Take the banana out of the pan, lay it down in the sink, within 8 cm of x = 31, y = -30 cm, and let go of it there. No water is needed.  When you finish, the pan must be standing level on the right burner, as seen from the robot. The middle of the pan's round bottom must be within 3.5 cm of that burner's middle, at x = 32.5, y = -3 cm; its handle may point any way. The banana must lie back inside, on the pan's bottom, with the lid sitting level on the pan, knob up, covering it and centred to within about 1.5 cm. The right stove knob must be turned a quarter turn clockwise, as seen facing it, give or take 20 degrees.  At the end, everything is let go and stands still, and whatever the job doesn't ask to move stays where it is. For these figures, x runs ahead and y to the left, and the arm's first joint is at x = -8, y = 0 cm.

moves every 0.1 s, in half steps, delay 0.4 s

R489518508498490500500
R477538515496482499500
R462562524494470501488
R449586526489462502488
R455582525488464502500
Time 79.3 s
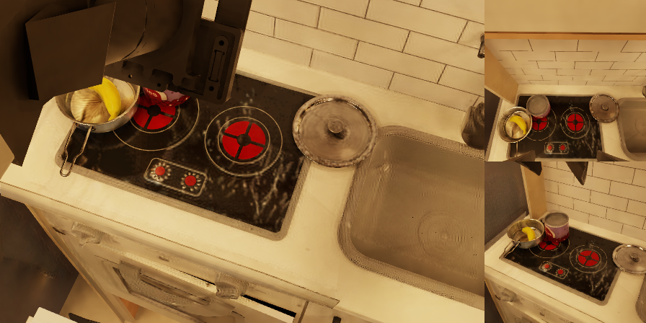C563 R487595321524569568595499468074

R455586529488462502496
R455586531490460500492
R457580526492464501500
R455584525490462500500
R453584527490460500500
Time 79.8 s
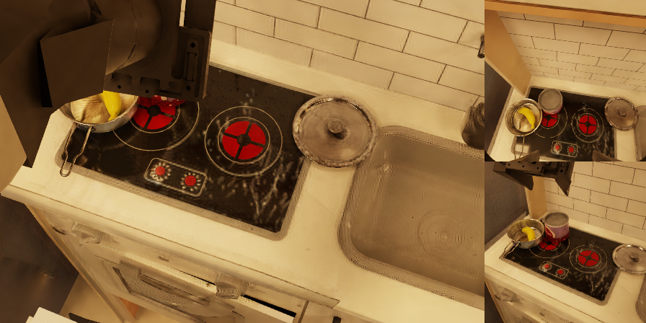C563 R481604325512571569599499484059

R457578526492464501500
R456580521492466501500
R461572516492468501500
R465566517492470501500
R468562513492474501500
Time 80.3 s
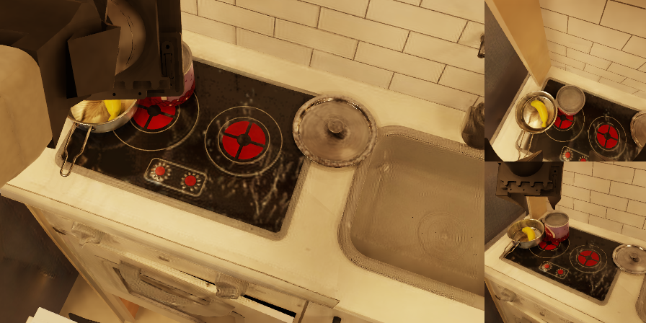C563 R473616330498574567600498505055

R475552506494480501500
R477546502494482501500
R480544499493484503500
R480546497491486503500
R478546497489486502500
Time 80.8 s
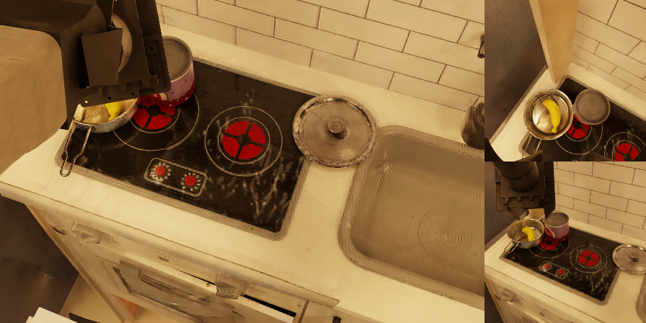C563 R468626334487576563598499522055

R479546495489486502500
R479546495491486503500
R483540495492488501500
R485534494494490501500
R487532492494492501500
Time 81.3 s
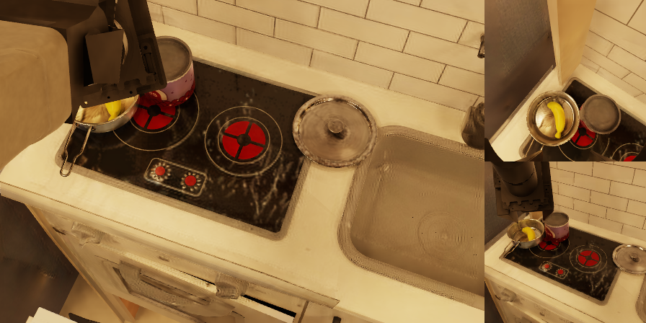C563 R465629336483576562596499528055

R489530490493494503500
R490530488491496503500
R490532486491496503500
R492532487489496502500
R492528487491496503500
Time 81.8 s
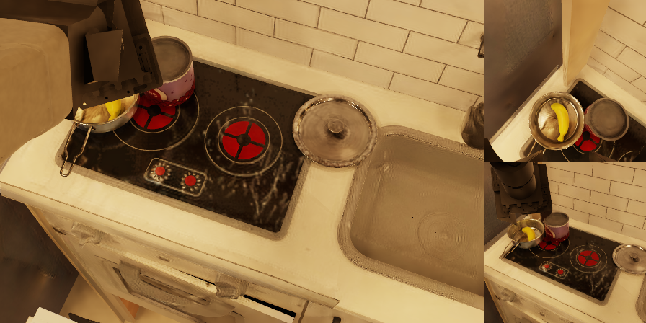C563 R464631337480576561595498532055

R494518489494498501500
R495508493
hold
hold
hold
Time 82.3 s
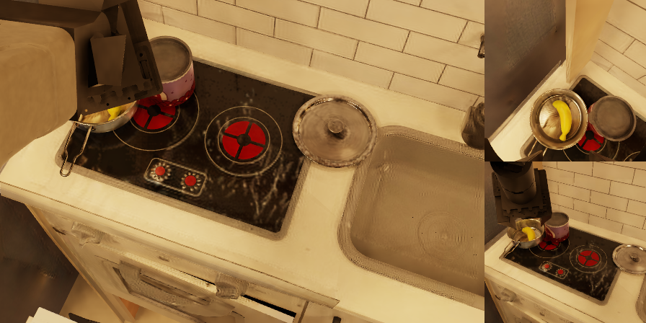C563 R463634336479578559594500534055

hold
R497508518500500500481
R494516538500502500481
R489526559500502500492
R488520575504502499508
R494506576509504497500
R500506561511506498500
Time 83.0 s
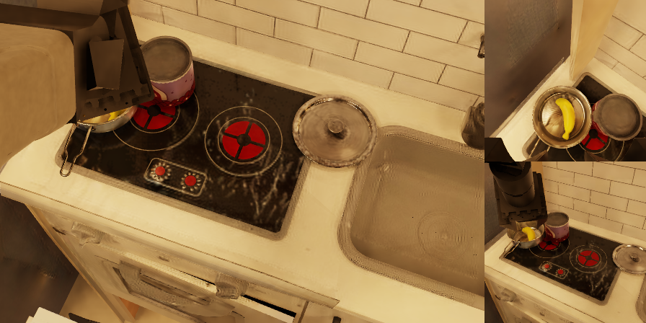C563 R462636336478579557594501535036

R505510545511508498500
R507514533509506497500
R506510527509506497500
R505510521507506497500
R504512515506506499500
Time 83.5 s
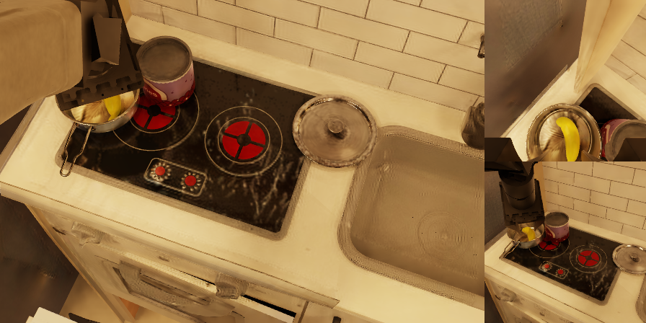C563 R459643344476580555593503537036

R505518509502506498500
R503522505
R503522505
R503518505
R505512505
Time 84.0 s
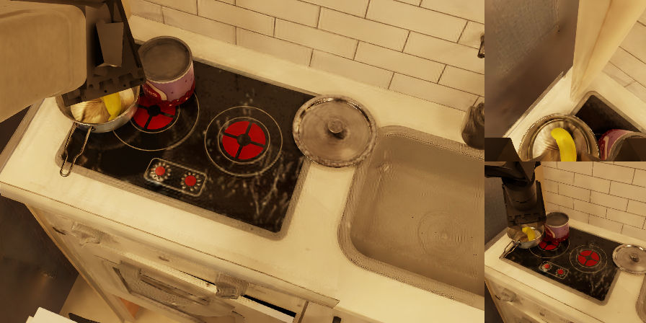C563 R459646347477579557593501536036

R505506505
R505502507
R505502505
R505502505
R504504503
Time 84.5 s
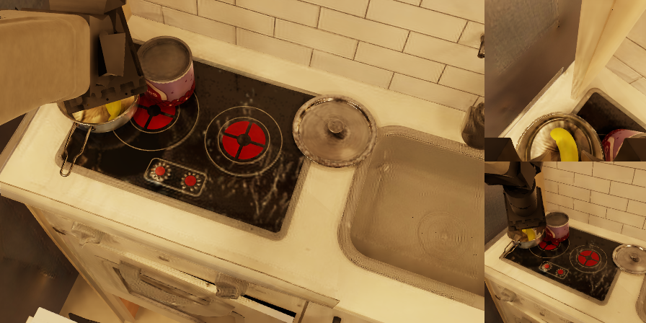C563 R459649347477579557593501536036

R502504502
R502502500
hold
hold
hold
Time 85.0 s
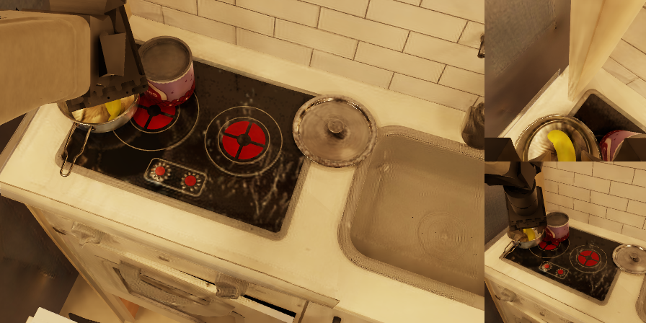C563 R459649348479579558594500534036

R500500500500498500495
R500500500500498500495
R500500500500498500490
R500500500500498500490
R500500500500500500490
R500500498500500500490
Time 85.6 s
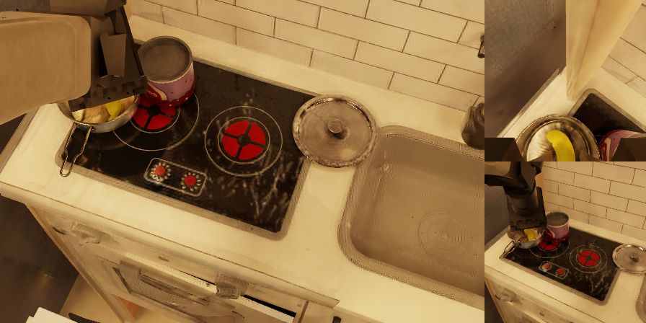C563 R460649348479579558594500534031

R500500500500500500495
R500500498500500500491
R498500500500500500492
R498500500500500500495
R500500498500500500492
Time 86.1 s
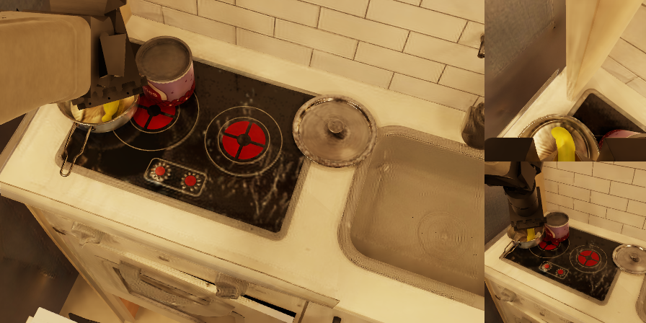C563 R460649348479579558594500534018

R500500500500500500495
R500500500500500500495
R500500500500500500495
R500498500500500500505
hold
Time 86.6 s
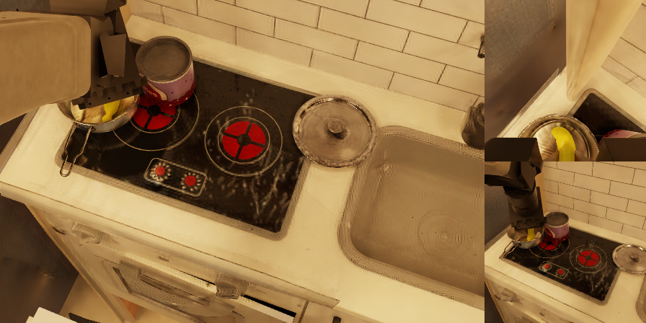C563 R460650348479579558594500534016

hold
R498474502
R496450501
R500422498
R504396499
R527400482506508499500
R549422461506516499500
R560454441502522500500
R574480431496526501500
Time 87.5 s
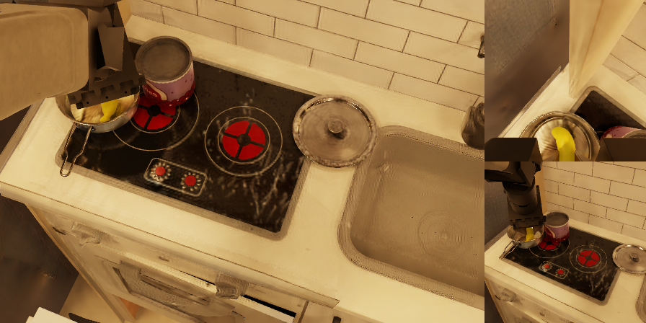C563 R459647347479580555594502534016

R575492433496526501500
R576488439498526502500
R556484456500518500500
R558480467502518500500
R564482468502516498500
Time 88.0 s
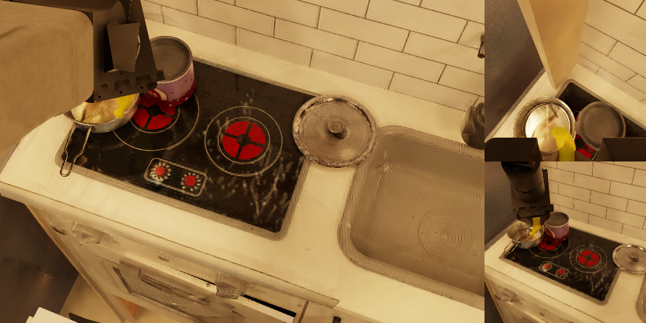C563 R468636340485578560597500524016

R575486461502520500500
R560486467502514500500
R560486469502514500500
R561486471502512500500
R572488467502516500500
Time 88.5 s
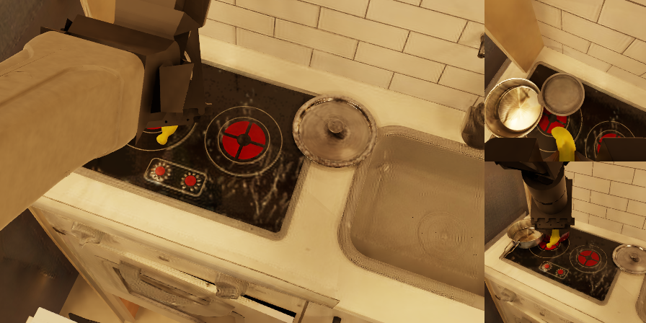C563 R482636333494579561600501510016

R559488473502512500500
R559488475502512498500
R563490476502512500500
R575490473502516500500
R564492480502514500500
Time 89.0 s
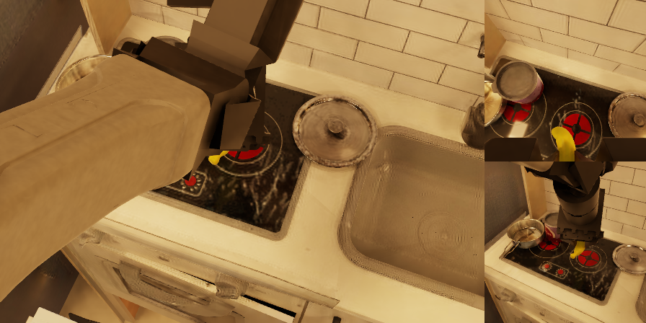C563 R497637327502579561600501496016

R566490482502514500500
R570490483502514500500
R582490481502516500500
R570488483502512498500
R566490480502512498500
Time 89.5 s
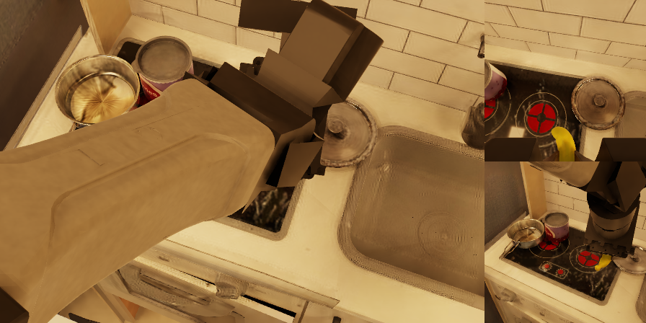C563 R509637321509579560599500484016

R568490480502514500500
R582492479502516500500
R568492480502514500500
R566498480502514500500
R567506484502516500500
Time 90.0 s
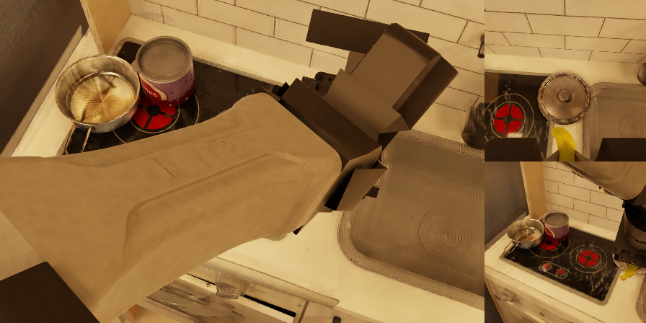C563 R522638316516579559596500474016

R581514485502520500500
R567508488502516498500
R559520497503510496500
R553534510505506495500
R560554518505504493500
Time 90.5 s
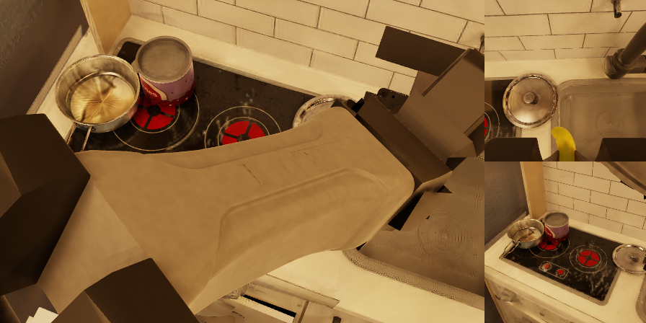C563 R535640312522579557593501463016

R548538516505502495500
R546536515505502493500
R547528520508502489500
R547520522508502487500
R540526518507500491500
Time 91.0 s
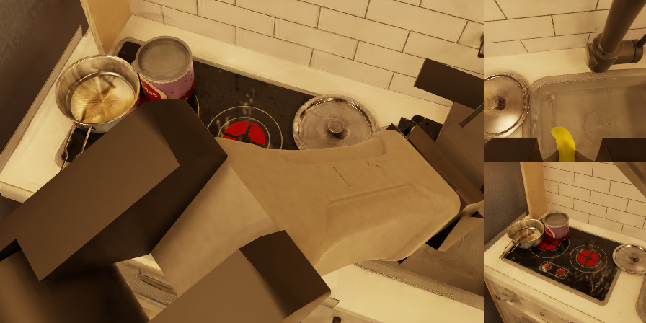C563 R543649311523581555591502459016

R536522516505500493500
R536520516506500491500
R532510513506500491500
R530506513506500491500
R528504513505500493500
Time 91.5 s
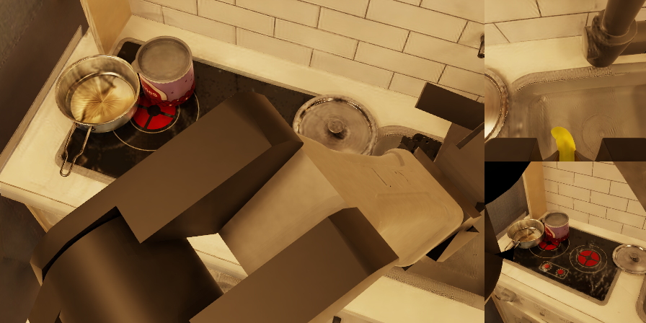C563 R546660312523581554591503458016

R527506510505500493500
R523508510505500495500
R523506510505500495500
R523506510505500495500
R521504509505500495500
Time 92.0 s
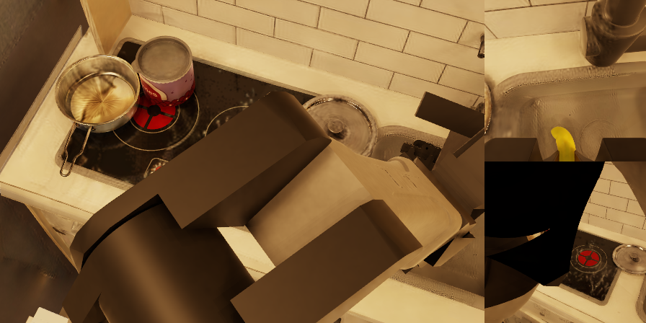C563 R547665314524580555591502458016

R521498507505500495500
R521492507505500495500
R517492507
R517492505
R517494505
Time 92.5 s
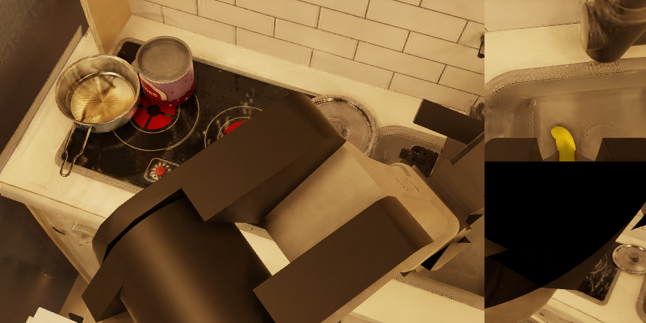C563 R548668314524580555591502458016

R515494504
R514494504
R508494501
R502498500
hold
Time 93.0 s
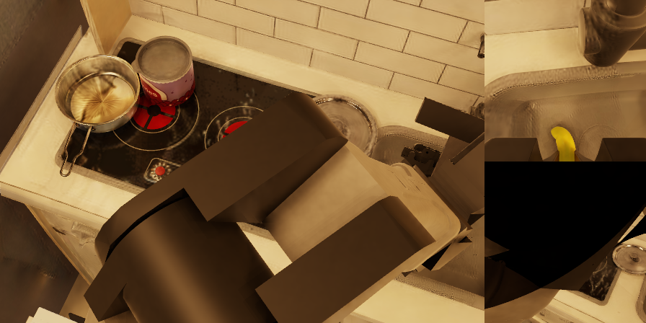C563 R549668315525579556591501458016

hold
hold
R498500500498502500525
R498502500498502500525
R498502500498502500516
hold
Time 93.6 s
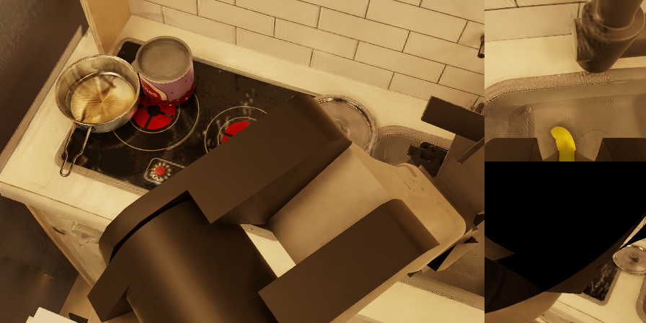C563 R551667315526578557591501458016

hold
hold
hold
hold
hold
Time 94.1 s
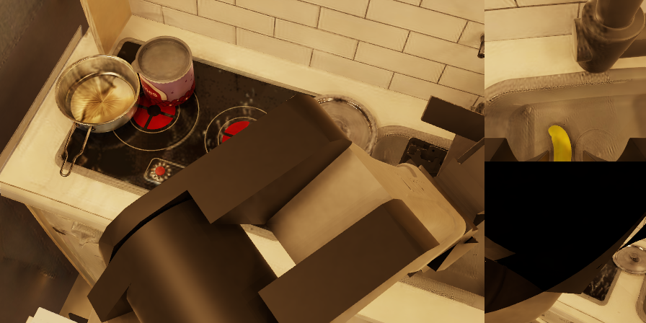C563 R551667315526578557591500458040

hold
hold
hold
R491476493
R484450485
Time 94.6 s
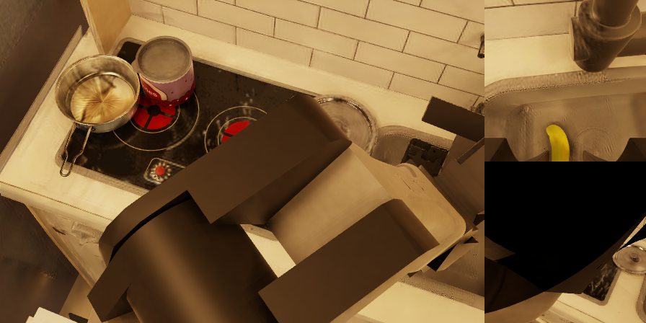C563 R551667315527579556590500457040

R475410476
R470370471
R455354475502496498500
R437362474
R410412480499492504500
R393454485496490510500
R383482498496488512500
R409490500496490510500
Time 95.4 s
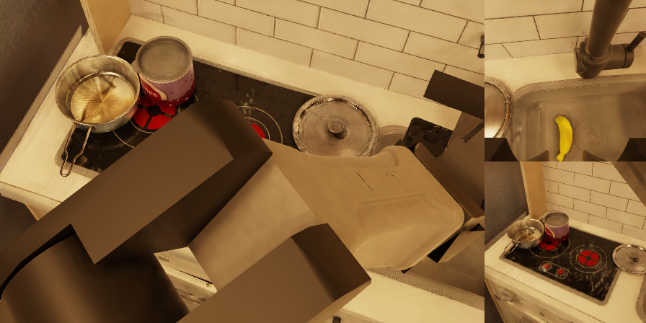C563 R547650312529577557590498457040

R419482501497492506500
R424474504500494500500
R410472508500492500500
R426476508502494500500
R430476507502494500500
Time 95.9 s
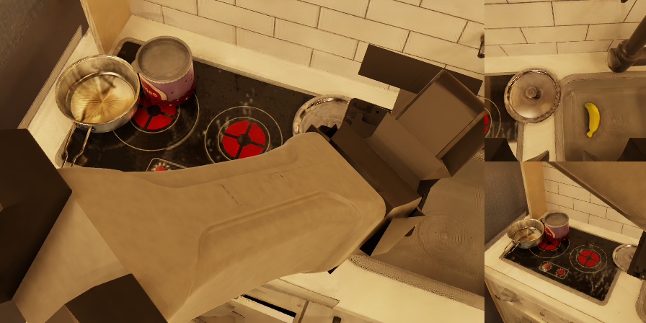C563 R531642311523578558593500463040

R426480505502496500500
R414480505500494500500
R428480509502494500500
R432482507502496500500
R429486503502496500500
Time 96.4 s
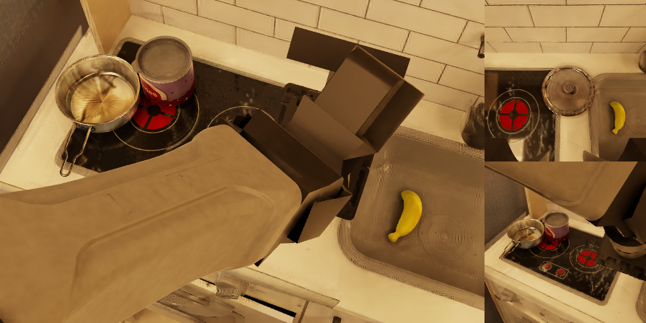C563 R516639314520578560595501468040

R415488503500496500500
R430486507
R434484508502496498500
R432488505502498498500
R418492503502496498500
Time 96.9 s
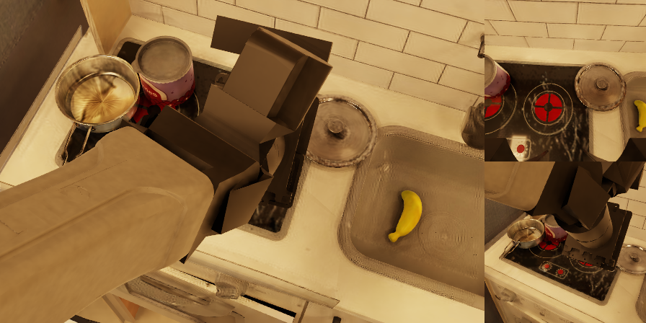C563 R501637316516578561596501474040

R432490505
R438488506504498499500
R438488508504500499500
R423488510504498499500
R436488510
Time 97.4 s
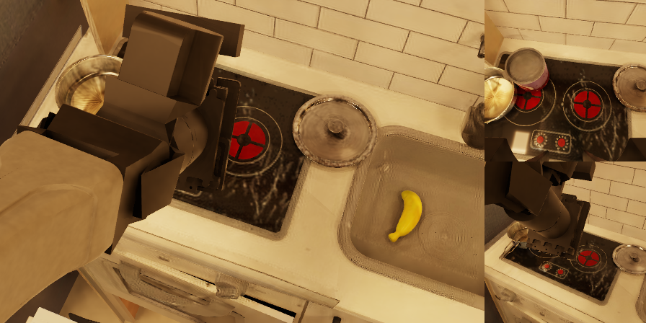C563 R484637319512577562598500481040

R442488509506500499500
R448488506506500499500
R448488508
R450488508506498499500
R462488508
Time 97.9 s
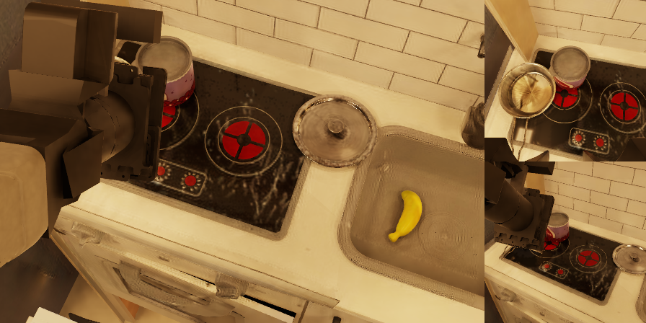C563 R470636321508577563599500486040

R479488505
R483488505504502499500
R483490505
R481490507
R481490507504498501500
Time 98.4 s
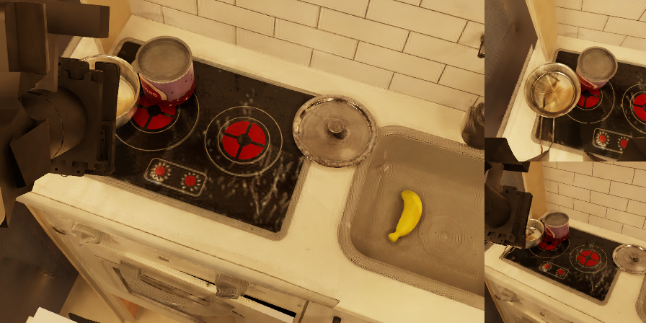C563 R460636323507577564599500489040

R483490507
R482490509
R480490509
R486490510
R492488511
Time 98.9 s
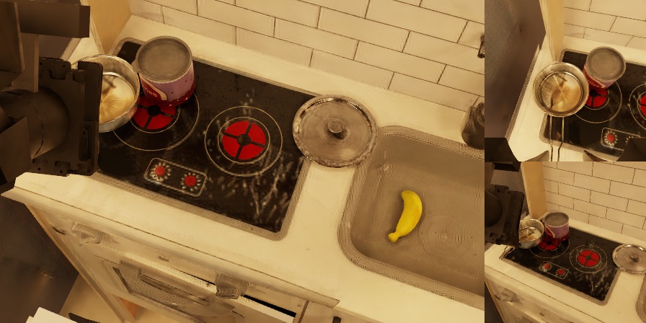C563 R456636323508576564599500488040

R498486510
R498486510
R496486512
R496486510
R496486510
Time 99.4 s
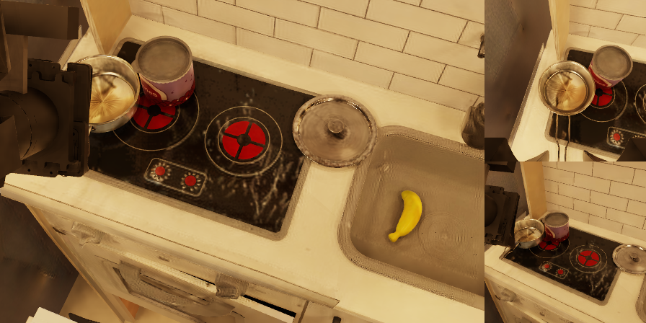C563 R454637323508577564599500489040

R497490508
R499494504
hold
hold
hold
R504510515
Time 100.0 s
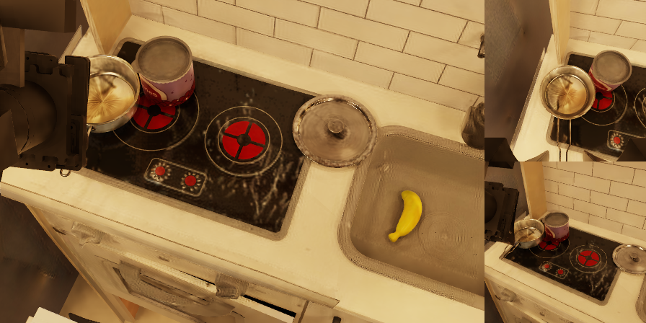C563 R454635324508576565599500489040

R505520529
R505522529
R504526525500502500500
R505522521
R507524521
R507520517
R508518513
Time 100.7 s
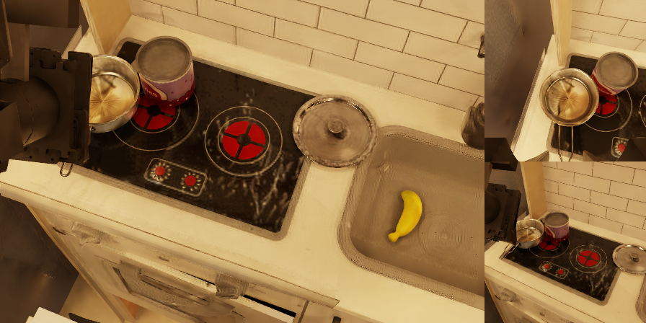C563 R453638327508576564599500489040

R509518507
R508522503
R509528497
R509532493
R508532487
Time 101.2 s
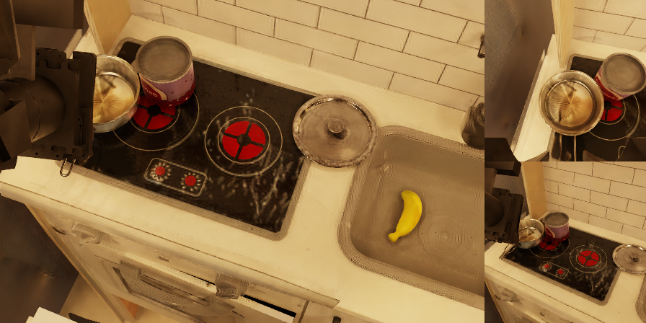C563 R453641330508576565599500489040

R508526485
R508522485
R508522485
R509522483494502499460
R509522483494502499460
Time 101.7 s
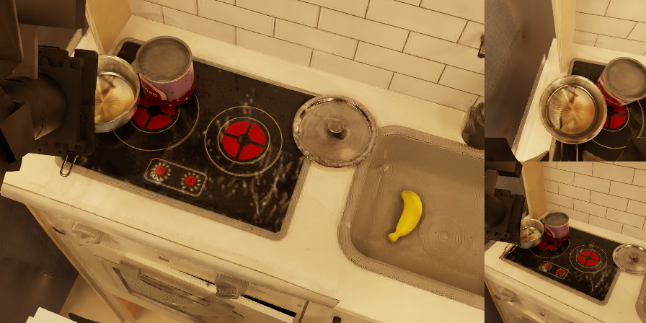C563 R453643332508574567599500489040

R509520483494502499475
R508514489
R505508493
R503506496
hold
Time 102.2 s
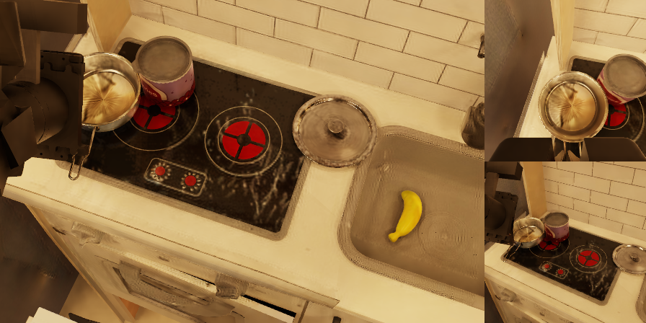C563 R453644331508574566599500488002

hold
hold
hold
hold
R502494502500500500505
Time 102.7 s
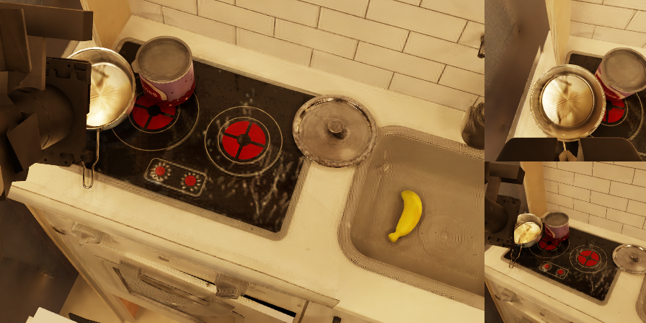C563 R454645330508575565599500487000

R501488504
R501484506
R501478508
R501474508500500500514
R500470510500500500509
R501468504500492500518
R504466503502486500508
R504464499504478501529
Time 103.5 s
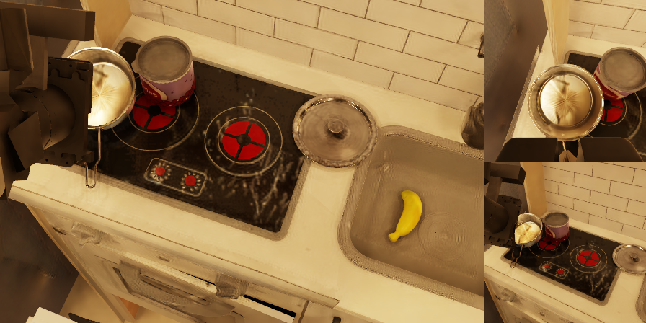C563 R455645330509576565599500487002

R502460498506472501519
R498460498506466503511
R497470495504468503500
R491478494502476502500
R486482496502482502500
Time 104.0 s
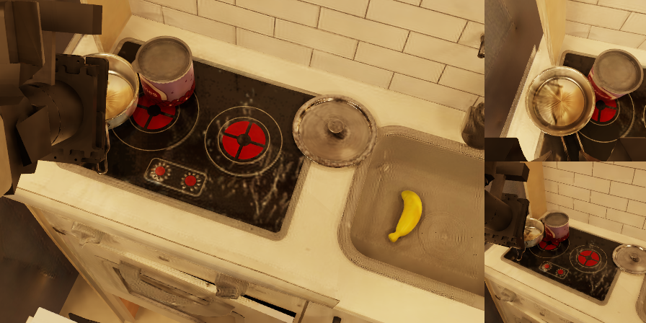C563 R457644330508577563599498489031

R484482497502486502500
R488480498502490502500
R490480498502492502500
R490480498504494503500
R491480503
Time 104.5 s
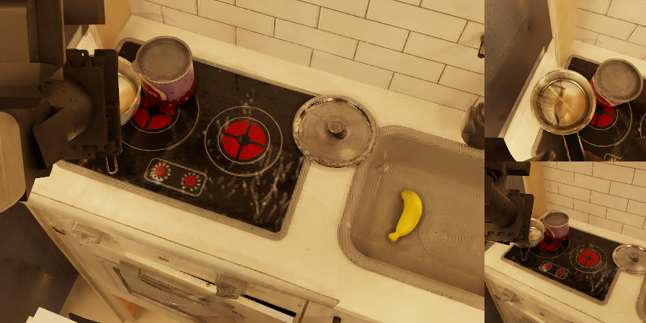C563 R458642329500576565600499502042

R495484505
R497494504
R498498502
R499496504
R499496504
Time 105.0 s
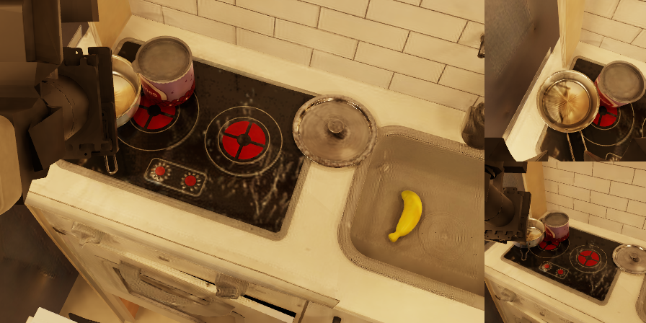C563 R457640329497576565600500505042

R499496504
R499496504
R501498504
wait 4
R508502503500488500500
R514502504500476500500
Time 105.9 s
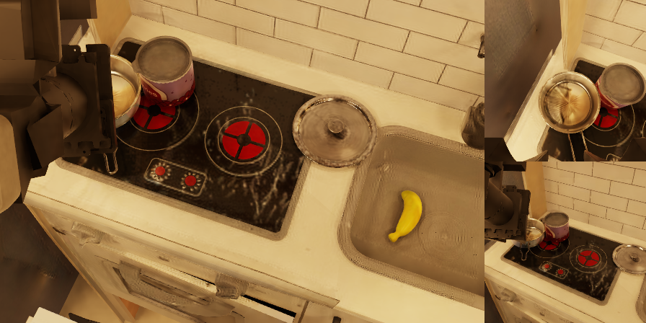C563 R457639329496575566600500506042

R517506505500466500500
R516512503498458500500
R509528497494462499500
R503536494494470501500
R499538492494478501500
R499534494496486501500
R499534496496490501500
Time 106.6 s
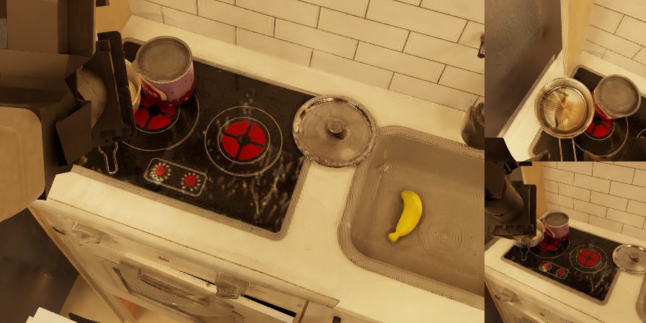C563 R461638331488574567598499519042

R499534496498494502500
R499536496
R501534496
R501532492
R502530490
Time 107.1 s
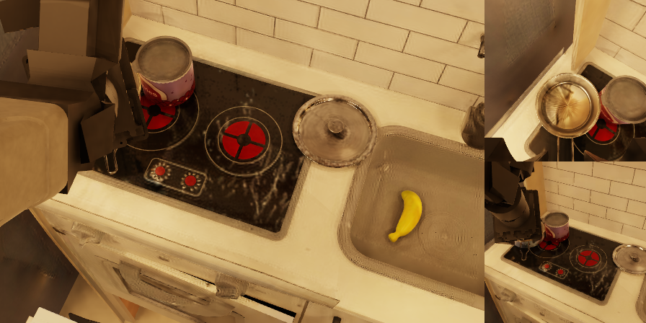C563 R461641331481575563596500529042

R500526490
R500526490
R500526488
R500526488
R500524488
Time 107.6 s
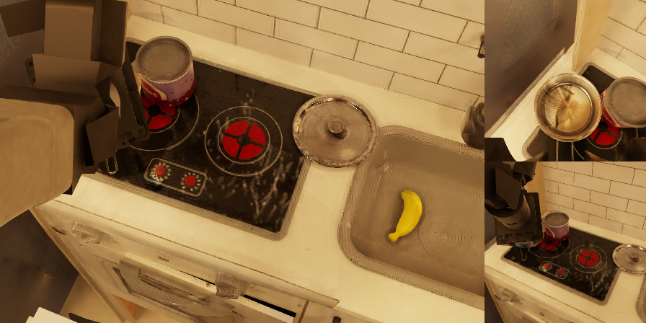C563 R461643332480574564595500530042

R499514492
R500504498
hold
R501496504
hold
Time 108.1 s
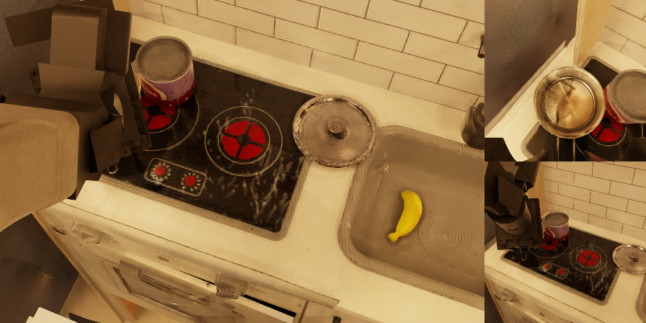C563 R461646330480575562595501530042

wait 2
R500498500500500498493
R500498500500500498493
R500498500500500500487
R500498500500500500487
R500498500500500500487
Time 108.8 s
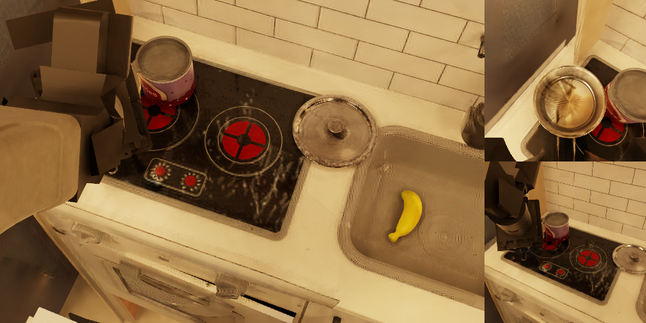C563 R461646330479575563595501530040

R500498500500500500488
R500498500500500500493
R500498500500500500489
R500498500500500500493
R500498500500500500493
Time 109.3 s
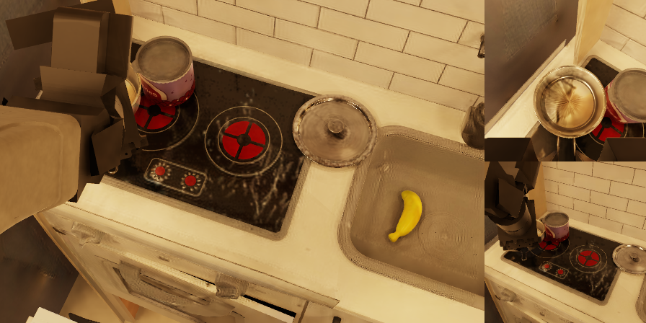C563 R461646330479575563595501530020

R500498500500500500493
hold
hold
hold
R494486487
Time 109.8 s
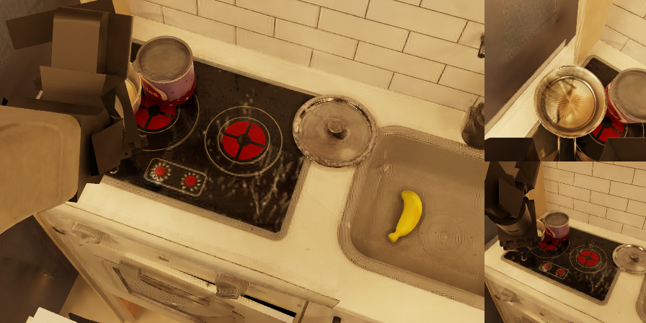C563 R461646330479575563595501530019

R488472476
R491464456500506500490
R497462441500512498490
R511480421496520499490
R525496409494528501490
R526506423491526503490
R545508434491532503490
R559506445494536501490
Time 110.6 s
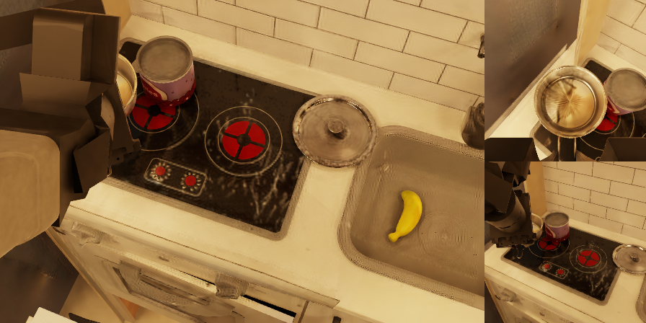C563 R461639325481573566596499528019

R552506456496532501490
R561508475496532501490
R568510495496530501490
R561510502498526502490
R570504521500526500490
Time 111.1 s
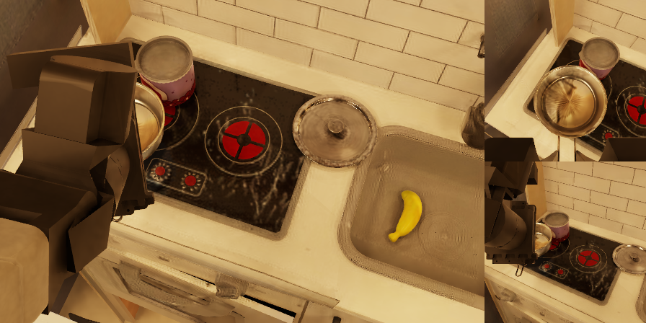C563 R469638313493574567599499512019

R571492540504524499490
R570486546507522497490
R568490545509524495490
R557494539509522495490
R551500534509520497490
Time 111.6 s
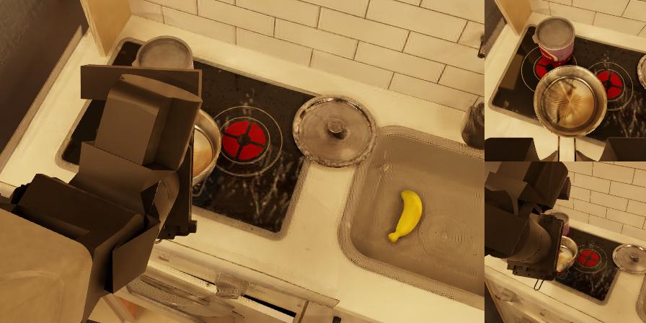C563 R480641309503578563600501494019

R542498529509516497490
R534500526509512497490
R526502526509508495490
R523506524507506495490
R521504522507506497490
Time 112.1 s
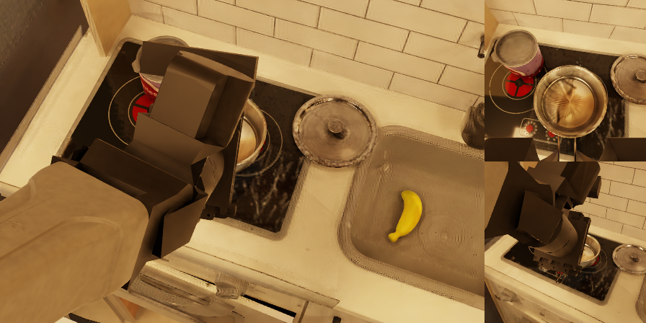C563 R490642314510578562599501483019

R518506517507506497490
R516508517507506497490
R514512514507504497490
R510516512505504497490
R509514507504504499490
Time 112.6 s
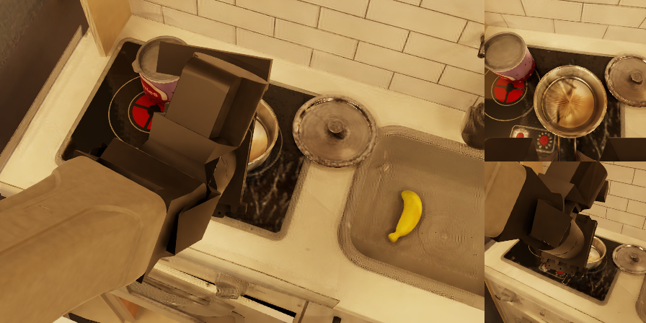C563 R492644316512577562598501481019

R508512503
R506510503
R504510501
R504510501
R502510500
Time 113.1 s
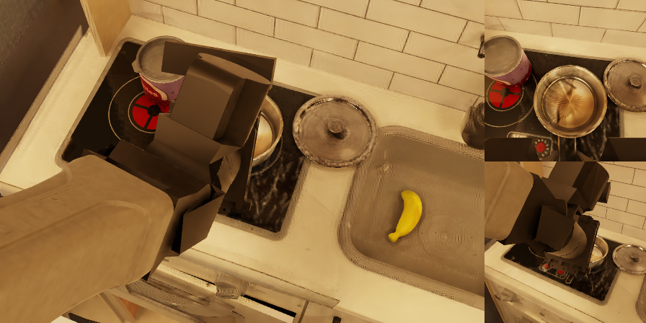C563 R493645317513576564598500480019

R504508501
R504504501
hold
hold
hold
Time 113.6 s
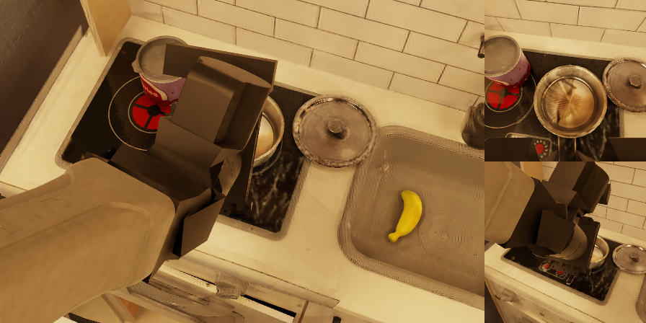C563 R494646317513576564598500480019

hold
hold
hold
R498502498498500500524
R498502498498500500524
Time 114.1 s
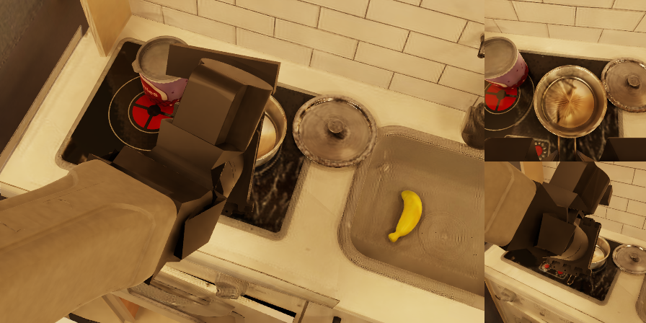C563 R494646318514575565598500479019

R498502498500500500520
hold
hold
hold
hold
hold
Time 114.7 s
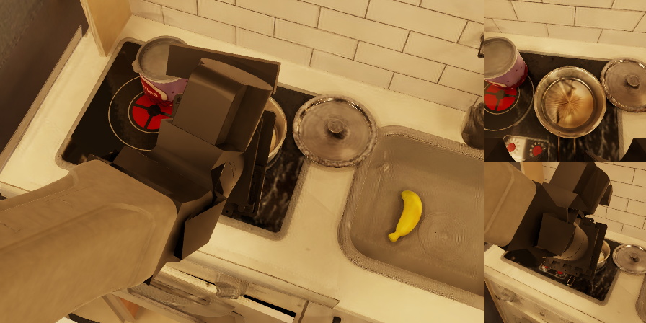C563 R494646318514575565598500479043

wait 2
R498476498
R499452496
R526444490498502500500
R558440489500506500500
R558456491
R559478483496502501500
R555496482493498505500
R565502484493500505500
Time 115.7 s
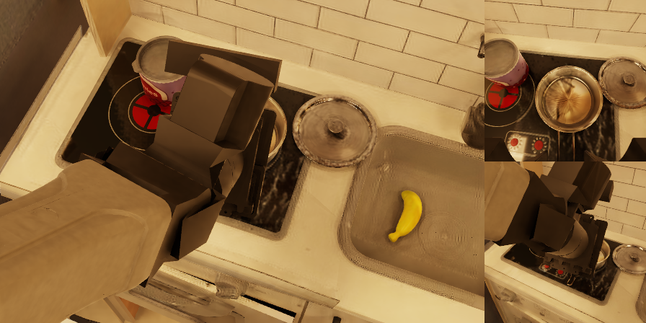C563 R496642316515575564597500477043

R580504482495502505500
R579502486495500503500
R577502490497498504500
R574510492498498502500
R574518492498500502500
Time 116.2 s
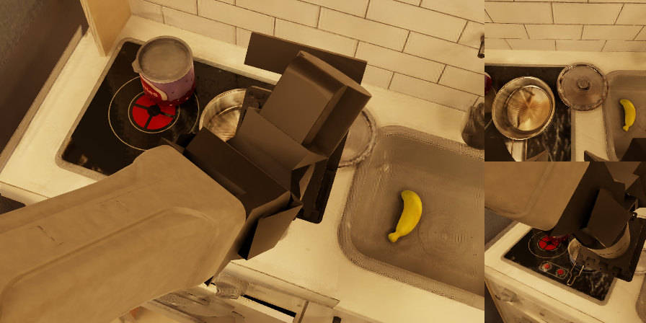C563 R512639313521576562595500468043

R575526490497500504500
R570530493498500502500
R563528496500500500500
R553524500500498500500
R547518508502498498500
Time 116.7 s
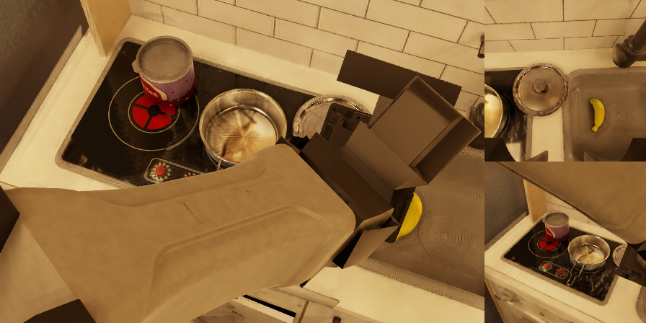C563 R529642309524578558592500462043

R543510511505498497500
R537506510505498495500
R533504509505496495500
R531504511505496495500
R531504511505496497500
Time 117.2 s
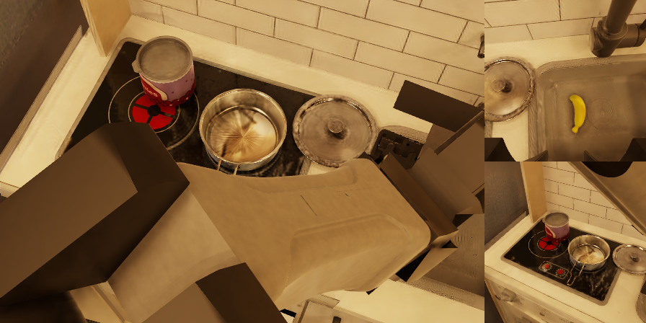C563 R539650306524580555591501458043

R529504511505498497500
R529502511
R527502510505496497500
R523498510503496496500
R518494511503496496500
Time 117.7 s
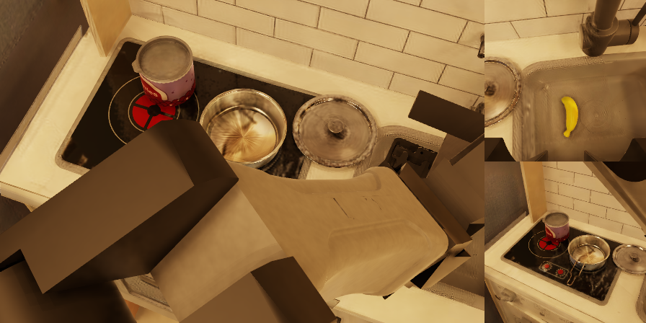C563 R543653306525580554590501457043

R515492510505496497500
R513492510505496497500
R513492510503496496500
R513494510503496496500
R511494508
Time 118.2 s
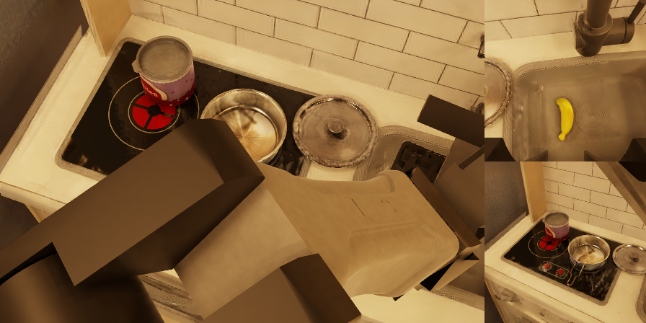C563 R545654306526580554590501456043

R505498505
hold
hold
hold
hold
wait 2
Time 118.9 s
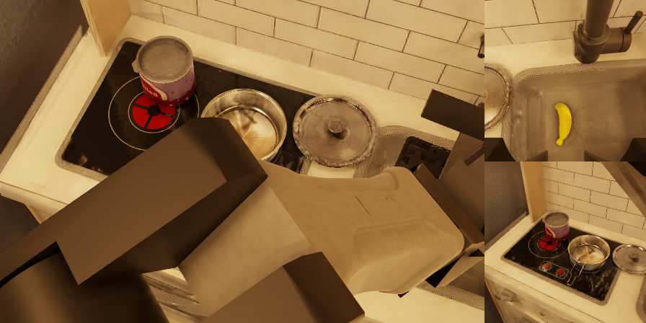C563 R546653307526579556591500458043

R508510515
R513520530
R517534545
R515540549
R507534544
R503530531
R503526519
R504526513
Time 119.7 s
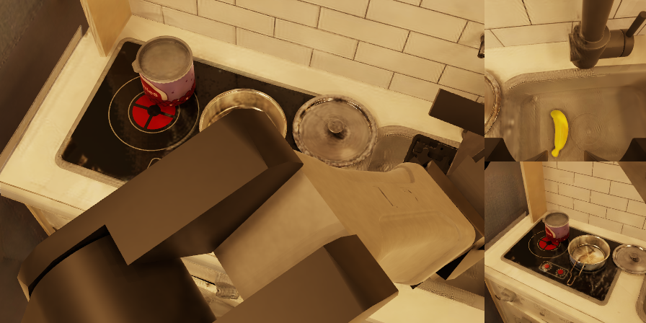C563 R549657310526579556591500458043

R502522511
R500518510
R500516510
R498516510
R497520508
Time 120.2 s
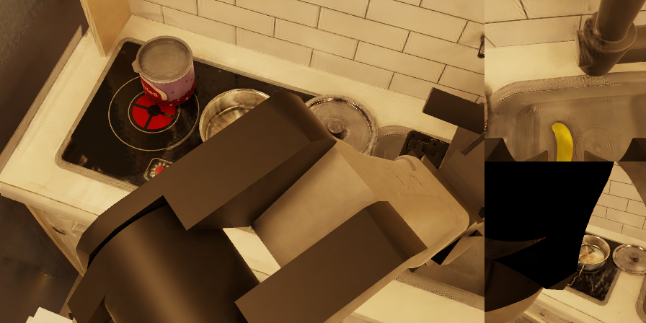C563 R550664315525579556591501459043

R497520508
R495516505
R493510505
R493506505
R493504505
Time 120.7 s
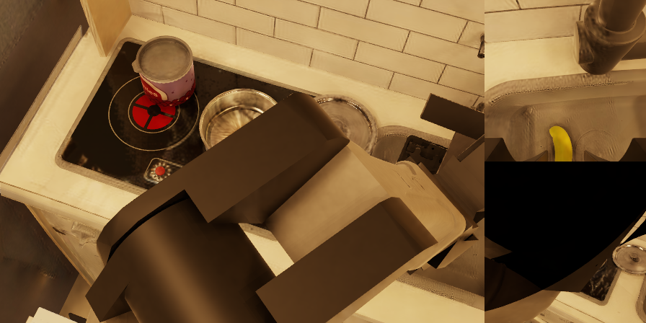C563 R551667315526578557591500458043

R493506503
R491506503498502502495
R491506503498502502495
R494506499498502502490
R496504497500502502490
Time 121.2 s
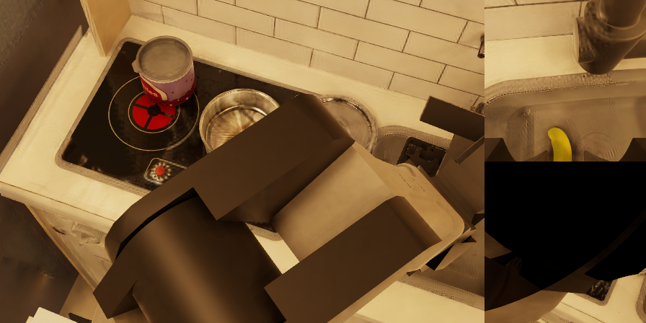C563 R551668316526578557591500458043

R497504495500500502490
R497504495500500502490
R499504496500500502490
R497504495500500502490
R497504495500500502491
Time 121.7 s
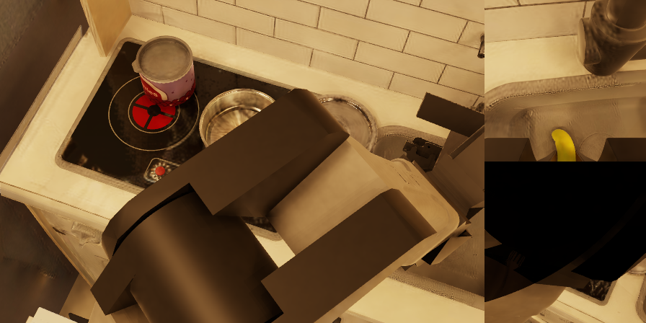C563 R550669317526578556591500458024

R496504497500500502495
R496502497500500500492
R496504497500500500495
R496504497500500502495
R496502497500500502495
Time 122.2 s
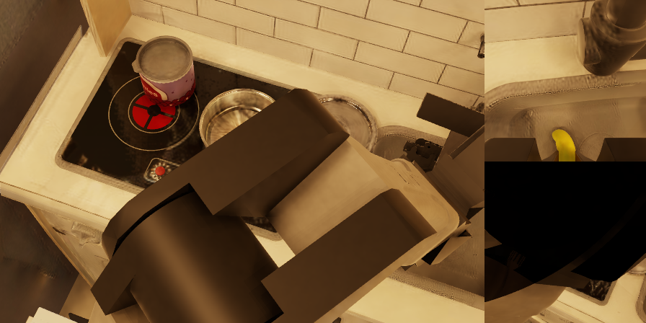C563 R550669317526578556590500457017

R496502497498498502505
R494502499
R496502497
R496502497
R496502497
R496502497
R496502497
R496502497
R496502497
R496502497
R496502497
R496502497
R491480493
R486456488
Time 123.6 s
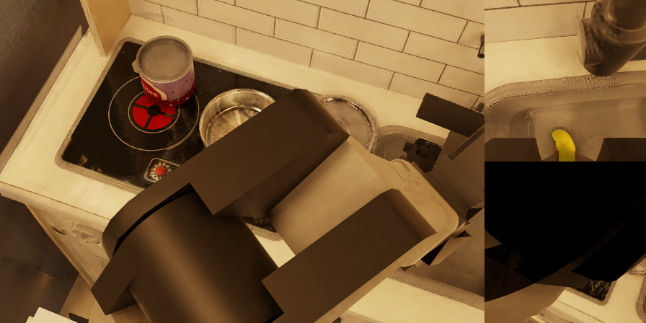C563 R550669317526578556591500458017

R477418478
R476380474
R484348485507502491500
R491332493510502485500
R467356517510500485500
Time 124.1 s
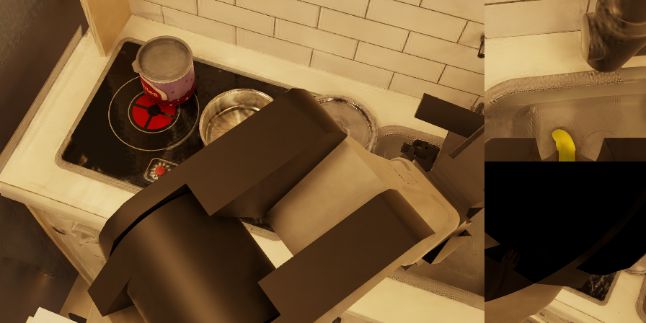C563 R548668315523580555591502458017

R439386537507496491500
R424426555505496495500
R419450564505496495500
R430462560505500495500
R466462537507506491500
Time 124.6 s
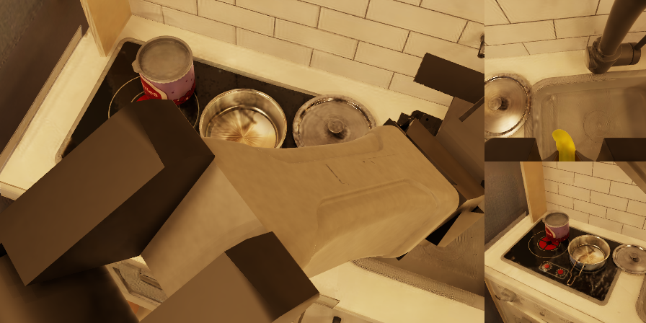C563 R541645312523580555591502459017

R472458538510506487500
R465456545512506486500
R451454553514504486500
R465454553516502486500
R470456550518504487500
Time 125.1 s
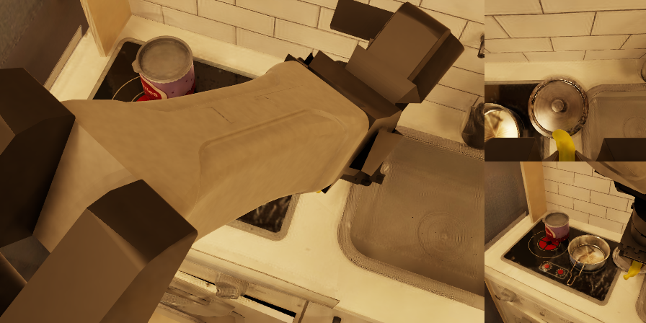C563 R524642321516583553594504466017

R474458547518506487500
R474458547519506485500
R470460548518504487500
R479458545520504487500
R491456541522506487500
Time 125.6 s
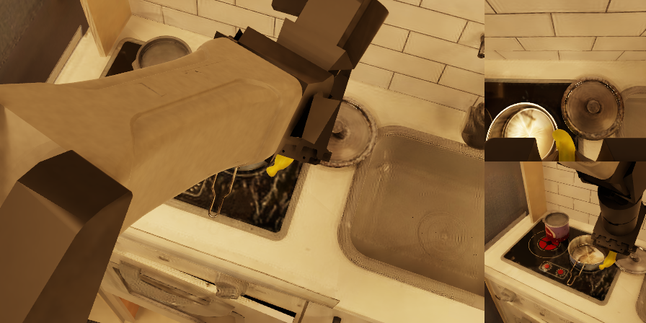C563 R512642326514584552595503468017

R500454540523508485500
R504454541523506485500
R502454541523506485500
R502454541522506487500
R502454539522504487500
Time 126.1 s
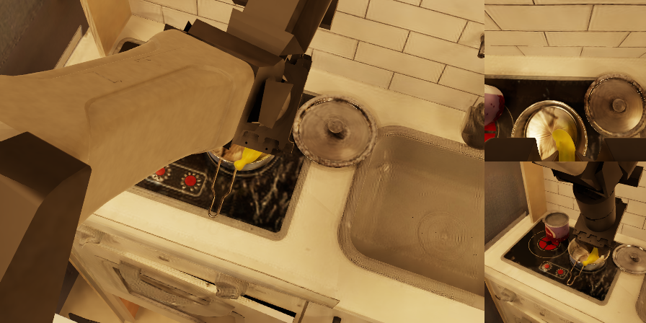C563 R503644329513585550595503469017

R502454541524504488500
R506454537524504488500
R510454536524506488500
R515452535524506488500
R517452535524504488500
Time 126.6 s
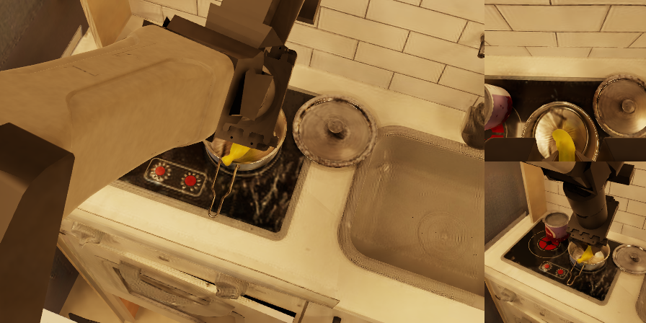C563 R500644330514585550595502469017

R515452535522504487500
R515452535522504487500
R515458533522504489500
R512470526517502493500
R510488516509502495500
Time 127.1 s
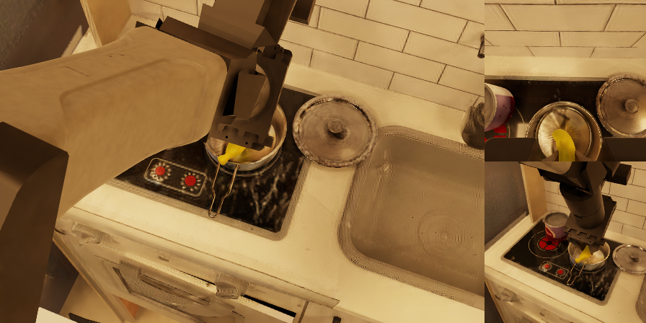C563 R499644330515585550595502469017

R505500507
R502504500
R500506498
R498506498
R498506498
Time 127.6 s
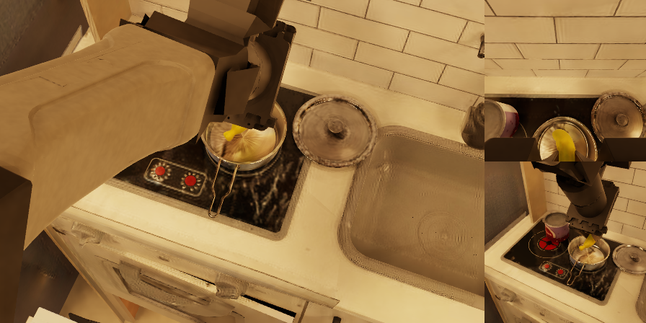C563 R501637335520579559595500467017

R498506498
R498506498
R498506498
R498506498
R498504498
R498504498
R496520499
R494534501
R494534501
R496534501
R501526506
R505522509
R505516509
R505514509
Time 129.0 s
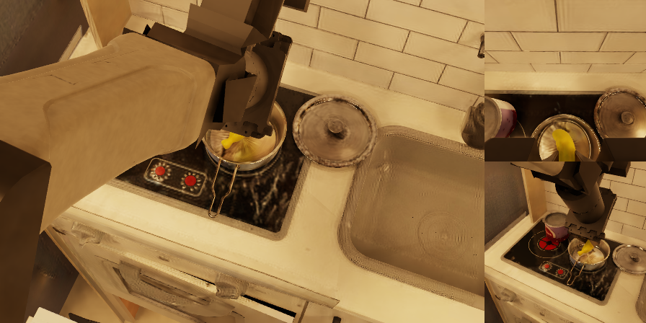C563 R500642334519580557595500468017

R505512509
R505514509
R503518507
R503518507
R503512507
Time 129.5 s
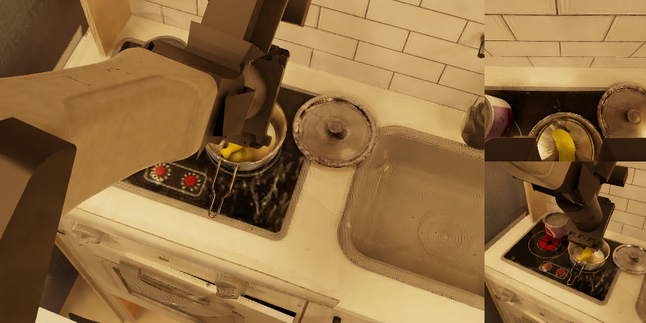C563 R500646334519580557595500468017

R503506507
R503500507
R503500507
R501500504
hold
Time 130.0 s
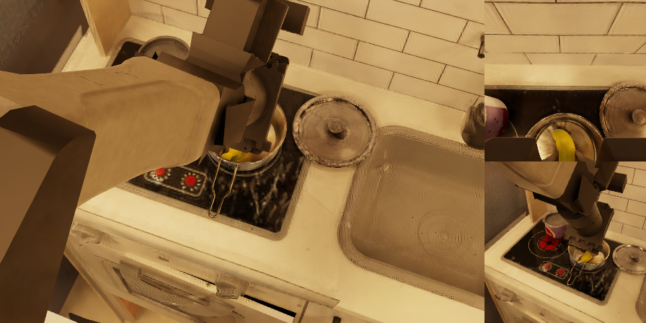C563 R500649334519580557595500468017

hold
hold
R498502498500500500520
R500502498500500500520
R500500500500500500513
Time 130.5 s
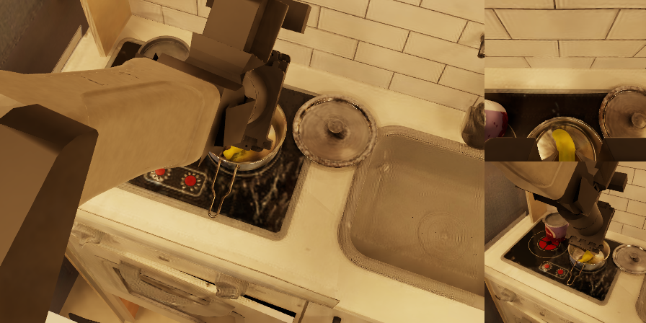C563 R501649335520579558594500467017

R500498500
hold
hold
hold
hold
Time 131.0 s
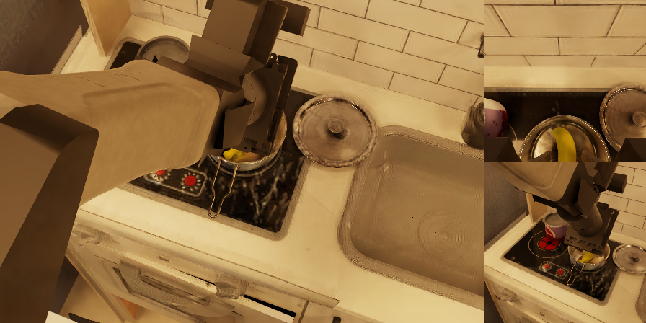C563 R500649335520579558594500467037

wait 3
R499472496
R496448489
R519424485
R541402484506498499500
R569420487509498497506
R580450480509498497506
R568478478504496499500
R549490484502492500500
R535492495502490500500
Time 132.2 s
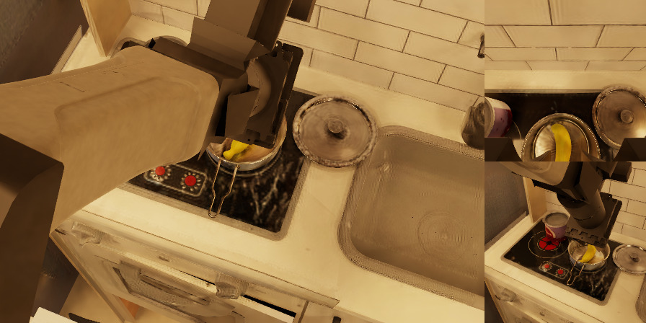C563 R503641333521578559594500466037

R531494499502490500500
R529498496502492500500
R527498496502492500500
R527496498502494500500
R526494500504494501500
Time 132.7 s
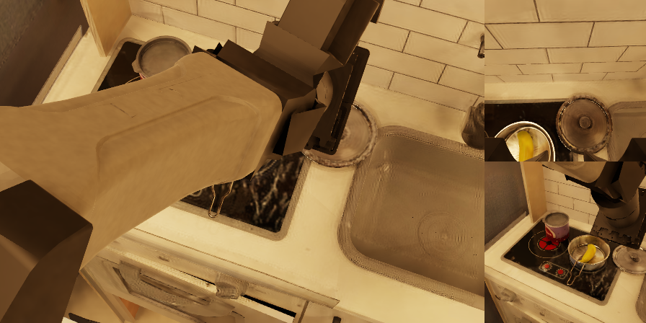C563 R516637330524575561593499464042

R524494500504494501500
R524494500504496499500
R522492501
R517490505504496499500
R515490506504496499500
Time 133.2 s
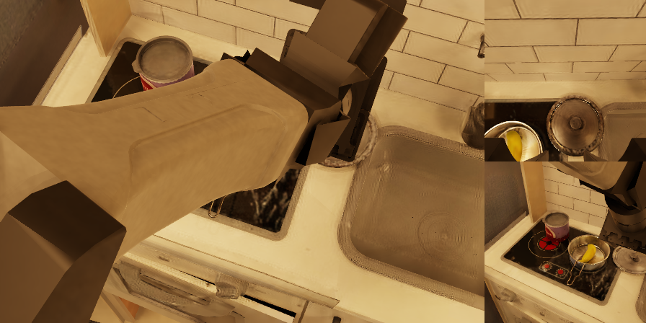C563 R520638329522575562594500466042

R515490508504496499500
R515490508
R515490508
R511490506
R506494503
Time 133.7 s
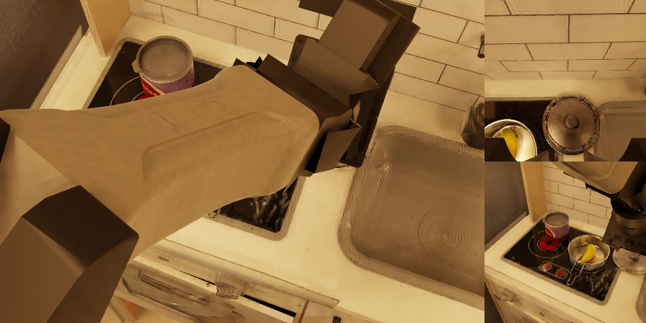C563 R521639328522575562594500466042

hold
hold
hold
hold
R509514520
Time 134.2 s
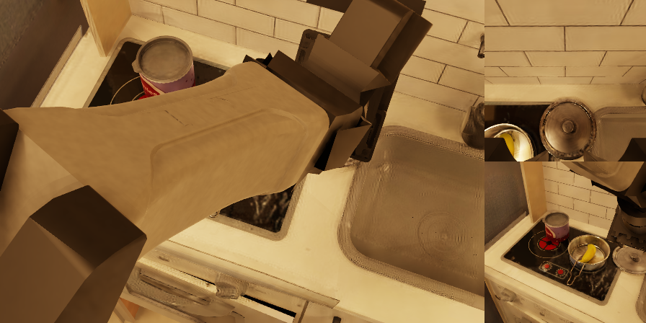C563 R523638329522574564594500467042

R516526537
R516526537
R511528532
R505522529
R507520533
R505518529
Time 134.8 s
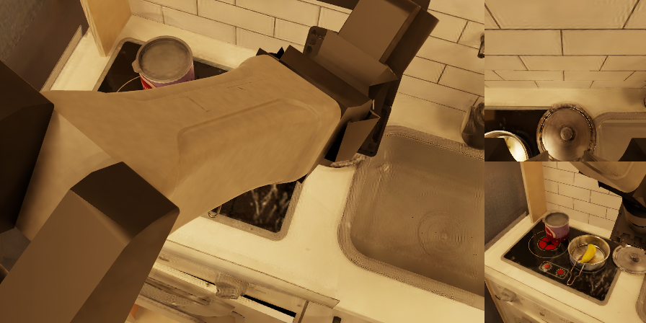C563 R525640332521575563595501468042

R503510521
R500508514
R500508512
R498512510
R497518508
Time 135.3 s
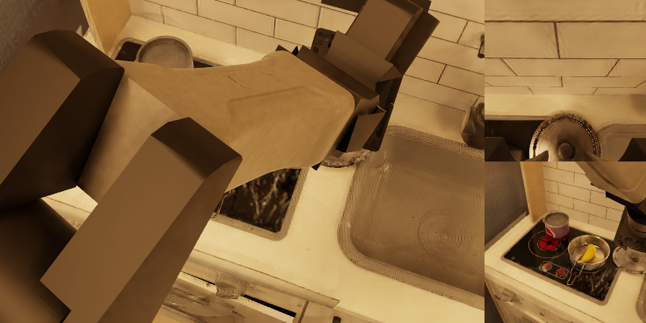C563 R527646336520575563595501469042

R493522505
R491520505
R489518502
R488516498
R488514496
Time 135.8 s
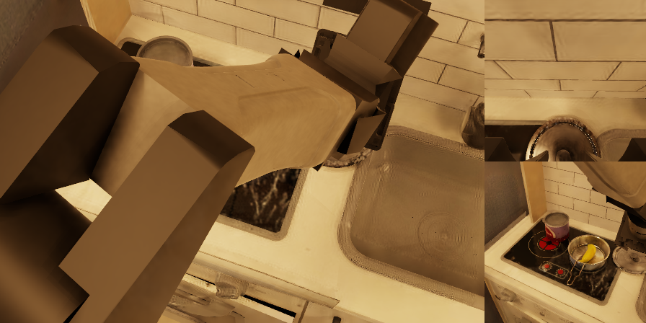C563 R528648337521574564595501468042

R488514496
R487516494
R489516494
R491512494
R496506497
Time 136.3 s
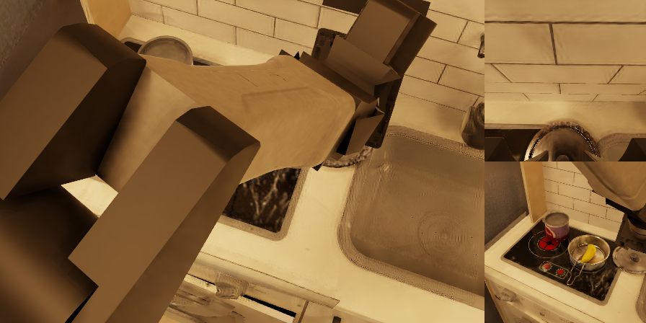C563 R528648338522573565595500468042

hold
hold
hold
R500498500500498500495
R500498500500498500495
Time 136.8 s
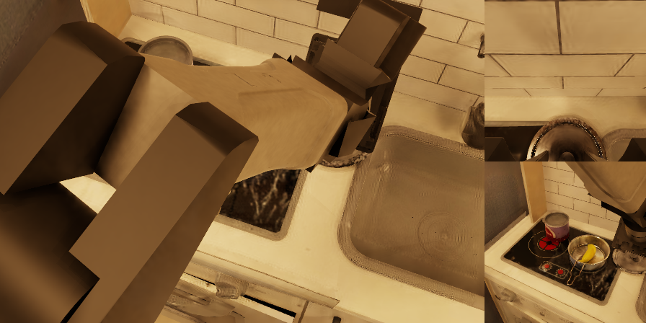C563 R527650338522574563594500467042

R500498500500498500490
R500498500500498500490
R500498500500498500495
R500498500500498500490
R500498500500500500490
R500498500500500500490
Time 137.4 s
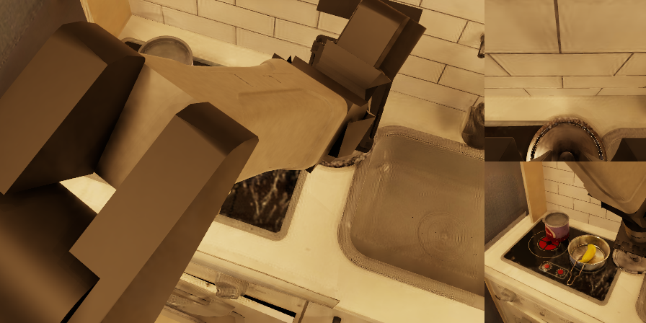C563 R527650337522574563594500467028

R500498500500500500492
R500498500500500500495
R500498500500500500492
R500498500500500500495
R500498500500500500495
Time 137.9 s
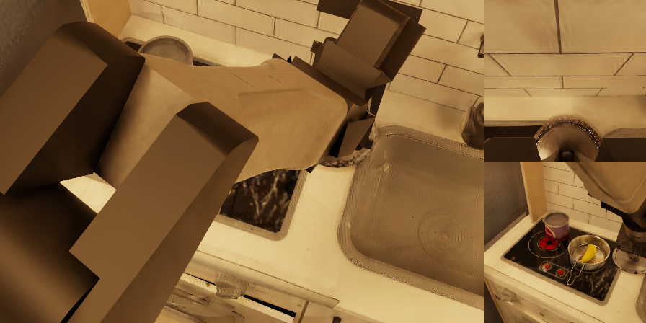C563 R527650337522574563594500467017

R500498500500500500505
hold
hold
hold
R502474498
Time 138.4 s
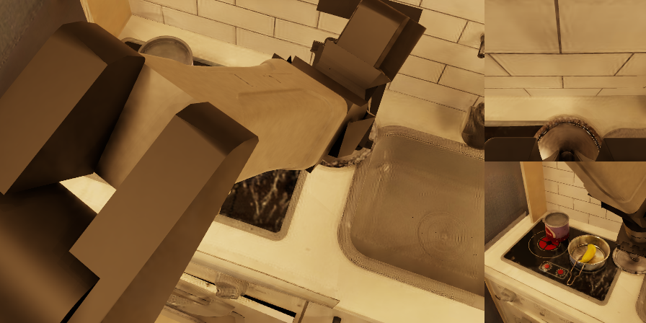C563 R527650337522574563594500467016

R503450496
R499424492
R499398492
R476402486505500495500
R451422478507500495500
R434454469
R416484466
R421496473
R433494477
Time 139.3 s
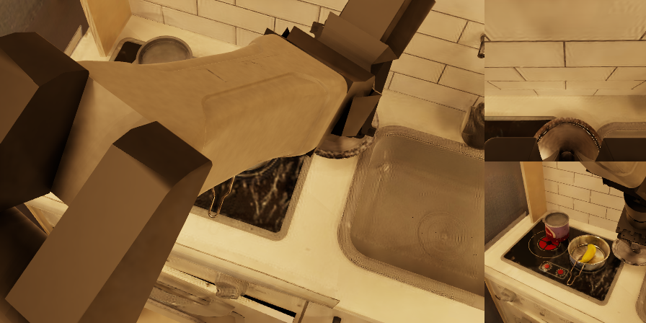C563 R524639335521575563595500467016

R450486486502506498500
R469482491505508495500
R479482495507508495500
R481484495507508495500
R486484500507506495500
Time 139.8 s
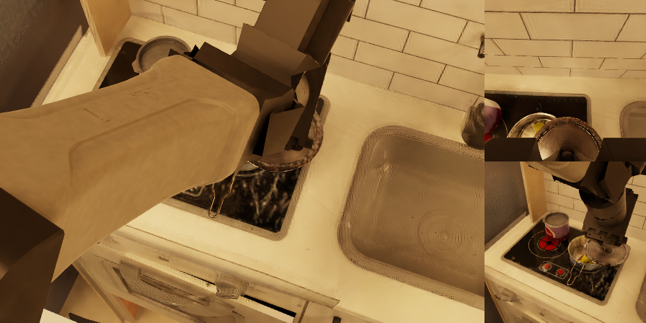C563 R508638330518576562596501471016

R489482504507506495500
R491480507509506495500
R489480504509506495500
R488482502509506495500
R493482503509506495500
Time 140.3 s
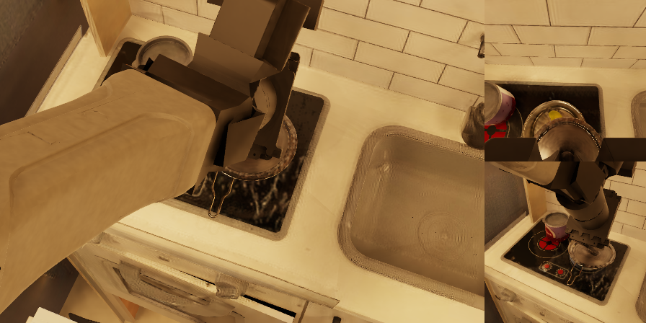C563 R501638328518577561595501470016

R499482506509506495500
R505482507509506495500
R507482507509506495500
R505482507509504495500
R505482507509504495500
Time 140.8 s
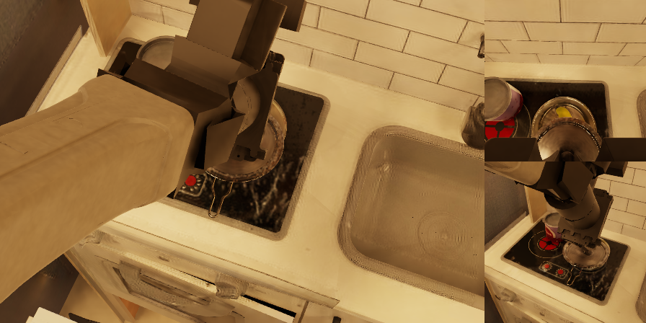C563 R498638327518577561595501470016

R505484507507504495500
R505488507505502497500
R501496504
hold
hold
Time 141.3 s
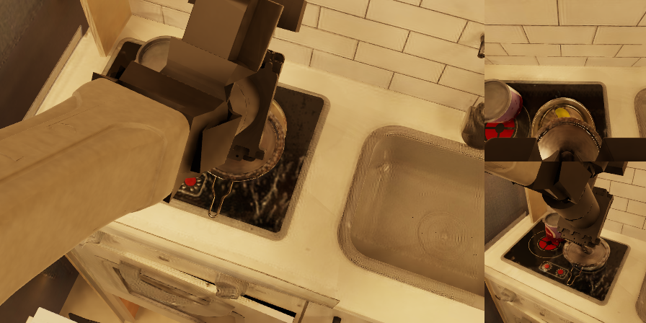C563 R498636327520576562595500468016

hold
R501506516
R503512531
R505512535
R508518536
R511518530
R510514526
R509516522
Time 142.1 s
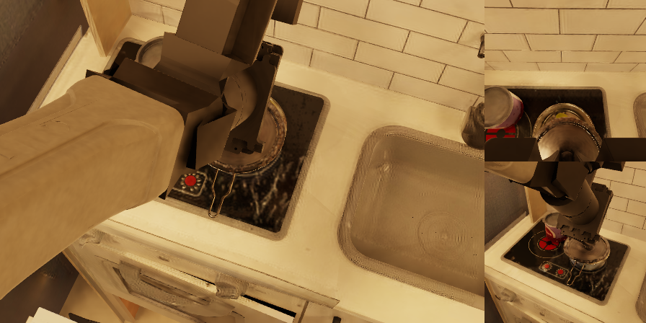C563 R498636329521574563595500468016

R507514521
R509514520
R508518515
R506522513
R506522511
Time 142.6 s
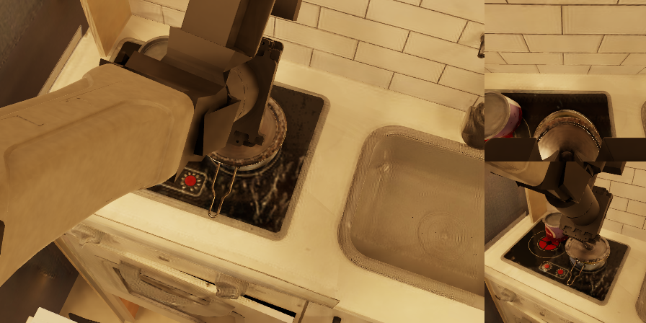C563 R499639333521575563595500468016

R505520509
R501520504
R502518502
R500518502
R500520500
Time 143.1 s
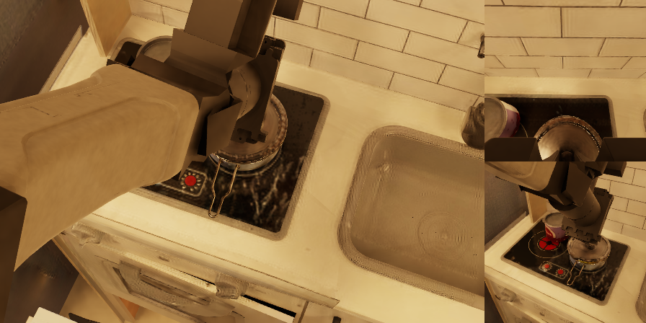C563 R500640334522573564595500468016

R500520500
R500516498
R500506500
hold
hold
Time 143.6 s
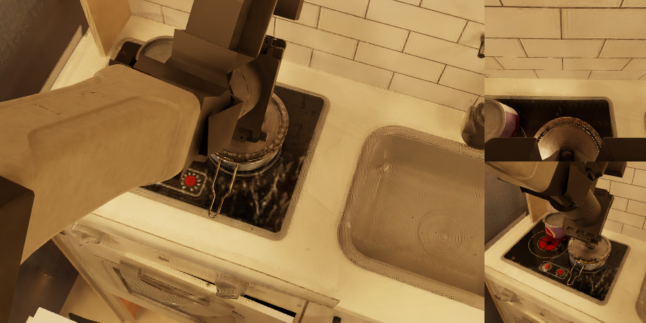C563 R500641335522573564595500468016

R500498502500500500525
R500498502500500500525
R500498502500500500516
R502500500
R502498502
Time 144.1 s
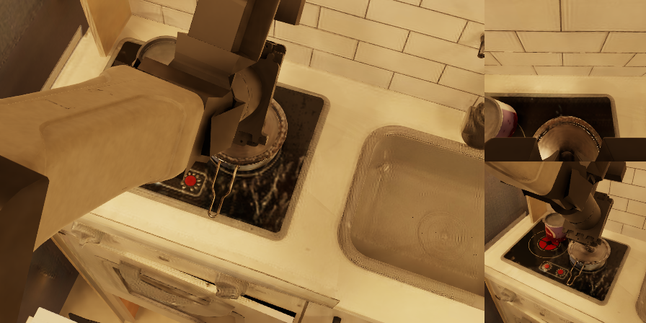C563 R500643335522574563595500468020

R502500500
hold
hold
hold
hold
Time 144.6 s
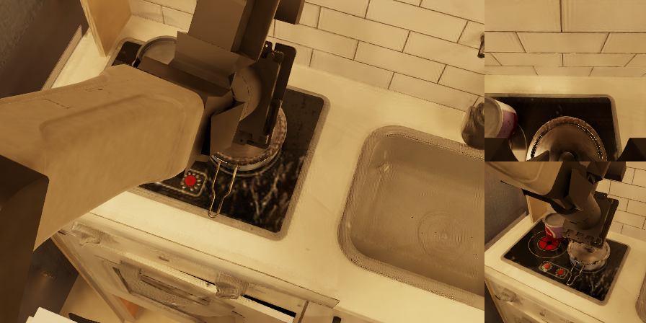C563 R500643335522574563595500468040

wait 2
R495482483
R489462468
R483456453501510508500
R481454444504518513500
R480474436502528523500
R479498428499536530500
R479510426498542536500
R475508427500544536500
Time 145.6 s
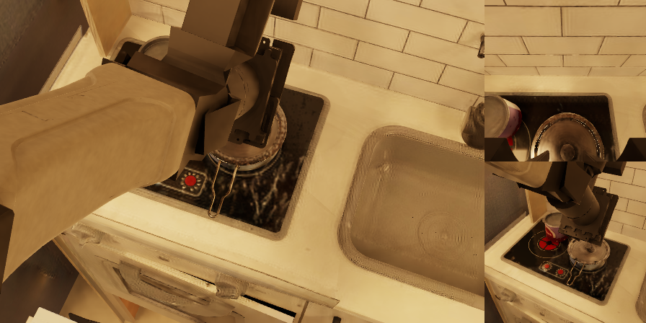C563 R499638333522574564594501466040

R476502431503544535500
R476498433505544535500
R478500436505544535500
R474502435504544537500
R472504437504544537500
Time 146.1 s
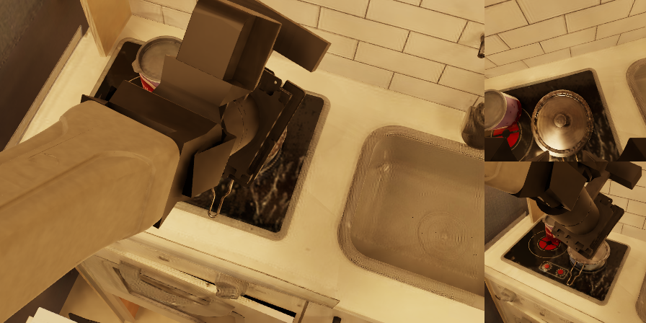C563 R497636322524576560583516446040

R470504436504544539500
R469502438504544539500
R469502438504542539500
R467504438504542539500
R465506438504542539500
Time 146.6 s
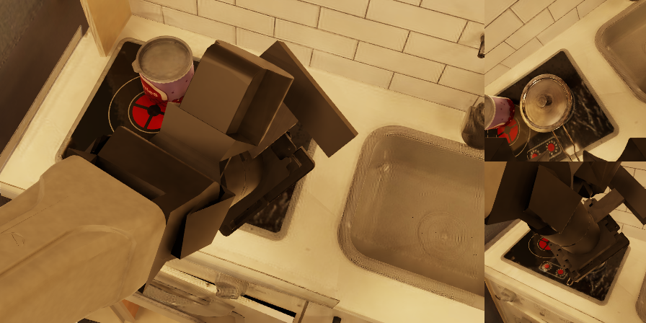C563 R495635312526579555560531427040

R465510440504542539500
R464512444506542539500
R468518448506542539495
R469522455506540539495
R471528463506538537490
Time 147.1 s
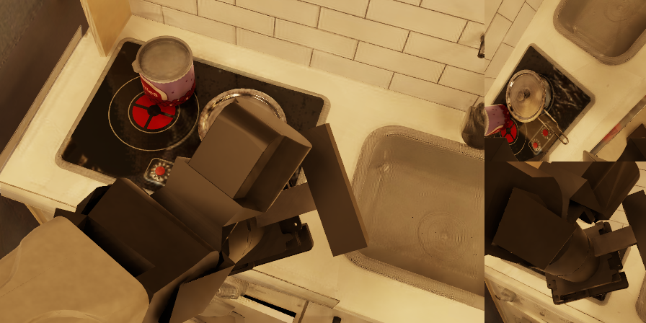C563 R493635301525583550530543415040

R474528472505534533490
R477524480506528527490
R482512489505518519496
R485512492506516515490
R487514492506514515491
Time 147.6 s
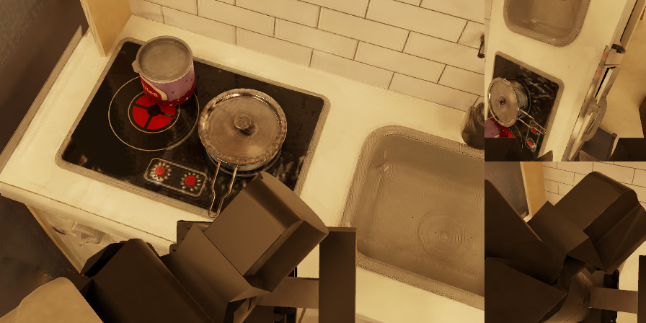C563 R491639293521586546497547412025

R487520490506516515495
R491522493506516515495
R492520497506516513500
R494514499505510509500
R496506501505506505500
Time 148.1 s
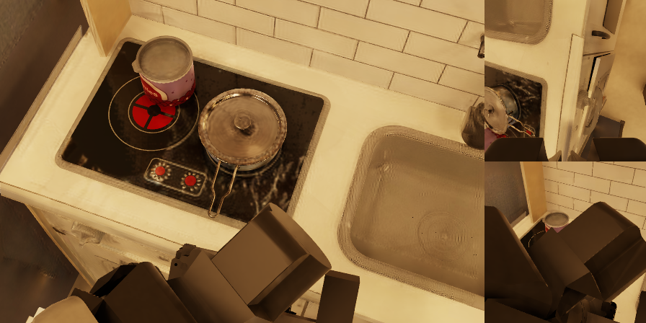C563 R489641290518588544481547414005

R496504501506504503500
R496504501506502503500
R494504499
R494504499
R494504499
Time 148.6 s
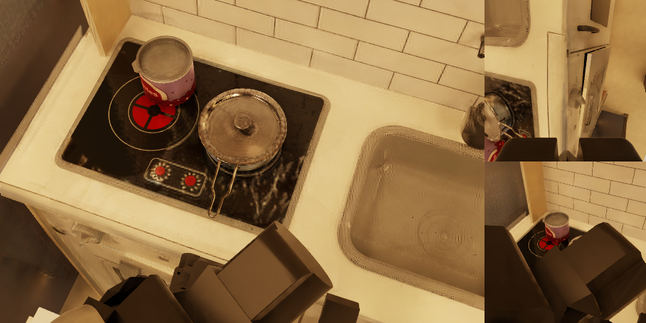C563 R489644289516589543473546416000

hold
hold
hold
hold
hold
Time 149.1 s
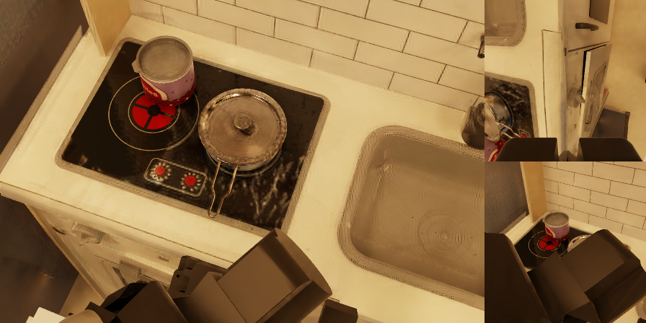C563 R488645289515588545471547417000

hold
R506520499
R512542500
R518564501
R520568503
R523556510503496494500
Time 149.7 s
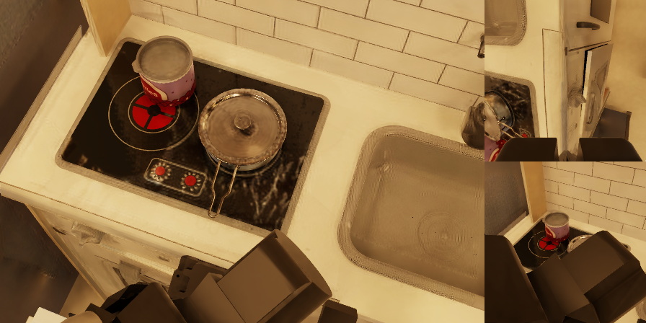C563 R488645289515588546471548417000

R526532514506496489500
R526522516506496489500
R524520516504496488500
R518524511501496492500
R513524508501496496500
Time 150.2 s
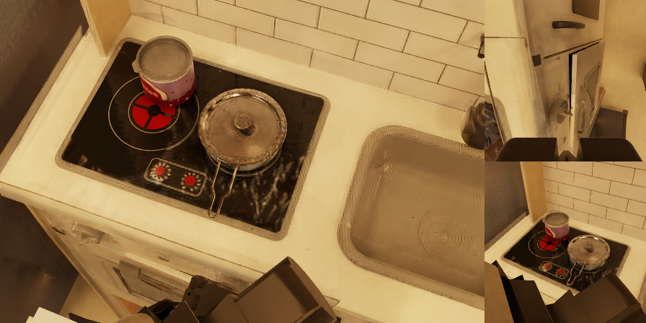C563 R489657288512589543467545417000

R509522506
R507516505
R511512506
R514512504
R515512504
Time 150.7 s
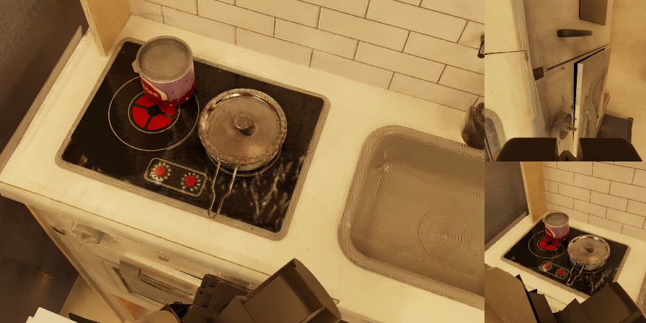C563 R492661290515588545469547418000

R515508504
R515502508501496496500
R515496510501496494500
R515496508501496494500
R513496508
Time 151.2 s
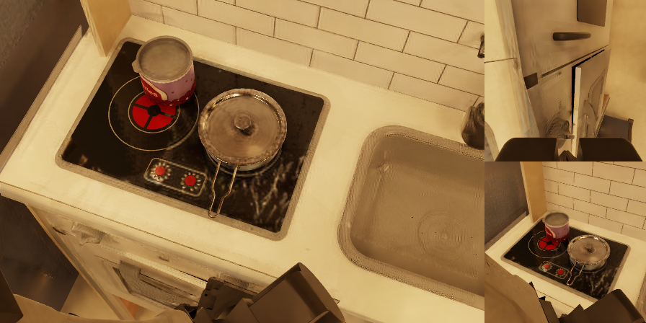C563 R493664290515588545469547417000

R511498508
R509498507
R506500503
hold
hold
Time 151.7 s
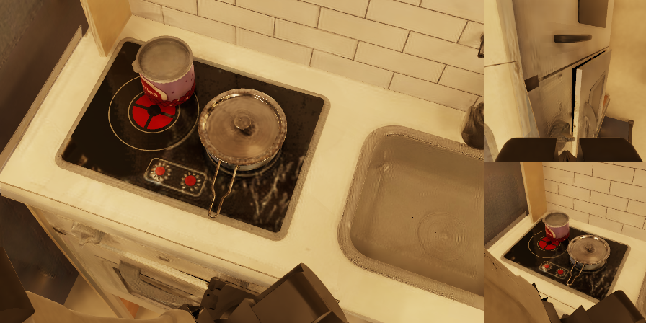C563 R494664291515588545470548418000

hold
hold
R505506497
R509510495
R513512494
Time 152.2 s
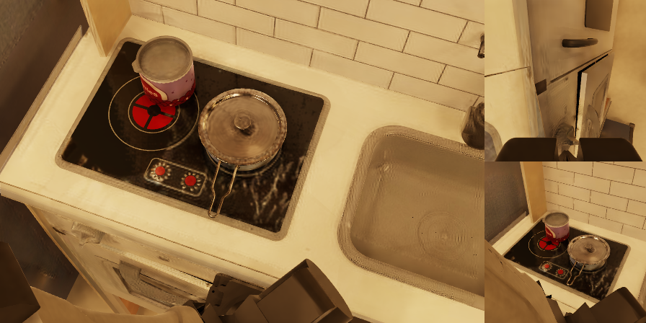C563 R495663291516587546471549417000

R519510495
R519512495
R519514495
R514510498
R511510498
R509510497
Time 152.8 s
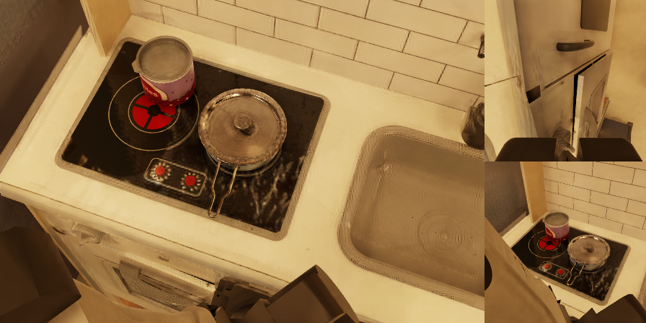C563 R496665290515588545471547417000

R509514497
R507516497
R506512499
R506508499
R504504499
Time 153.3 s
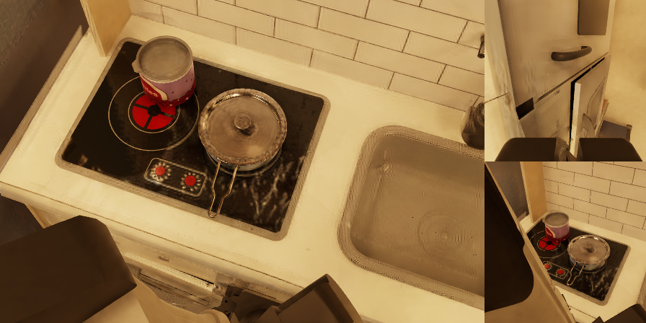C563 R498668290515588545471547417000

hold
hold
R499502496
R499502496
R499502496
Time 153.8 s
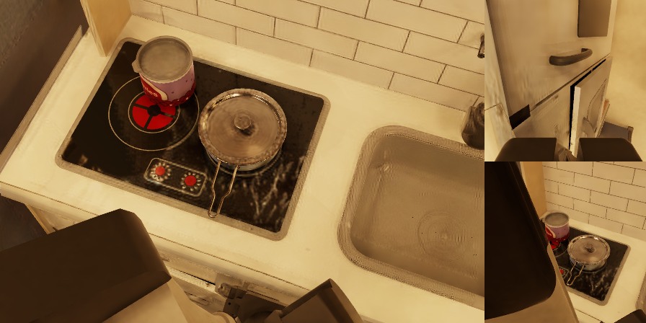C563 R498669290515588546472548417000

R499502496
R498502498
hold
hold
hold
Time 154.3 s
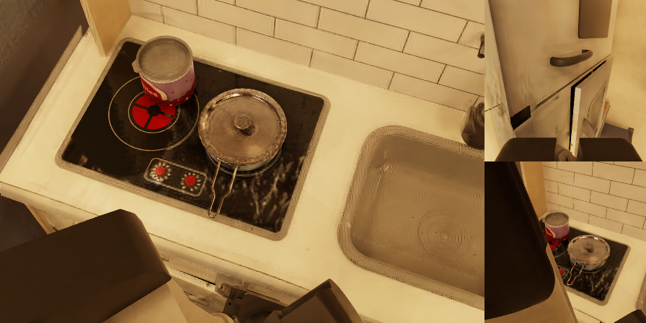C563 R499669290516587546472549417000

R495486495
R493472491
R492452489
R488436488
R482424485
R474418484499498508500
R472396485498498510521
R470378487498496512521
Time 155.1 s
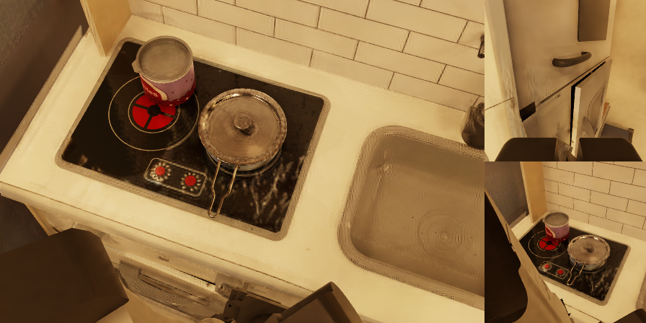C563 R499665289518587546472549418000

R469384489498496512540
R465402490498496514537
R459448487495496517527
R461478490495498517505
R469492493498498514500
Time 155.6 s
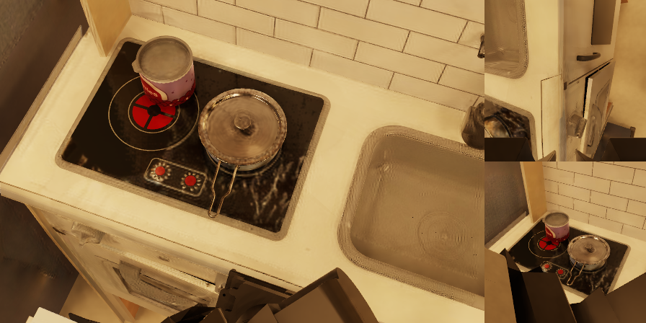C563 R500646287522586547473551418028

R480490499501498508500
R488488502
R491486505
R495486505
R499486506
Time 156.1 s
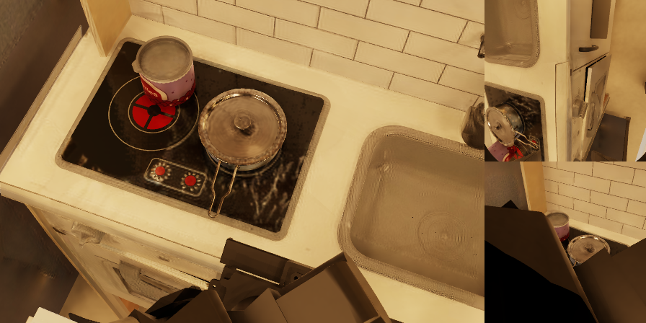C563 R496638285517588544471548417060

R501490504
R501494504
hold
hold
hold
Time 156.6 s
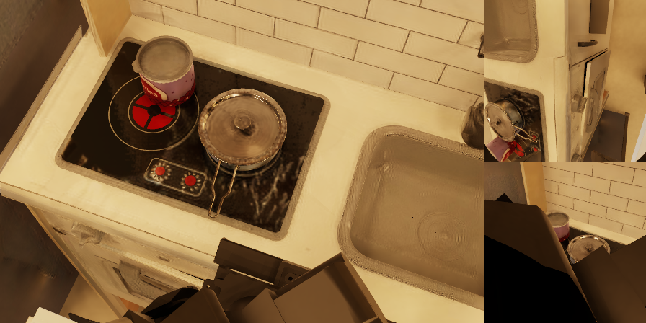C563 R495637285515588545470548417060

hold
hold
hold
hold
hold
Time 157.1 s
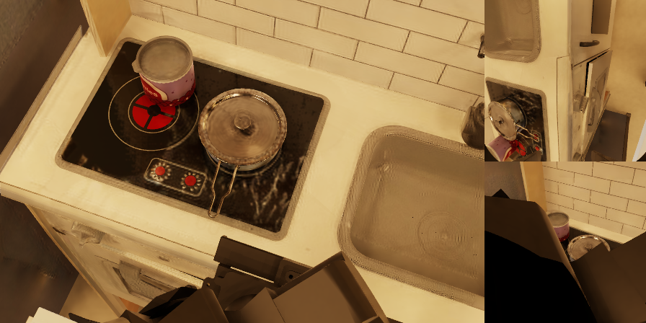C563 R495637285516588546471548417060

hold
hold
hold
hold
hold
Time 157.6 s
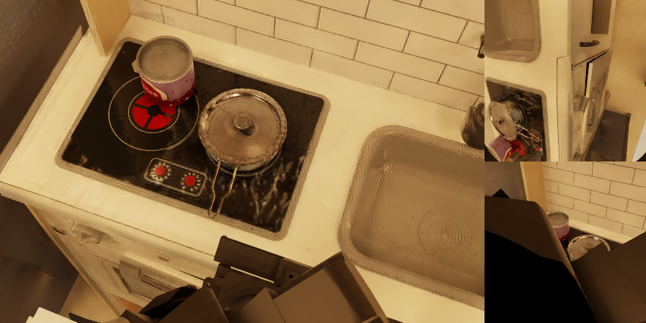C563 R495636286516588546471548417060

done
